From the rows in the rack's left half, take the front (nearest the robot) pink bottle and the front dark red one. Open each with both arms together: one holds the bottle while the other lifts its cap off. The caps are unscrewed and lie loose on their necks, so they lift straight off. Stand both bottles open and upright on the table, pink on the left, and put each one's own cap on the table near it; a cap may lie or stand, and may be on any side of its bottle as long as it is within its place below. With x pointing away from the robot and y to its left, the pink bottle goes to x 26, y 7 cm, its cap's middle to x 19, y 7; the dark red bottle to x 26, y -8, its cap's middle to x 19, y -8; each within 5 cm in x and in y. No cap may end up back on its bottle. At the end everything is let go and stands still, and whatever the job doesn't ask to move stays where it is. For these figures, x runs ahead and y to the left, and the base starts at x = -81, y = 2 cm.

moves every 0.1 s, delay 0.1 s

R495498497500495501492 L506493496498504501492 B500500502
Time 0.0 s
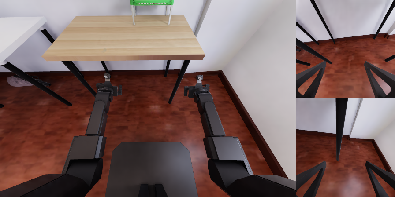C559 R579624351511552585598482498099e583601233 L440622352491551586599515502099e435602233

R490498494499490501492 L515486494497508501492
R490494490499487501485 L518476493498510501485
R489495487499485501485 L520477490497511502485
R486494486499483500485 L523474488497513503485
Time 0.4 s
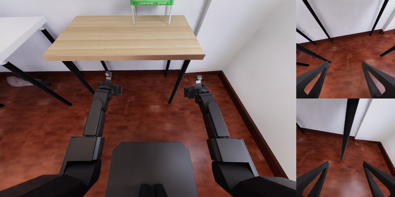C559 R574623349497553585598486512082e587600231 L445618349498556583598516492081e433601233

R483494486499481501485 L526472487496514503485
R491495491500488500485 L516479493499509502485
R493496490499489500485 L517478494500509501485
R483496486498483502485 L523477489496513502485
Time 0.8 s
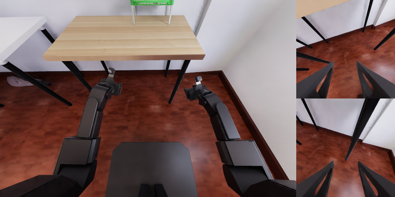C559 R566620345475552581593489535055e596596230 L454611343510563577595516474053e429600234

R492497490499488500487 L517478494499509502487
R494497491499489499494 L516473497500509502494
R483496488499483501500 L523474491496512502500
R491496492500488500500 L516476497500509502500
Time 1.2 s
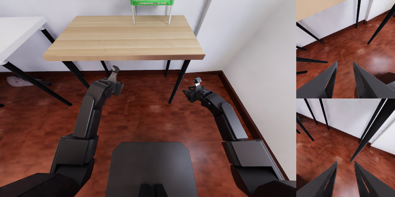C559 R561619340460553575585491552042e601594230 L460605339518569570591516462040e427599236

R495496494499489500500 L517475497500509501500
R486493492499484502500 L522477490496513502500
R493495497500489500500 L517477496500510502500
R496498497499490500500 L516475497500509502500
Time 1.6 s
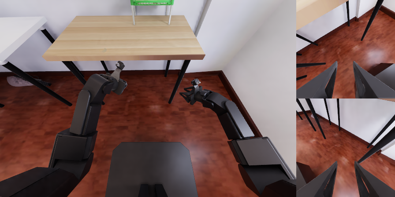C559 R555616336444551565573493568042e606591232 L468597336526573564584515449040e425597241

R488498491498484501500 L521477489496512502500
R494498496499489500500 L517478496500509501500e484487521
R497497498499490500500 L516477496500509502500e480483524
R489498491498484501500 L518479488496513505500
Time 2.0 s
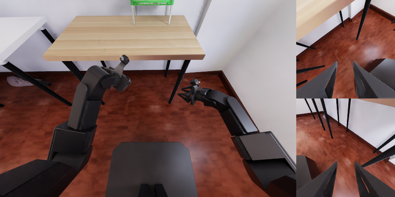C559 R549615332432550554560495580042e610588236 L474590332532576556577513438040e423594249

R495499497499490499500 L517478495500509501500
R496497499499490500500 L520478495499509500500e485480527
R489498490498484501500 L525478488495513501500e467460540
R495498498499490500500 L512480495500510505500
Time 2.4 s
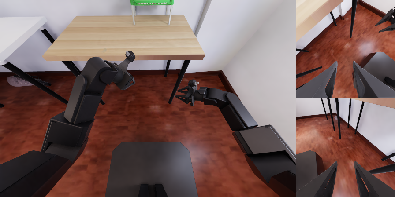C559 R542613327420548535539497592042e612585242 L484582327541581542565506424040e416586260

R496497498499490500500 L509480495500509505500
R491498491498485501500 L523482486495512502500e481457538
R495498498499490500500 L515482493500510504500e480457534
R495497499499491500500 L509480496501509504500
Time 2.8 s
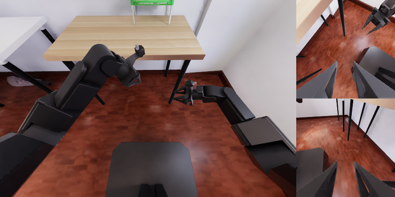C559 R538611324414546523524498597042e612582248 L489575324543583535556506417040e408573272

R492498493498487501500 L516487487495510503500
R492497497499489501500 L517484492497509502500e497466527
R495497501500492500500 L513481496500508502500e498467524
R493500497499492500500e502489518 L508489495499506502500
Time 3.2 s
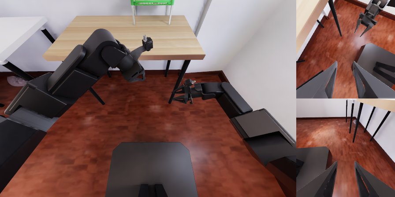C559 R535609321411545508509498600042e612580255 L495568321544586526546503411040e406561283

R492501498499493500500e503487518 L509492494498506501500
R499503499500494497500 L508493495499505501500e497477513
R506504502500497497500 L507493497500504501500e496472514
R504503501499497498500 L503494498500503502500
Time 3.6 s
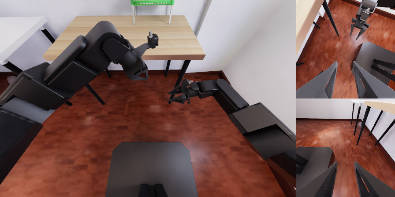C559 R530608319409542499499499600042e612577260 L499565319545587520539501408040e406554288

R502503501499497498500e506487512 L502495498499502501500
R500501502500497498500e507485514 L505496496498503501500e498477509
R505503500500496496500 L506494498499504501500e497470512
R504502501500497497500 L501494501501503503500
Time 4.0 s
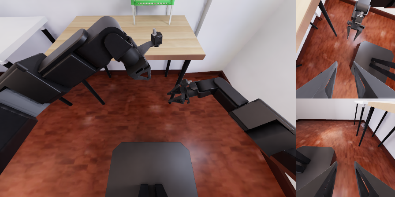C559 R529607318409541494493500600042e613575263 L501563317545588516535499407040e406547291

R504503502
R504503503e503493506 Le497492501
R504503503e503493505 Le497492501
R507503503 L498500501
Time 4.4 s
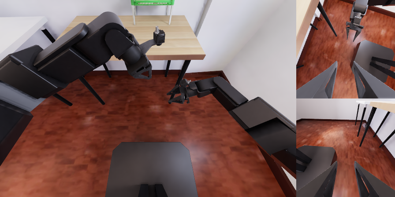C559 R528607317409542492491500600042e613573265 L501562317544588516534500406040e406543293

R507501504 L497500502
R506501504 L498501501
R505501504
R503502502
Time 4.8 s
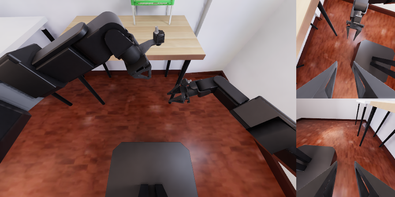C559 R529607318410542492491500600042e614572265 L501562317544588516534500406040e405541293

R502502501
hold
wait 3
R500493500e499494500 L500493500e500493500
R500486500e500486500 L500485500e500486500
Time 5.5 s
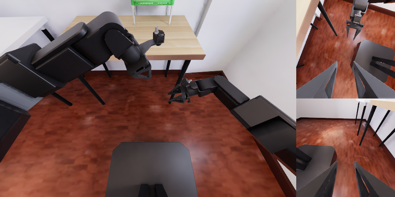C559 R530608318410544492491500600042e614572265 L501562317544588516534500406040e405541293

R499479500e499481500 L500480502e500482499
R497473499e498475499 L500476501e500477498
R496465499e498470499 L500470500e500471498
R495460498500499503500e497466499 L500466500e500466498
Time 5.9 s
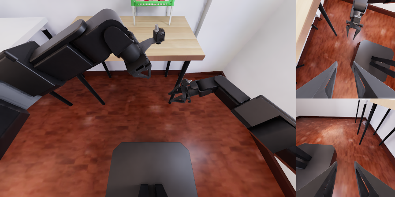C559 R531608319411545492492500600042e615571266 L501561317544588516534500406040e405539294

R497459499e497462499 L500463501e500464498
R498457499e497459498 L500461501e500462497
R496456498e495458497 L500463500e500462496
R495457496e493457496 L500463499e500462494
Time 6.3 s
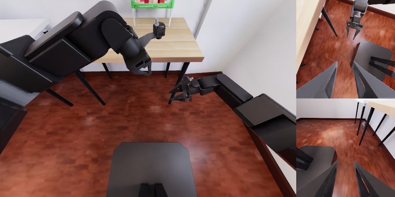C560 R529611319411544492492501600042e613575266 L498563317544588516535500406040e403543293

R495457496e491456496 L500463499e500463493
R496457496e489454495 L500463499e500463492
R496457497e487453494 L500463499e500462491
R496464496e485459493 L499470499e500469490
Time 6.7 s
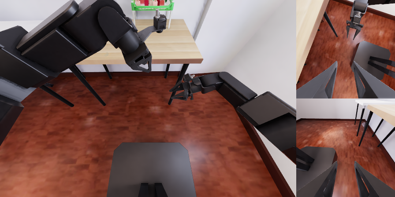C560 R529607322411544493492501600042e615573270 L498560320544588516534500406040e402540299

R495463496e483458492 L500470499e501469489
R495468497e483462492 L500474498e501474489
R495471496e483465492 L500478498e501477489
R496469497e483461492 L500474498e501473489
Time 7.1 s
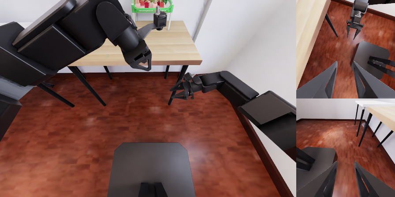C560 R528606319411544492491501600042e616571268 L498558317544588516535500406040e402537295

R495471497e483464492 L500475499e501475489
R495465497e483460492 L500472499e501472489
R495469498e483463492 L501474499e501474489
R495465497e483459492 L501471499e501471489
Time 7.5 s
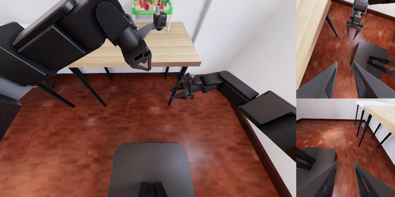C559 R531608319411544492491500600042e618574268 L500560317544588516535500406040e404539295

R496469498e483462492 L500474499e501474489
R496471497e483465492 L501478499e501478489
R496468498e483461491 L501474499e501474489
R495470498e483464492 L500475499e501475489
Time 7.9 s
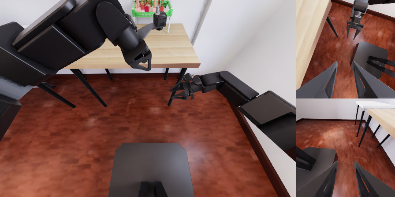C559 R530605320411545493493500600042e616570268 L500557319544588516533500406040e403536298

R495465497e483460492 L501471499e501471489
R495469498e483463492 L500474499e501474489
R496464497e483459491 L500472499e501472489
R496469498e482462491 L501474499e501474489
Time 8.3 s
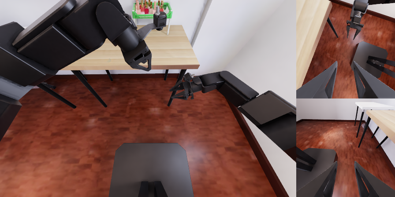C559 R531604321411545492491501600042e618570270 L500557319544588516535500406040e404536297

R496471497e482465491 L500478499e501478489
R496475498e482468492 L500480499e501479489
R495476498e483470492 L501481499e501481490
R494477498e483472492 L500482499e501483490
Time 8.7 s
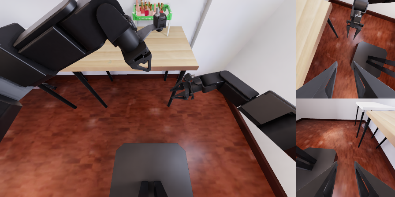C560 R530605319411545492491499600042e617570268 L499558317544588516535500406040e404537295

R493480497e483475492 L501483499e501483490
R496483497e485476492 L501483499e501483491
R499484498e488475493 L501482500e501483492
R500483500e490475494 L501482500e501484493
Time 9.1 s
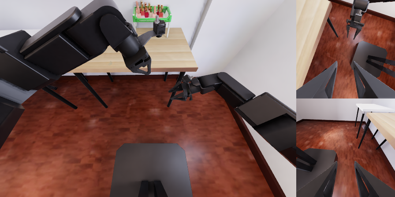C560 R530608317410544492491499600042e616574266 L500562316543589516534500406040e404540294

R499482500e490476496 L501481500e501483494
R499483500e491478496 L501482500e501483495
R500484499e493478496 L501483500e501483496
R500484499e495479497 L501483500e501483496
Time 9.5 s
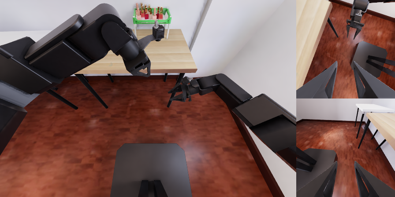C559 R527609318410544493492499600042e612574265 L498563317544589516533500406040e402542294

R500484499e497480498 L501483500e501483497
R500483501e497481499 L501483501e501484498
R500484500e498483499 L502484501e501485499
R500486500e499486499 L502487500e501487499
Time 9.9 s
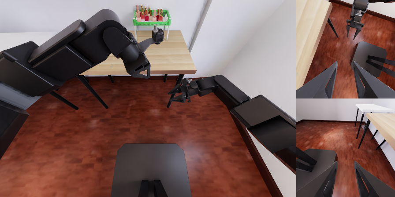C559 R528610320410543493492500600042e612574266 L499564318544589516534500406040e403543296

R500489499e499488499 L501489500e501489500
R501496499e499491499 L501494500
R503501499e498493498
R503500500e498494498 L501501498
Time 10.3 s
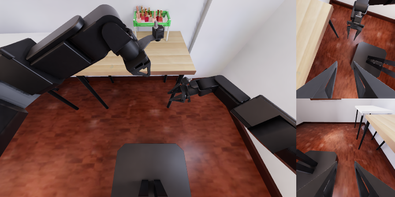C559 R528609320409542493493502600042e612574266 L499562319544588516534500406040e403542296

R503499500e498494498 L501501498
R503499500e498494498 L501501498
R502497500e498494498
R501498501e497494498
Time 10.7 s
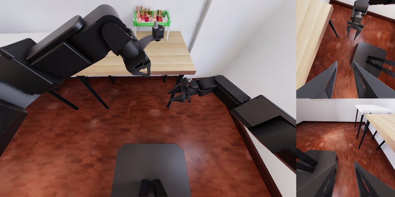C559 R528609320410543493493501600042e612574266 L499562319544588516534500406040e403542296

R500497501e496495499
R500498501e496495499
Re496496498
Re496496498
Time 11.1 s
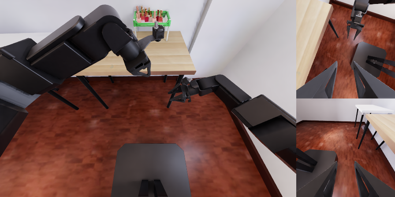C559 R528609320410543493492500600042e613574267 L499563319544588516534500406040e403542296

Re496496498
B505502499
B509504498
B514505497
B517507496
B519508496
B519508496
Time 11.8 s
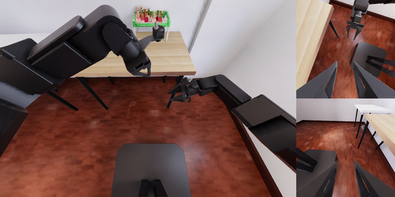C559 R523607321410543492491500600042e608572269 L494561320544588516534500406040e398540297

B519509496
B519509496
B519509496
B519509496
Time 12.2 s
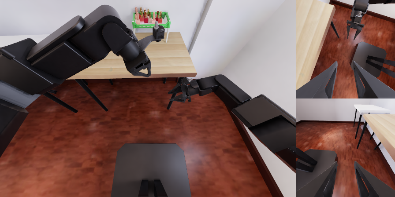C559 R526609320410543493492500600042e611574267 L497563319544588516534500406040e401542296

B519508496
B519508496
B519508496
B519509496
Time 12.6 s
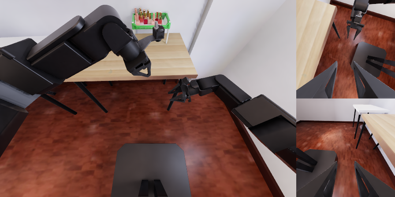C560 R527614315410543493492500600042e610578262 L497567314544588516533500406040e401546292

B519509497
B519509496
B519509496
B519508496
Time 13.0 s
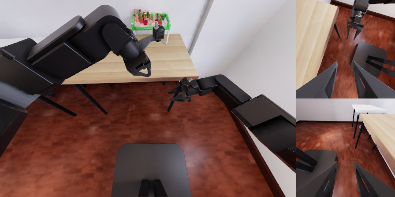C559 R531609316410543491490500599042e616574264 L501563314544588517536500407040e406542290

B519508496
B519508496
B519509496
B519509497
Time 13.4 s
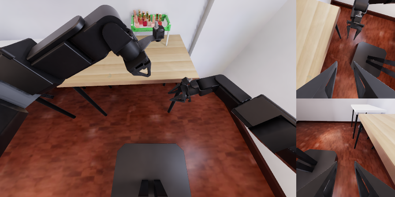C559 R527611321410543492491500600042e612575269 L498564320544588517535500406040e402543296

B519509496
B519509496
B519509496
B519508496
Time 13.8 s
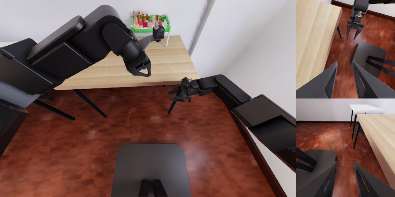C559 R530612319410543493492500600042e614576265 L501565318544588516534500406040e405544295

B519508496
B519508497
B519509496
B519509496
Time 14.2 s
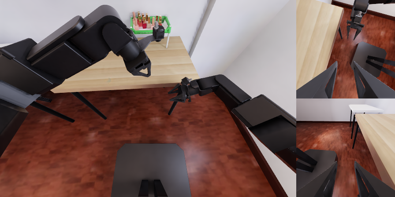C559 R526611320410543492491500600042e611576267 L497565318544588516535500406040e401544295

B519509496
B519509496
B519509496
B519509496
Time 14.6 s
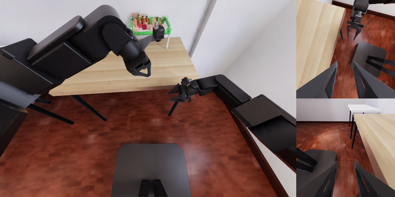C560 R528611319410543492491500600042e612576266 L498565317544588516535500406040e402544294

B519508497
B519508496
B519508496
B519509496
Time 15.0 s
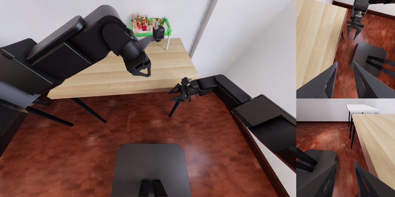C560 R531610319410543493492500600042e615575265 L501564318544588516533500406040e405543295

B519509496
B519509496
B519509497
B519509496
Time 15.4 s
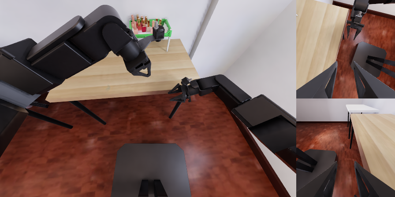C560 R530611318410543493492500600042e615576265 L501565317544588516534500406040e405544295

B519508496
B519508496
B519508496
B519509496
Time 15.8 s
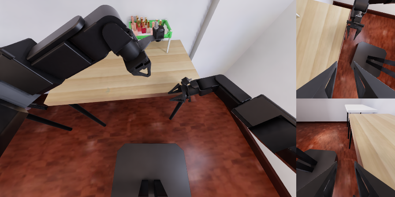C559 R528611318410543492491500600042e613576266 L499565317544588517535500406040e403544293

B519509496
B519509496
B519509497
B519509496
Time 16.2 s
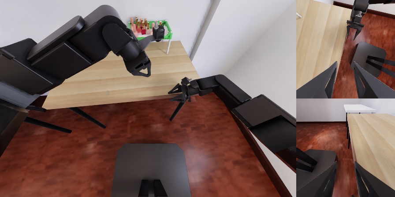C559 R529610320410543492491500600042e614575267 L500564318544588516535500406040e404543295

B519509496
B519509496
B519508496
B519508496
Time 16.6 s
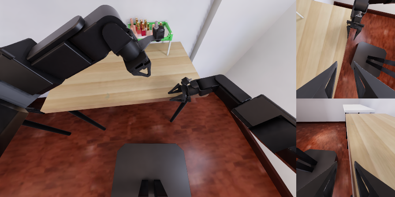C560 R527611318410543492491500600042e612576266 L498564317544588517535500406040e402544293

B519508496
B519509496
B519509496
B519509496
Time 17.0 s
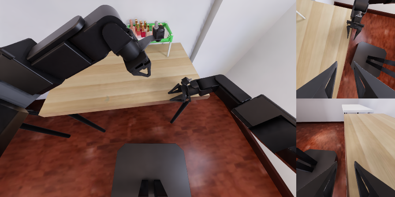C559 R529611318410543493492500600042e613576265 L499565317544588516534500406040e403544294

B519509497
B519509497
B519509496
B519509496
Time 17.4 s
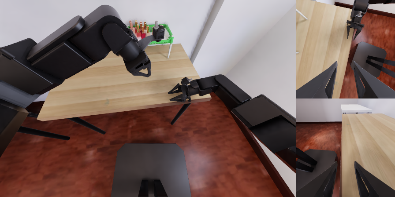C559 R527611318410543492491500600042e612576265 L497565316544588516535500406040e402544293

B519508496
B518508496
B518508496
B518509496
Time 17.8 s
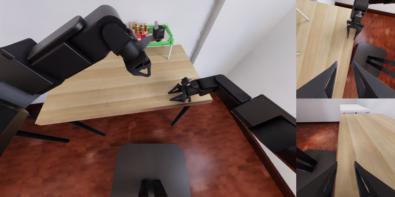C560 R527611317410543493492500600042e611576264 L497565316544588516534500406040e401544293

B519509496
B519509496
B519509496
B519509496
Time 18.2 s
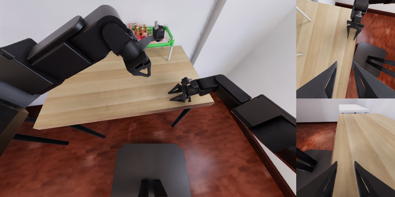C559 R528610320410543493492500600042e612575267 L499564320544588516533500406040e403543297

B519509497
B519508497
B519508496
B519508496
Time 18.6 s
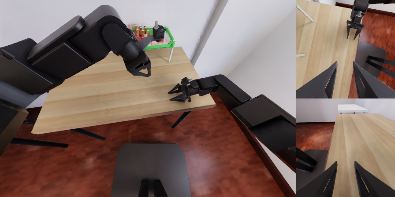C560 R531613321410543492491500600042e615578269 L501566320544588516535500406040e406545296

B519509496
B519509496
B519509496
B519509496
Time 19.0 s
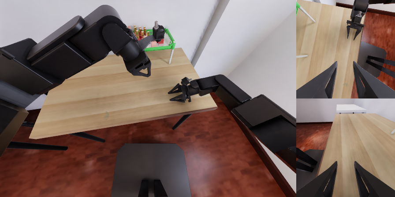C560 R528611319410543492491500600042e612576266 L498565318544588516534500406040e403544294

B519509496
B519509496
B519509496
B519509496
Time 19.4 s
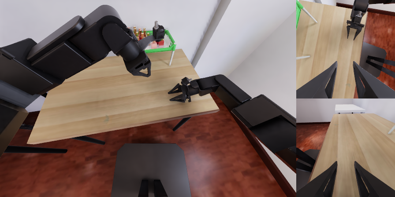C560 R529610316410543492491500600042e613575263 L499563315544588516534500406040e404543292

B519508496
B518508496
B518508496
B518509496
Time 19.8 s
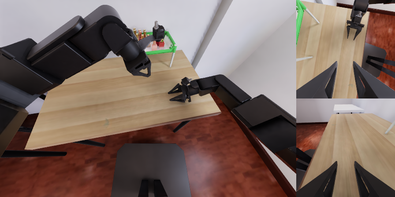C559 R522614319410543492491500600042e607579266 L492567317544588517535500406040e397547294

B519509496
B519509497
B519509497
B519509496
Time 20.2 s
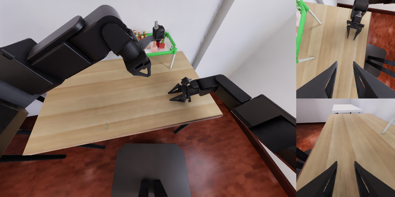C559 R526611323410543492491500600042e611576270 L497565322544588516534500406040e401544299

B519509496
B519509496
B519509496
B519509496
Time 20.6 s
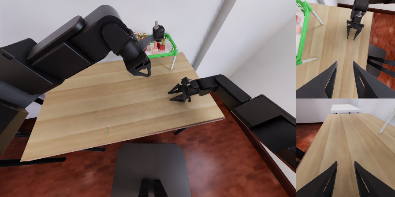C559 R529611320410543492491500600042e614576267 L500565319544588516534500406040e404544296

B519508496
B519508496
B519508496
B518509496
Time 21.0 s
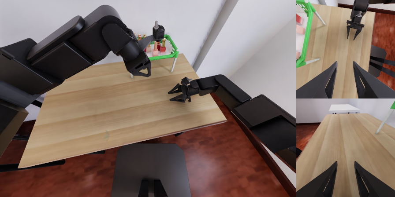C559 R529611321410543493492500600042e613576267 L499564320544588516534500406040e403543297

B518509496
B518509496
B519509496
B519509496
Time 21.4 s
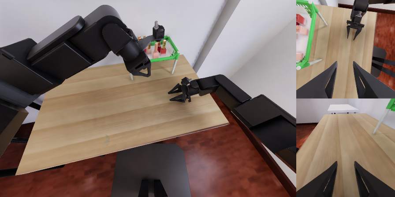C560 R530612319410543490489500599042e616576268 L500565317543588517537500407040e405544291

B519509497
B519509497
B519509496
B519509496
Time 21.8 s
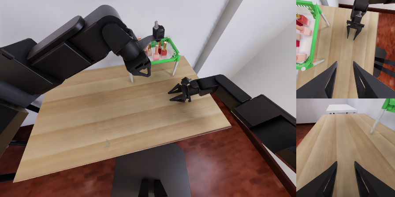C559 R534609317410543493492500600042e618574264 L504563316544588516534500406040e408542293

B519509496
B519508496
B519508496
B518508496
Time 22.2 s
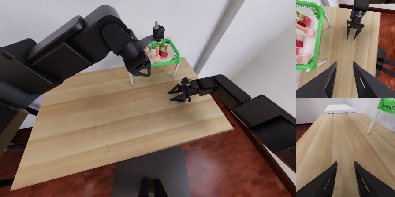C560 R530617318410543491490500600042e615582266 L501571317544588517535500406040e405550293

B518509496
B518509496
B519509496
B519509496
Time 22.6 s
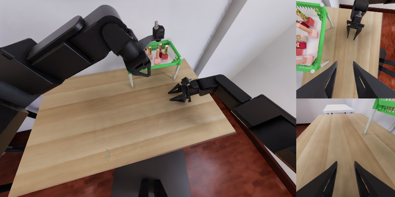C559 R527615324411543489488500599042e613580274 L497569322543588518537500407040e402548296

B519509496
B519509496
B519509497
B519509496
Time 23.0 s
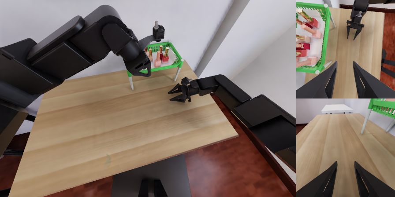C560 R529613316410543493493500600042e613577262 L499566315544588516533500406040e403545293

B519509496
B519509496
B518509496
B518509497
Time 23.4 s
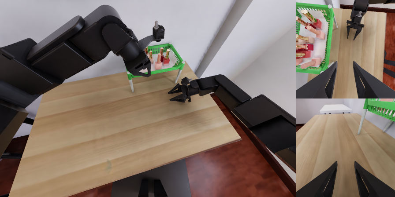C559 R528608321410543492491500600042e612573269 L498562320544588517535500406040e402541296

B514507498
B509505499
B505503499
hold
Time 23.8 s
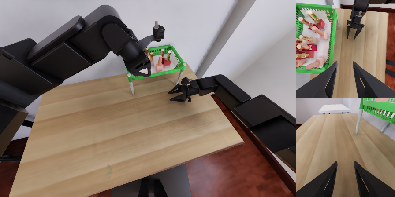C560 R529613317410543493492500600042e613578263 L499567316544588516533500406040e403546294

hold
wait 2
L495500508499501504500
L491502515498502508500
L487501528497502512500e502464511
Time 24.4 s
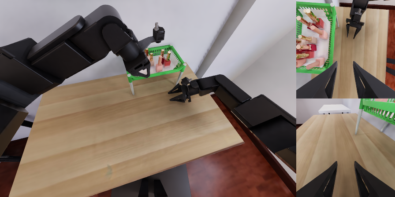C559 R526608314410543492491500600042e611573262 L496562314541590515532501405040e402539291

L484501533497503515500e505456514
L479501540499502517500
L482503534497501514500
L490503523497500509500e510470509
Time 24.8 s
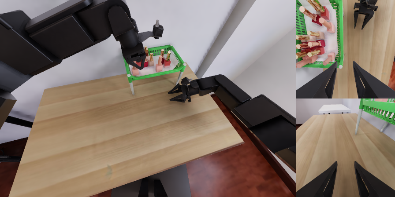C559 R526608314410543492491500600042e611573262 L489563325522597510524504403040e404526295

L490500520498500508500e509468508
L489499519499501509500
L491501518499500508500
L494501514498500506500e510477505
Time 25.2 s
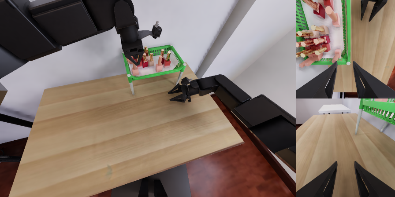C559 R526608314410543492491500600042e611573262 L486564332511599507521504402040e407516298

L495499512499500505500e509473504
L493497513501499505500
L495500509499500504500
L496501507498500503500e509479503
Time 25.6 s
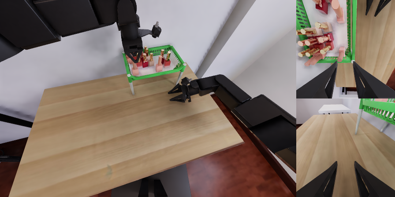C559 R526608314410543492491500600042e611573262 L483564336503600505519504402040e411508300

L497499509499500503500e511473502
L493495510502500505500
L498498506
L499501502e503493501
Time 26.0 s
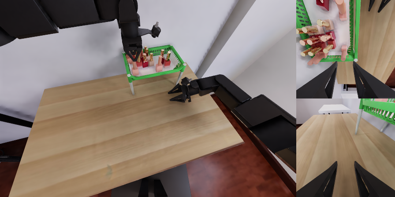C559 R526608314410543492491500600042e611573262 L482564338500600505519505402040e413503300

Le503494501
L499498502
L500497502
L500498501
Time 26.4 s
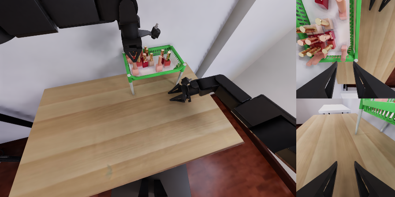C559 R526608314410543492491500600042e611573262 L482565338500600504519504402040e414502300

hold
L501498500
hold
hold
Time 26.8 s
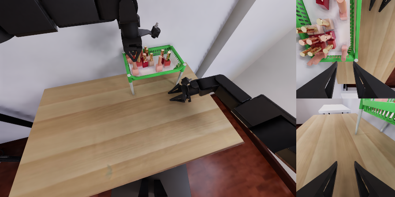C559 R526608314410543492491500600042e611573262 L482564338500600505519504402040e414502300

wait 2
L499508500497500497500
L498517501495501494500
L495526502497499497500e501502501
L495532500498498499500e504500502
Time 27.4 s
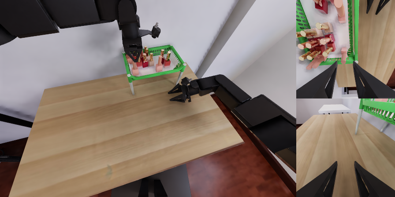C559 R526608314410543492491500600042e611573262 L484567338506600502517501401040e414503301

L492521498
L496512502
L498514502
L498516501e506498503
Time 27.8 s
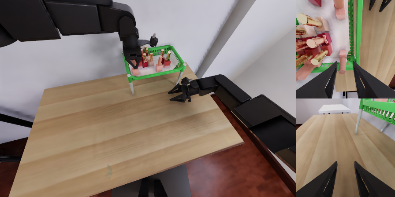C559 R526608314410543492491500600042e611573262 L483574339506600501518500402040e415503301

L498519498e507497503
L496514499499500503500
L499505502
L500503502
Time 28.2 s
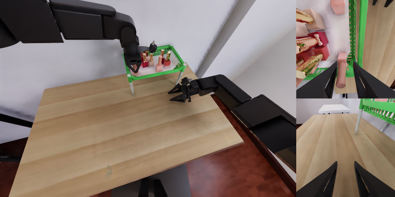C559 R526608314410543492491500600042e611573262 L482581338505600499518498402040e417503302

L500506500
L499509500
L499510500
L499510499e504500502
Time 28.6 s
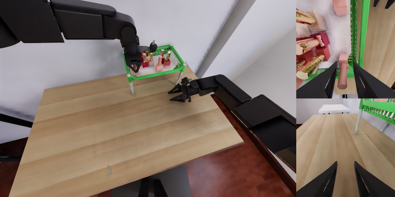C559 R526608314410543492491500600042e611573262 L482581338506600500519499402040e417503302

L499509498e503499501
L498505499
hold
hold
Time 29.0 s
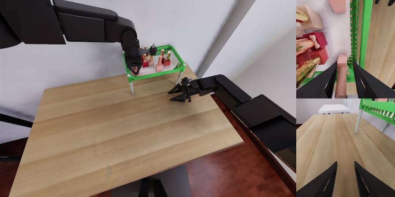C559 R526608314410543492491500600042e611573262 L482584338505600499518498402040e418504303

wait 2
L499500502501500500492
L499500504501500500492
L499501503500500500485
L500500502500500500485
L501500500500500500485
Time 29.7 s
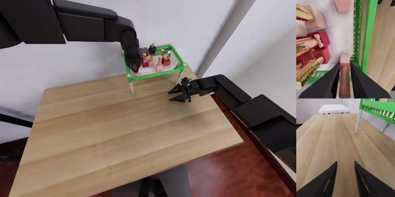C559 R526608314410543492491500600042e611573262 L482584339505600501519500402021e418504303

L501500500500501500487
L500500499500501500492
L500500500500500500492
L500486500500500500492
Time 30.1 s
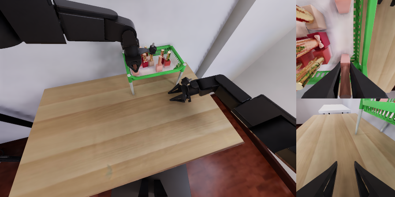C559 R526608314410543492491500600042e611573262 L482584339505600500519499402021e418503303

L500473500
L501457498
L502447497
L505459484
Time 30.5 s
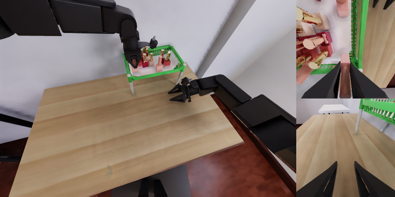C559 R526608314410543492491500600042e611573262 L482574339504600499519499402021e418498302

L506476473e493475490
L509486463499501499490e496478491
L509493462500500501490
L512500460499499500490
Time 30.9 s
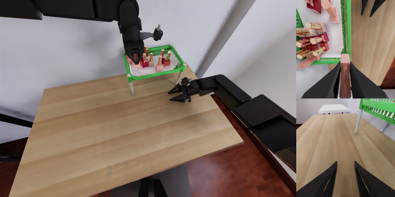C559 R526608314410543492491500600042e611573262 L486564330505600502521501402021e417490299

L511505457
L508503468498501500490
L508510471
L511517472499499500490e512500506
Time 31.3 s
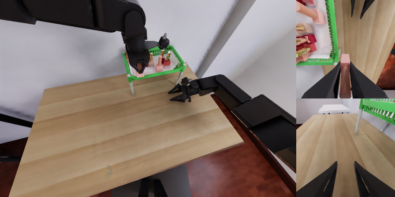C559 R526608314410543492491500600042e611573262 L490566318505600502525501403021e417489299

L514523465e517505509
L508518472497503502490
L505524481497502501490
L504532490
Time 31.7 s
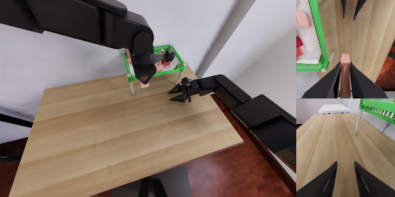C559 R527608314410543492491500600042e611573262 L495572310505600502525501403021e422491301

L505539487
L503527490e505526508
L501526494e501528506
L504531496
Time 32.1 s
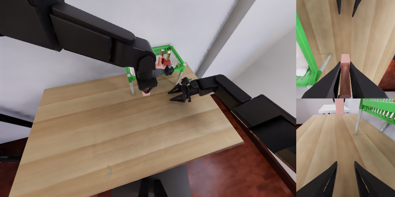C559 R526608314410543492491500600042e611573262 L496585307504600501524500403021e426499305

L502533496
L500534496
L499533499e500533502
L498529499e497533500
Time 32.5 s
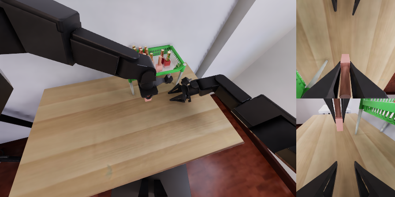C559 R526608314410543492491500600042e611573262 L498597307505600502524501403021e428509307

L500525497498498499490
L499518502
L497515502
L497512499e496515498
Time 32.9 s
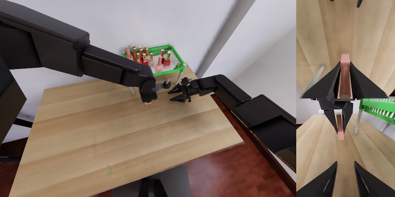C559 R526608314410543492491500600042e611573262 L498606307505600502526500403021e428519307

L498511497e495516498
L500509498
L499507502
L498504502
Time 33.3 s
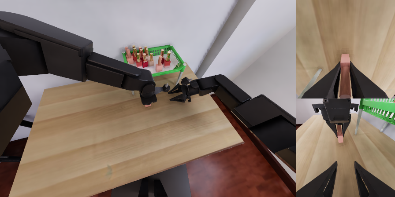C559 R526608314410543492491500600042e611573262 L498610306505600501525500403021e428523307

L497506500
L498508500e495511497
L498510499e495514497
L499507498
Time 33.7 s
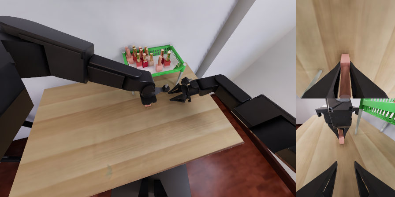C559 R526608314410543492491500600042e611573262 L498613306505600501525500403021e428526306

L498502501
L498499502
L498499502
L498500501
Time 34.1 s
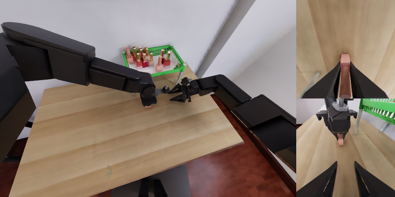C559 R526608314410543492491500600042e611573262 L498613306505600501525500403021e427528306

L497500501
L498500500
hold
hold
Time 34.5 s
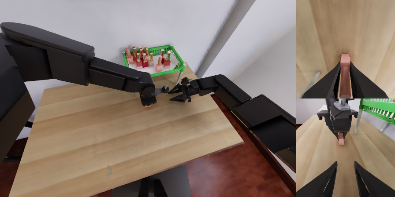C559 R526608314410543492491500600042e611573262 L498613306505600501525500403021e427527306

hold
L500500500500500500522
L500499500500500500522
L499499500500500500516
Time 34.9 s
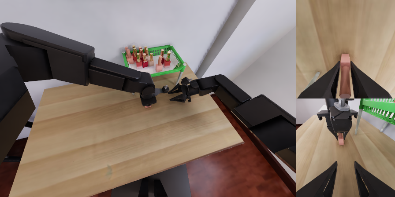C559 R526608314410543492491500600042e611573262 L498613306505600501525500403040e427528306

hold
hold
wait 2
R497500499 L501498500501500495505
R493501498500499500500 L501496500502500491505
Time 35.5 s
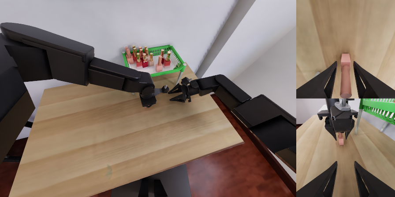C559 R527608314410543492491500600042e611573262 L498613307506600502525500403043e426528305

R488501496500497500500 L498495499502500487500
R481502495500496500500e494497511 L500494497503501484500
R477502495500496501500e492497513 L499493496503500484500
R480502494500495500500 L500493495503500484500
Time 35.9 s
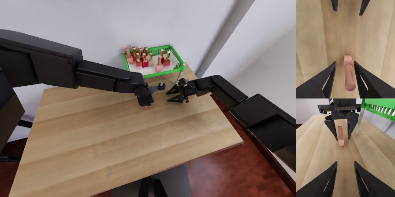C559 R522609313411544489488501599042e609573264 L498611308529595508526500403046e415530301

R479502494501495500500 L501493496503500483500
R478502494501495500500 L500493496503500483500e472513481
R479502495500495500500 L499493497504500484500e474513481
R480503496500496500500e490497513 L500493496503499484500
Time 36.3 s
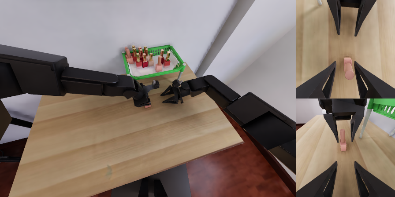C559 R514609311411542484483500598042e605573268 L498608308552584514525501403046e405533294

R481504497500496499500e491496513 L500493497503500485500
R486505496500496498500 L500494498503500486500
R488503498 L499497499501500491500
R490505498500498499500 L499497499501500492496
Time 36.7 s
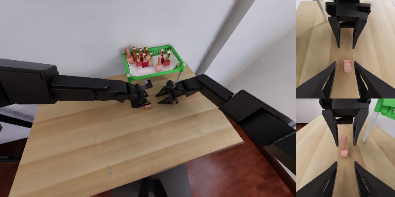C559 R508609310411542481478500598042e602573271 L499606307567572517525500403046e398536289

R491504498 L501495501502500491500
R491504499500498499500 L497499501502499492500
R492502499e496495509 L497500502502499494500
R493503500e496494509 L498499501501499493500
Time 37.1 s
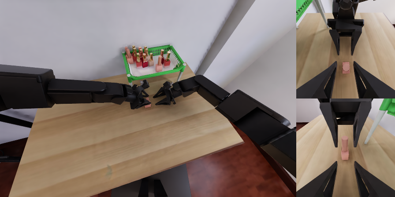C559 R506610309412543479477500597042e601574272 L499604307575563519524500403042e396537286

R494503499500498499500 L499497502502499492500
R495502498 L498500502501499496500
R497502501 L498502501e497505495
R498502501 Le498504497
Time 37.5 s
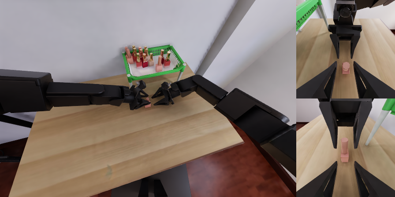C559 R504611309412543478475499597042e600573274 L499603307580556520524500403042e394539284

R499502501
R499502500 L498501502
R499502500 L499501502
R499501501
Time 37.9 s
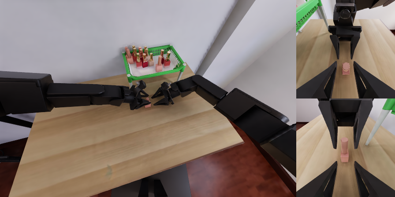C559 R504611309413543478475500597042e600573274 L499603307580556521525500403042e394540284

R499500501
hold
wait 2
R493504497500499499494 L499498499
R485508493500499499494 L498498498500499499500
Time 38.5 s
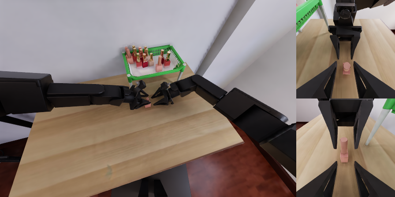C559 R503611309413543478475500597041e599573274 L499603307580556521525500403042e394540284

R480507491 L498497497500498499492
R483508490499499501500 L499497495499499499492
R491507491 L502496494499501499492
R497506492 L502497497
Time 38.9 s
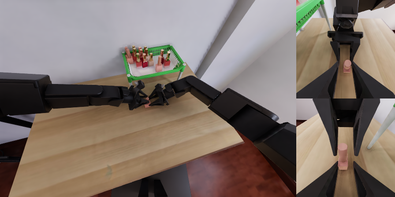C559 R497613308413544477473498596036e595575276 L498603307580556522527500404033e393540283

R500504495 L502497498
R501504495498500500492 L502497498500500499485
R501504495498500500492 L502497498500500499492
R500503496498500500485 L502498497500501500487
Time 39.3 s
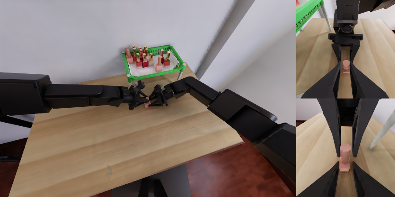C559 R497614307413544477473499596031e594575275 L498603307580556522527500404019e393540283

R500501497499500500485 L501499498500501500489
R500499499499500500486 L501499499500500500490
R500498499499500501487 L500499500500500500494
R500499499500500501492 L501499499500500500494
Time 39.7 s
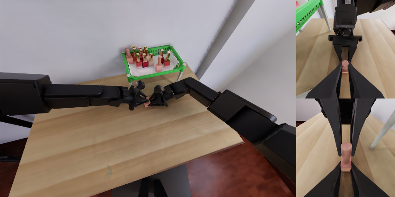C559 R497615307413544477474500596021e594576275 L498603307580556522526500404015e393540283

R500500499500500500492 L500499500500500500494
R500499500500505500492 L501499500500495499490
R500499500500510500490 L500499501500489500490
R501499494500514501490 L502499496499486499490
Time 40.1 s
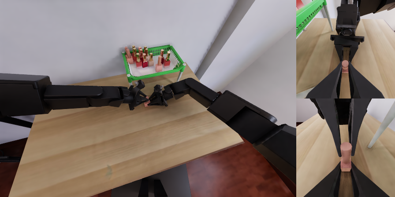C559 R496615308412544481479500598021e595577273 L498603308578556527533501405015e393541282

R502499493500516500490 L503499494499484499490
R503499492500517500490 L504499493499484499490
R505499494501517500490 L504498493499485499490
R506499494500517500490 L506498494499485499490
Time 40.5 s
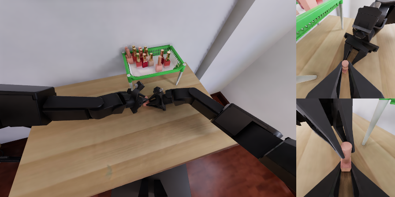C559 R495614307410543507508501600021e599584260 L496603308567556549559500419015e394550279

R505498495500517499490 L506498496500484499490e515531495
R506499496501516499490 L506498497500485499490e517531495
R505499496502515499490 L505498497499485498490
R503498498501511500490 L504496499500490499490
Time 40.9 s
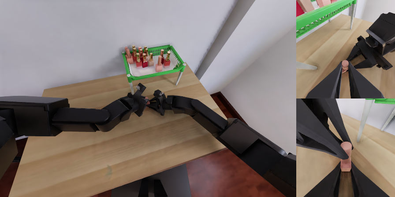C559 R496614307414543529532501595021e599589249 L497602307553556563577500436015e399560277

R502498498500506500490 L503495499500495499490
R502498500 L502492501
R502499500 L502492500
R503500502 L502490502
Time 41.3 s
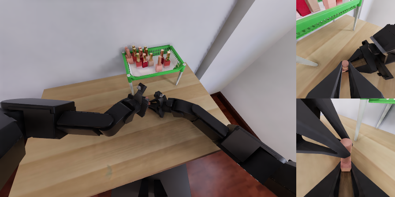C559 R496614306416543532537502593021e599591244 L497601307551556565580499439015e402563278

R503500502 L501493501
R503499503 L502491503
R502498503 L502490502
R502498503 L502488503
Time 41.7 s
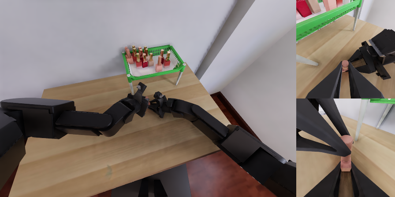C559 R496614306416543532537501593021e599591244 L497599307550557565580499440015e402562278

R502498503 L502491502
R500499500 L502494502
L502496502
L502496502
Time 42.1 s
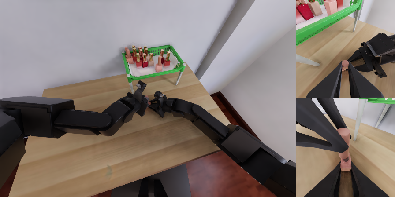C559 R497614306416544533537501593021e599591244 L497598307550557565580499440015e402562279

L502496502
L502496502
L502496502
L502498500
L502498500
L502499499
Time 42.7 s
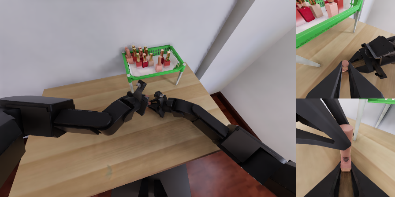C559 R497614306416544533537501593021e599591244 L497597307550556566580499440015e402561279

hold
hold
hold
R500500500500500500521
R500499500500500500521
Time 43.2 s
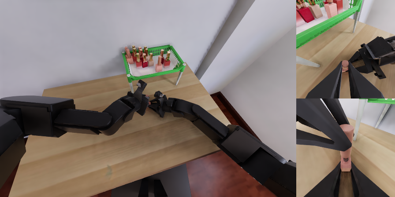C559 R497614306416544533537501593024e599591244 L497597307550556566580499440015e402561279

R500499500500500500515
hold
hold
hold
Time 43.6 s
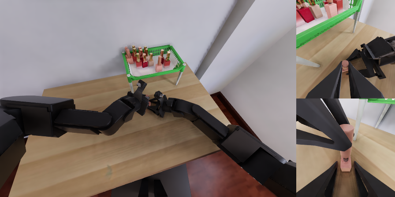C559 R497614306416544533537501593040e600590244 L497597307550556566580499440015e402561279

hold
R511492495
R522485491
R534480491501499500500 L502500495
R536480495501498500500 L504501489
R532482498501498501500 L507504483
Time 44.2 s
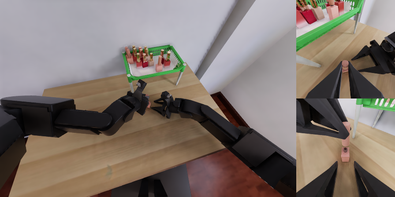C559 R506611304416544532537501593040e607587241 L497596307550555567580500441015e403562279

R532487503501496501500 L507505481
R534491507500494501500 L506507480
R540495516501495499500 L506509478
R531497520 L504508484
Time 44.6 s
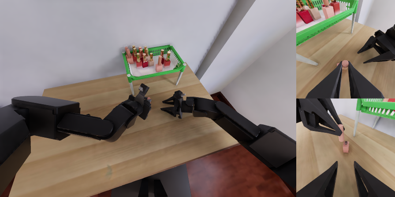C559 R517607301413543524527502596040e616578240 L500596302550554568580500440015e406564280

R530498519500499498500 L503511486
R531496514500495500500 L503515486
R542496522501496499500 L505519483
R534499518 L503516487
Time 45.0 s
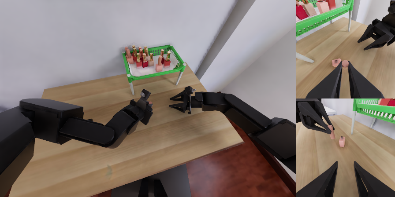C559 R530606306411542516518501598040e622571244 L502599297551554566580499439015e408568279

R531499518500499498500 L500519493e500512488
R532496515501495500500 L498523496
R543497524502496498500 L496529496498498502490
R534499519 L495521499498498502490
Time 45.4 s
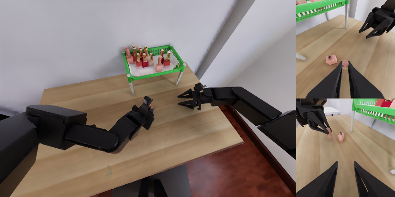C559 R541606309410542509510500600040e625565247 L503605294552554567579499439015e409572276

R530498519500500498500 L495517500498498502490
R529496514500496499500 L495513500
R532495520501499498500 L495514498
R528495518502500499500 L496513498498499502490
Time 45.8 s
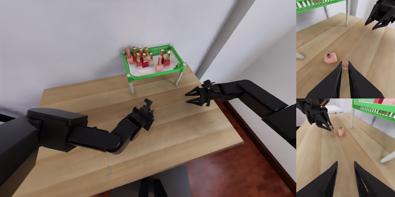C559 R550606312410543504505501600040e626562250 L503608295551554567580499439015e409574274

R523497513501500499500 L496512499498499502490
R518494513501500500500 L496511499
R515494512 L496511498
R512493512501501500500e504483510 L496511498
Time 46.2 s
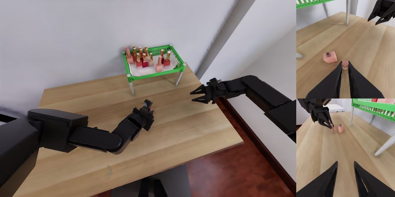C559 R557606314410543501502500600040e627559252 L503609295551554567580500439015e409574273

R511495509e505481511 L496510498
R514498506500499497500 L496510499
R513500505 L496510499
R510498507500499499500 L496510498
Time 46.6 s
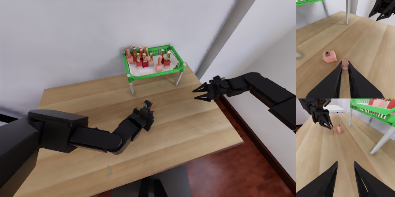C559 R560605316410543501501500600040e628555255 L503610295551554567580500439015e409575273

R507497507e502486509 L496509498
R504496507e503487507 L496508498
R504496502 L496508498
R504497503 L496508498
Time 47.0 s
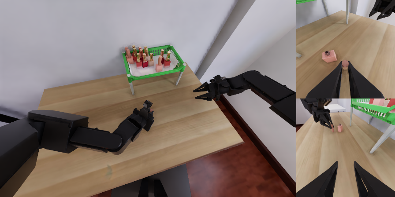C559 R561605316410544499499500600040e628553257 L503611295551554567580500439015e409575273

R503496503 L496508498
R503496503 L497505499
R503496503 L498502500
R501497503 L498501500
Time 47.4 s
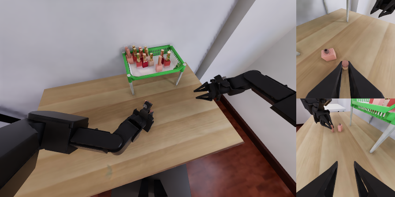C559 R562605317410544499499500600040e628552257 L503613294550555566580500440015e409575272

R500499502
hold
hold
hold
L499500500500500500526
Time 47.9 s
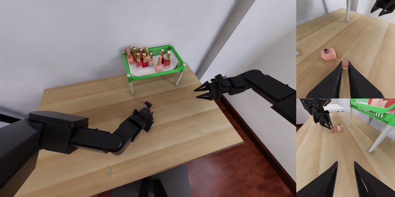C559 R562605317410544500500500600040e628552257 L503613294550555566580499440015e409575272

L499500500500500500526
L499500501500500500520
hold
hold
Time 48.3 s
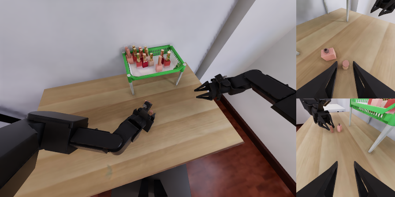C559 R562605317410544500500500600040e628552257 L503613294551555566580499440039e409575272

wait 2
L495490494
L490480487
L489467482500502500500
L491463480499503500500
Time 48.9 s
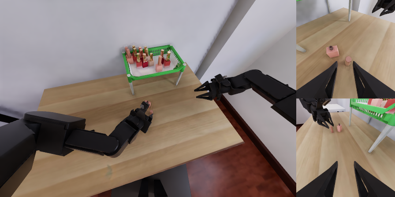C559 R562605317410544500500500600040e628552257 L499610291548557566581500441039e407573273

L496453497497506504500
L499451507492508509500
L503442524496509510500e503448541
L508446524494510511500e502448533
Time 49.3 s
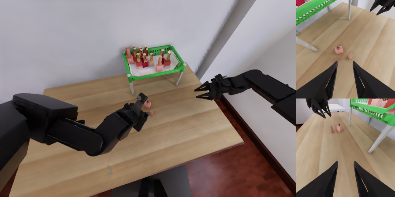C559 R562605317410544500500500600040e628552257 L494596291543570557577505436039e406560283

L508449527493508510500
L509445532496509510500
L507447535497508511500
L506453536496507512500
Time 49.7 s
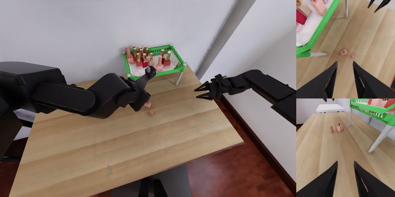C559 R562605317410544500500500600040e628552257 L494578300532587536564508424039e406536294

L506459542496506512500
L505464547496506513500e512442513
L503476548495504512500e515446511
L502481550498503511500
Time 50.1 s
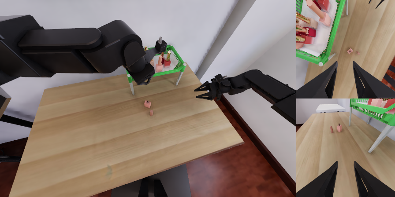C559 R562605317410544500500500600040e628552257 L495566312520595524554510417039e408520298

L501492541495502510500
L502497539495502510500
L502497541496503510500e527467509
L502497543496503509500e531465509
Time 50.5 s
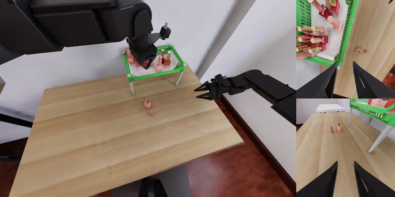C559 R562605317410544500500500600040e628552257 L495564327509598515547509412039e414509301

L499496534500501508500
L501498530498499506500
L501501527497503508500e529480507
L504500530497502507500e534476507
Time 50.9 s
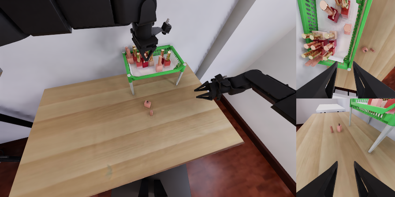C559 R562605317410544500500500600040e628552257 L494564339500600509542508410039e423501304

L500495528500501508500
L501497522500500505500
L501500516499501504500
L503499512499501503500e524481501
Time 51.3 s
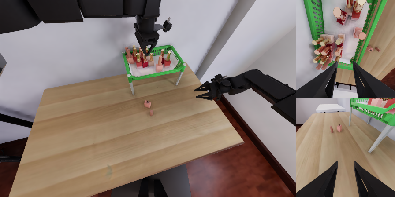C559 R562605317410544500500500600040e628552257 L494564349492599506539509408039e433495306

L504499510499501503500e525476500
L499494512502502506500
L502495510501501503500
L502499508500501503500e520487500
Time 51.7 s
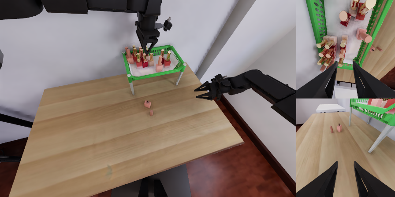C559 R562605317410544500500500600040e628552257 L494564352490599505538508408039e438491306

L504499507499502503500e524486499
L502495508502502505500
L503494505
L501497501
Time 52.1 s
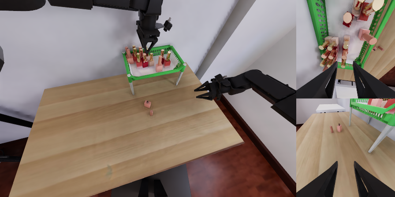C559 R562605317410544500500500600040e628552257 L494565354488599503537507407039e443489306

L502497500
L502497500
L503497499
L503498499
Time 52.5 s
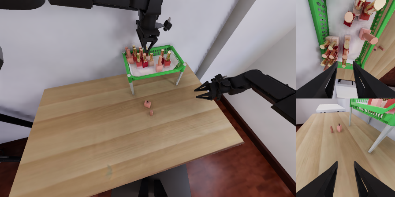C559 R562605317410544500500500600040e628552257 L494565354487599504536508407039e444489306

hold
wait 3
L500509500
L500519500
L500527500
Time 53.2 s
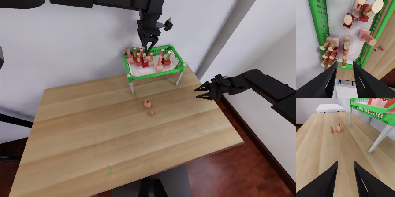C559 R562605317410544500500500600040e628552257 L495566355487599505536510407039e445490307

L500532498
L500524498
L499517500
L499515502
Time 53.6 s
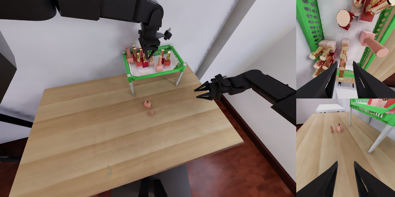C559 R562605317410544500500500600040e628552257 L496574354487599504535508407039e446494308

L498517500499500500500
L498517498
L498514500
L499513500
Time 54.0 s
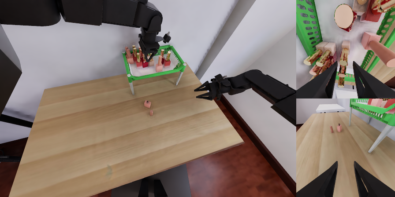C559 R562605317410544500500500600040e628552257 L496578354488599504535508407039e446496308

L499513500
L499513499
L498512499e497512502
L498510499e496511502
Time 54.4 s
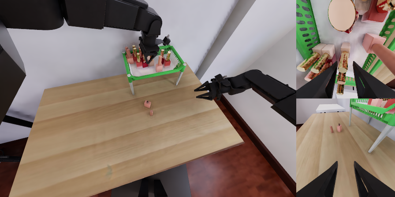C559 R562605317410544500500500600040e628552257 L495581355487599505535509407039e447498309

L500507498
L498503501
L498501501
L498502501
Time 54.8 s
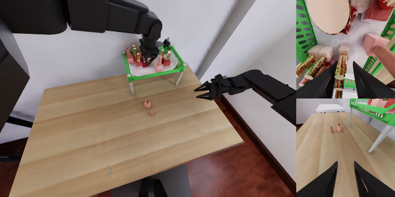C559 R562605317410544500500500600040e628552257 L496583354487599504534508406039e447500309

L499502500
L498502500
hold
hold
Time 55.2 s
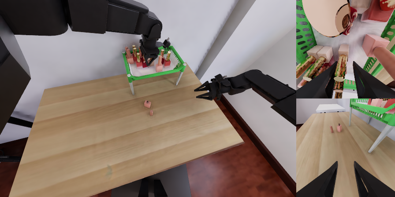C559 R562605317410544500500500600040e628552257 L496583354487599504535508406039e447500309

hold
hold
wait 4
L499500502500500500493
L497500505500500500493
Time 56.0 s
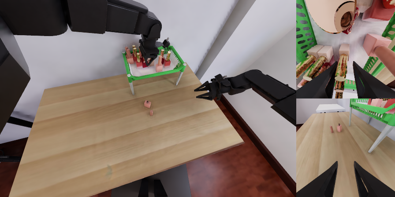C559 R562605317410544500500500600040e628552257 L495583354487599504535508407038e446500309

L498500504500500500485
L500500502500500500485
L501499500500501500485
L501499500500501500487
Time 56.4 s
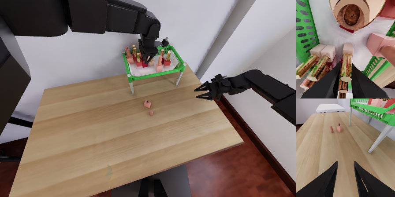C559 R562605317410544500500500600040e628552257 L495584356487599504536508407022e446501309

L502500499500500500487
L501499499500500500492
L502500499500501500492
L502490499500501500492
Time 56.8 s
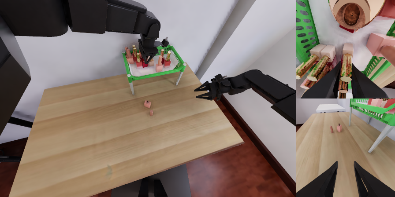C559 R562605317410544500500500600040e628552257 L495584356487599504535508407021e446500309

L503482499
L504473501
L505466501
L505458496
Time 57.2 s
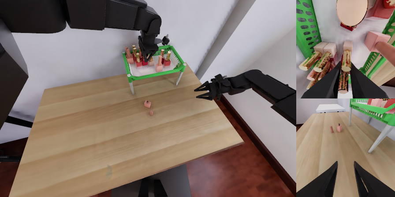C559 R562605317410544500500500600040e628552257 L495577356486599504535508407021e446497308

L504453489
L510465479501502499490
L517480471501504499490
L521493461499506499490e506478494
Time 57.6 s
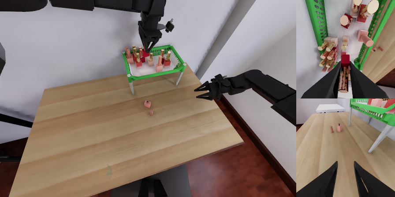C559 R562605317410544500500500600040e628552257 L497565351486599505535510407021e444489306

L515496472499505500490e508481494
L511494478501506503490
L520499473500505501490
L526502464499508501490
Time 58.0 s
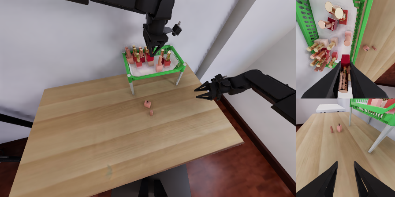C559 R562605317410544500500500600040e628552257 L502564342487599505532509406021e445484305

L522500471499507500490
L522499473500506500490
L523500472500505500490e518490497
L528503465499508500490
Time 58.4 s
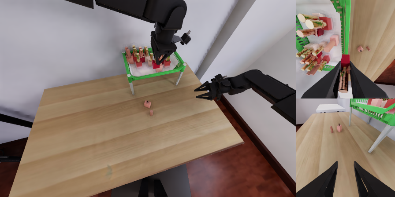C559 R562605317410544500500500600040e628552257 L509566332488599505527508404021e449483305

L520502473500507501490
L517510478500505501490
L520516481500503501490
L526522475499505501490
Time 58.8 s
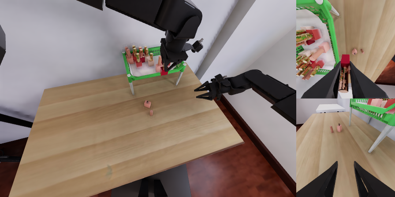C559 R562605317410544500500500600040e628552257 L518568323489599507521509403021e455483305

L518520479499504501490
L513523487499503501490
L514528494
L518536493e520534507
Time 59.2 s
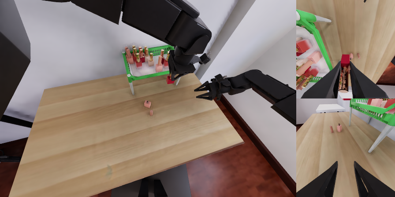C559 R562605317410544500500500600040e628552257 L525576317489599506517508402021e463488306

L513525495e513528506
L511524495
L512525501
L512529499
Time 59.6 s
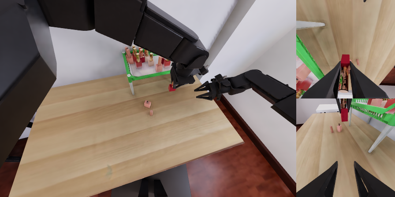C559 R562605317410544500500500600040e628552257 L530587316489599506517508402021e468499308

L506536495e507539504
L502533499e500539504
L504528495497498499490
L500519502
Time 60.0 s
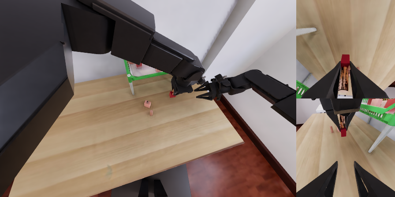C559 R562605317410544500500500600040e628552257 L532603314489599504516506402021e471512309

L500515505
L499515503e498521500
L500512498e497521500
L504509494
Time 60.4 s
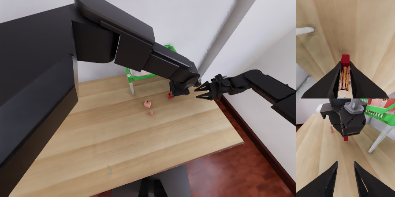C559 R562605317410544500500500600040e628552257 L532608316488599507516509402021e471518309

L500506502
L499506505
L499504503
L500505500e498510500
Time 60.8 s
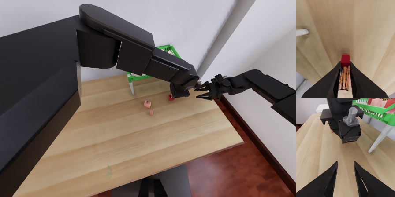C559 R562605317410544500500500600040e628552257 L533610315489599506517508402021e471522309

L500507500e498512499
L500509498
L498505502
L498501503
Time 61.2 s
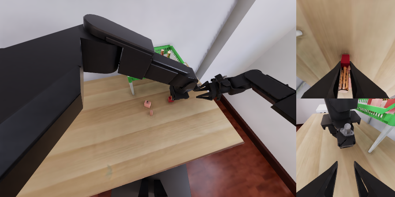C559 R562605317410544500500500600040e628552257 L533613315488599506517508402021e470525309

L498500503
L498500502
L498500502
L498500502
L498500502
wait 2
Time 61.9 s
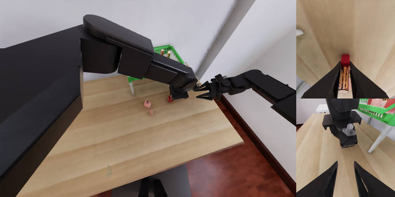C559 R562605317410544500500500600040e628552257 L532613315488599506517508402021e470525309

hold
hold
L500499500500500500522
L500499500500500500522
L500499500500500500515
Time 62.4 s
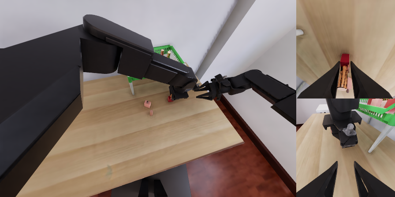C559 R562605317410544500500500600040e628552257 L532613315488599506517508402034e470525309

hold
hold
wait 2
R497500500 L500498500501500495506
R493501500500499500500 L501497500501501491506
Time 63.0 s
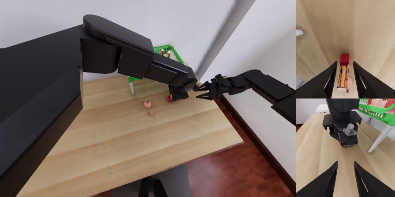C559 R563605317410544500500500600040e628552257 L533613316491599508517509402044e468525309

R487501499500497501500 L498495497500501487500
R482503499500496501500 L501494496501501483500
R480504500501496501500e494498513 L501494493500502482500e462515500
R481503501501496500500e494496514 L501496491500502482500e462518498
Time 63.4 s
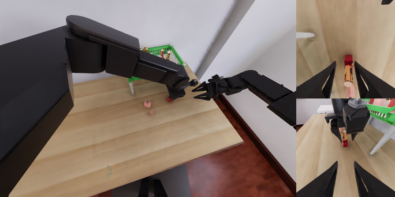C559 R559606317410543498498500600040e627553259 L532611318510599511518509402047e459526310

R482502499500495500500 L502496490499501481500
R479500500500496502500 L501494491500502483500
R478503500500495500500 L501493493500502482500
R480502501501495500500 L501494493500502482500
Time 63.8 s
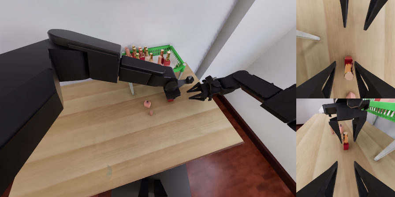C559 R552608317410543494494500600040e624554263 L533609318536592513519506402047e445532309

R480502502501496500500 L500495493500501483500
R480503500500496500500e491499513 L501494494501502482500
R481502500500496501500e492497514 L502494493501502483500e474520489
R485501501500497500500 L499496495500500486500e478519489
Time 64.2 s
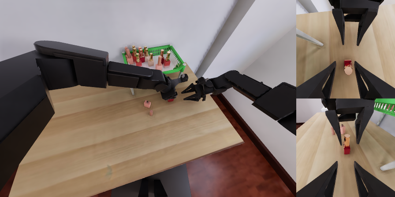C559 R545610316411543488487500599040e621555267 L533606318561578515518505402047e433538305

R488501502501498500500 L501497494499500488500
R489501502 L501496496500501490495
R490501502500498500500 L502494496500501490495
R490501501 L501496497500501490500
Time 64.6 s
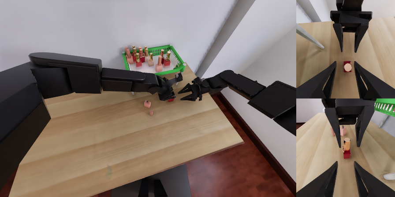C559 R541610317410543487485499599040e619555269 L533605318573567515519502402042e427543302

R493501503 L501498497500501493500
R494501502500498500500e496495509 L500499498500500494500
R493501502e495494510 L501496498500500491500
R494501502 L499499499500500494500
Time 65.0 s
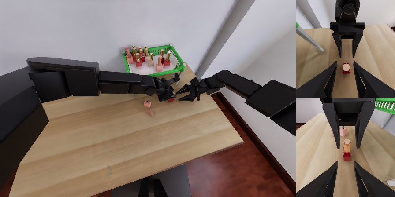C559 R539611316411543485483500599040e618555271 L534603316581557514517501401042e425545301

R496499501 L499502500
R497499501
R497499501
R497499501
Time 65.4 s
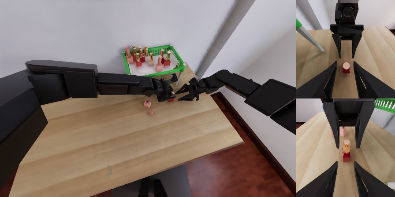C559 R538611316411543485483500599040e617555272 L533604317581556515517501402042e423546300

R497499501
R498498502
R499498502 L502499499
R500498501
hold
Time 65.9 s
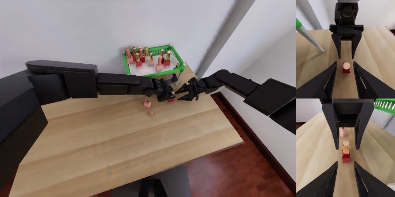C559 R538611317411543485483500599040e616555273 L533604317582556515518501402042e423546300

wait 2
R492504499500497500495 L500500499499497500500
R484509497500494500495 L499501498499494500500
R480513497501493499500 L501500494499495500492
R481510497500494499500 L502498490499498499492
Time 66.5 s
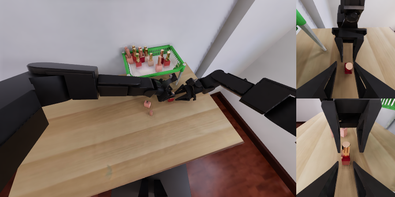C559 R534613316412543481478499598036e614556275 L533605318580556520524500403040e423548299

R492507499500497499500 L502497494500499499493
R499504501 L501497496
R504503501 L500497497
R504503501500500498492 L500498497499500500485
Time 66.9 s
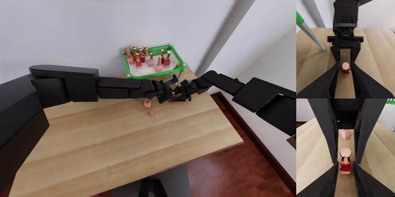C559 R529615316412542477474500597036e610558278 L533604316580556521526500403031e423549299

R503502501501500498492 L500498498499500500492
R503502501501500498485 L500498499500500500486
R502500500500499499485 L500499499500500500489
R501500500500500500486 L499499499500500500490
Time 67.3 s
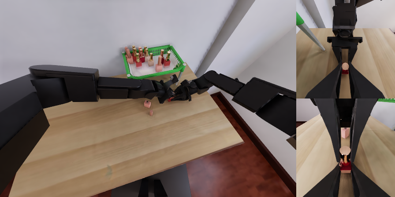C559 R530615316412542477474500597022e610557278 L533604316580556521526500403015e423549299

R501500501501500499487 L500499499500500500494
R501500500500500500492 L499500499500500500494
R501500500500500500492 L499499499500501500494
R501500500500505499492 L499500499500495500490
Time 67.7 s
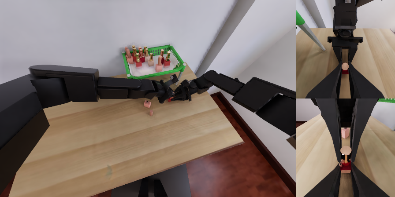C559 R530615315412542476474500597021e611558277 L533604316580556522526500403015e423550298

R501500500500511500490 L499500501500490500490
R503500496499516502490 L502499495499487499490
R505501493499518501490 L503500493499484499490
R507500493500518501490 L506499491499484499490
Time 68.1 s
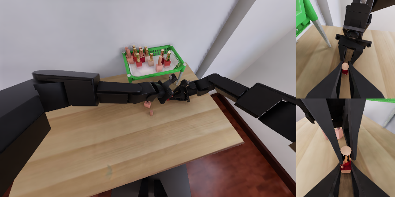C559 R528615318410543492491499600022e613561272 L531604318574556536544501410015e423554297

R508499494499518501490 L506499493499484499490
R507499494499518501490 L506499493499485499490e517526490
R507499495500519500490 L506499493499484499490e520526490
R507499494499518500490 L506499494499484498490
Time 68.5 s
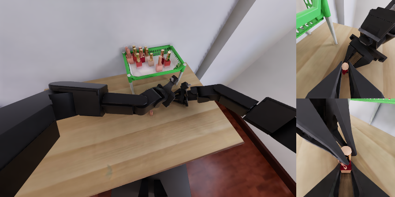C559 R528615317412543519521499598022e619565259 L530604319560556557569501428015e429563293

R508499494499516500490 L507499494499487499490
R507498496499511501490 L506497495499491499490
R506498495499507501490 L506497495500496500490
R505499497499504501490 L505495496
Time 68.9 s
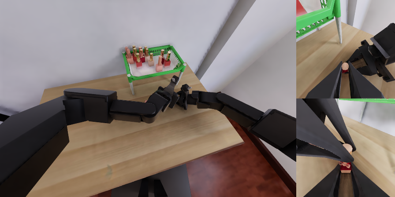C559 R529615317416543532536499593022e621567252 L531603318551556565579499439015e435568292

R504499497 L504494496
R505499499 L505491497
R506499500 L505493497
R506499500 L505493497
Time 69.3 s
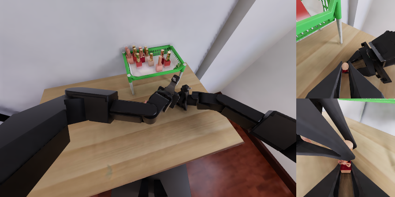C559 R529615316416543533536500593022e622568251 L531601317550556566580499440015e436568292

R505499500 L505493498
R502499499 L504493499
R497499497 L505494500
R496499497 L506494500
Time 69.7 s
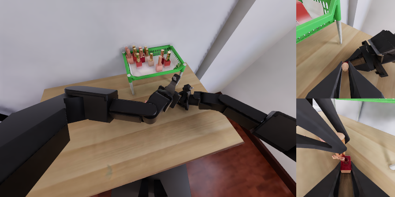C559 R531615317417543535539500592022e623567250 L531600317550557565580499440015e436567293

R497500498 L506495501
R497500498 L506495500
R498500499 L506495500
R498500498 L504496500
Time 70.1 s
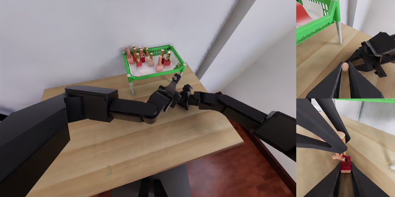C559 R531615317417543535539500592022e623567250 L532599317551557565579499439015e437566293

R498500499 L502498501
R498500499
R498500499
R498500499
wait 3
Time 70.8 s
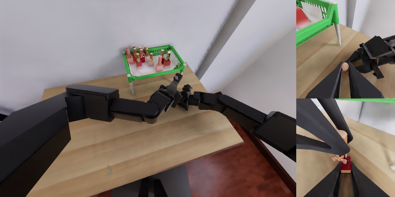C559 R531615317417543535539500592022e622567250 L532598317551556565579499439015e437566294

hold
hold
R500499500500500500521
R500499500500500500521
R500499500501500500515
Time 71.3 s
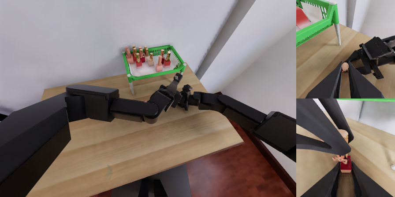C559 R531616316417543535539500592039e622567250 L532598317551556565579499439015e437566294

R500498501
hold
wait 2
R509492497
R518487493
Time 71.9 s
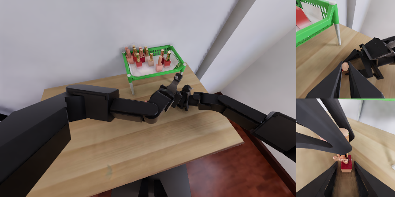C559 R530615316417543535538500592041e623566250 L532598317551556565579499439015e438566294

R531482491500500499500 L502501493
R538480492500499499500 L505502486
R529483495 L507503484
R528483498500498499500 L508502482
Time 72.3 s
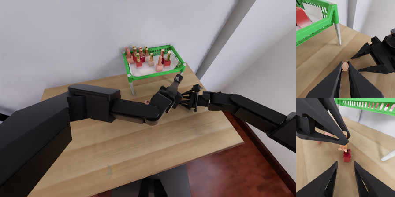C559 R540610312416544533537500593041e629559246 L533598315550556566580501439015e439566294

R530480497500494500500 L505504482
R535481503501495499500 L506506480
R540479513502497498500 L507510479
R540481512501496498500 L507513481
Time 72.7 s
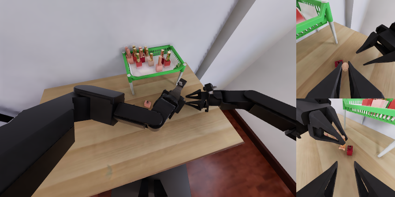C559 R549603307412542521524502597041e634550244 L535599309550555567579501439015e443568293

R540483513502497498500 L506515481
R529490514502501498500 L502511489
R523494512501501497500 L501514494e497515487
R519492508501499498500 L499519497e495518484
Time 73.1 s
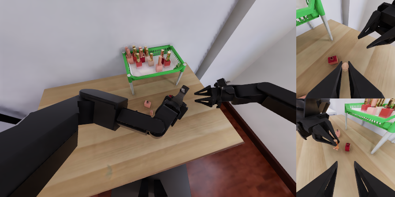C559 R557599308411542515518502598041e636545245 L538601305553554566578501437015e446572291

R521491511502500498500 L496526496496497501490
R521493509 L495519500498498501490
R516495510502502498500 L496511501
R513495509502502498500 L495512500497498501490
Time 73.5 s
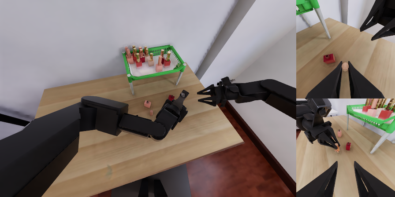C559 R560598308410542513516502599041e637544245 L539607303552554566578500438015e446576287

R510495509502502498500 L495513500498498501490
R510495508502502498500 L495515500
R510495508502502498500 L495512500
R510495508502502498500 L495512500497498501490
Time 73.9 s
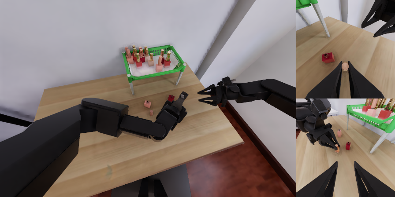C559 R561597309410542514516501599041e637544245 L539609303552554566578500438015e445577286

R508497507 L495512500
R505499504 L494513500
R502500501 L494511500
L494508501
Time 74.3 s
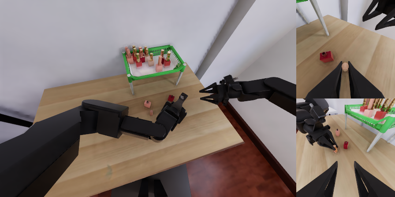C559 R563597310411544516517500599041e637543245 L539611303552555566578500438015e445579285

L494507501
L494507501
L494507500
L494507500
L494505501
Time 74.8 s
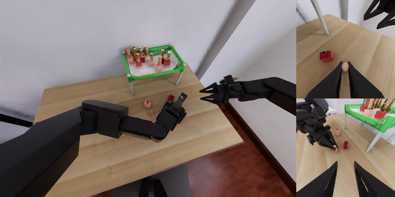C559 R563597310411544516517500599041e637543245 L539612303552555565579499438015e445579285

L496503501
hold
hold
hold
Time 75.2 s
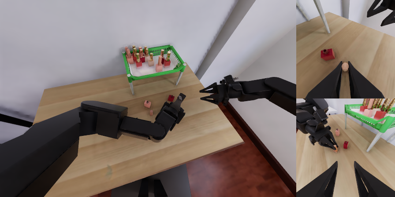C559 R563597310411544516517500599041e637543245 L538613303551556565579499439015e444579284

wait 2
L500500500500500500520
L500500500500500500520
L500500500500500500516
hold
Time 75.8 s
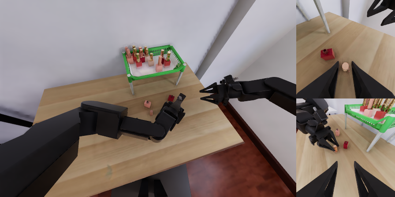C559 R563597310411544516517500599041e637543245 L538613303551556565579499439033e444579284

hold
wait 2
L495491495
L491482489
L491471483
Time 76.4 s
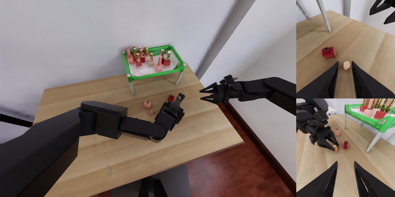C559 R563597310411544516517500598041e637543245 L536613302549558565581499441034e444579285

L492466481502503498500
L491461480502504498500
L488461476501503499500e502485512
L487455474502504498500e510479517
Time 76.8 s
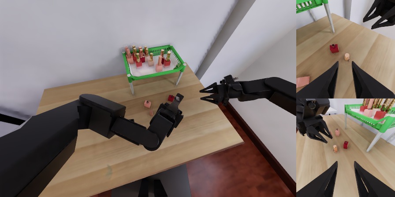C559 R563597310411544516517500598041e637543245 L530601296548557566581500441034e444574289

L485461470499503498500
L492461478503505498500
L500475481500505500500e498507494
L500485489502502499500e492515488
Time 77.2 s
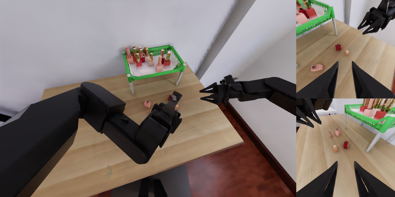C559 R563597310411544516517500598041e637543245 L524587287550557566580501439034e447567294

L498497495497499497500
L499497500
L500495500
L500495499
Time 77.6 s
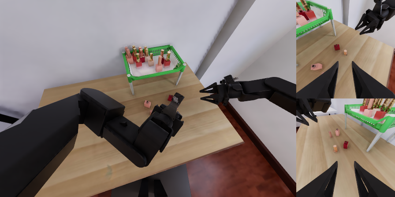C559 R563597310411544516517500598041e637543245 L524586285550557565580499440034e446571292

L500495499
L500496500
L500497501
hold
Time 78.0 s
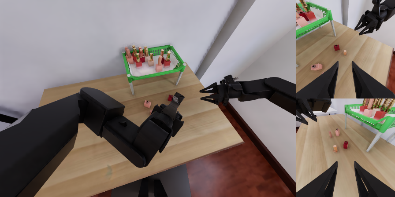C559 R563597310411544516517500598041e637543245 L524586285551557565579499439034e446570292

Le498503497
Le498503497
hold
hold
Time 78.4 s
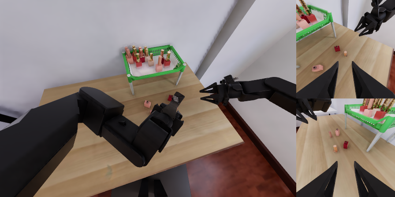C559 R563597310411544516517500598041e637543245 L524585286551556565579500438034e445570292

hold
hold
hold
hold
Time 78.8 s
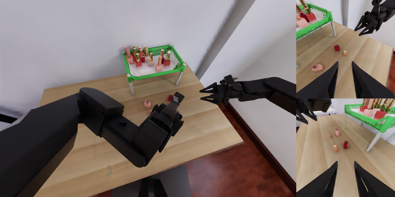C559 R563597310411544516517500598041e637543245 L524585285551556565579499439034e445570292

hold
hold
hold
hold
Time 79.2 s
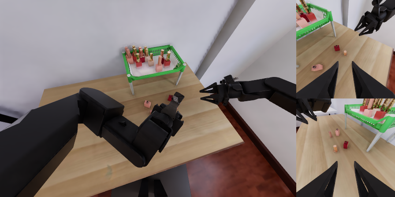C559 R563597310411544516517500598041e637543245 L524585285551556565579499439034e445571292

hold
hold
hold
hold
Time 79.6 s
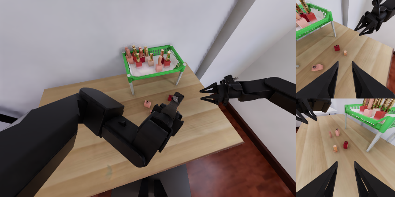C559 R563597310411544516517500598041e637543245 L524585285551556565579499439034e445571292

hold
hold
hold
hold
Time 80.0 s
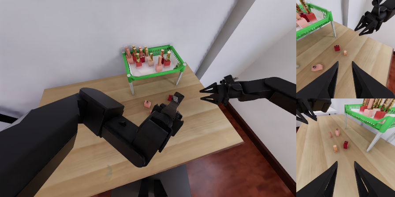C559 R563597310411544516517500598041e637543245 L524585285551556565579499439034e445571292

done
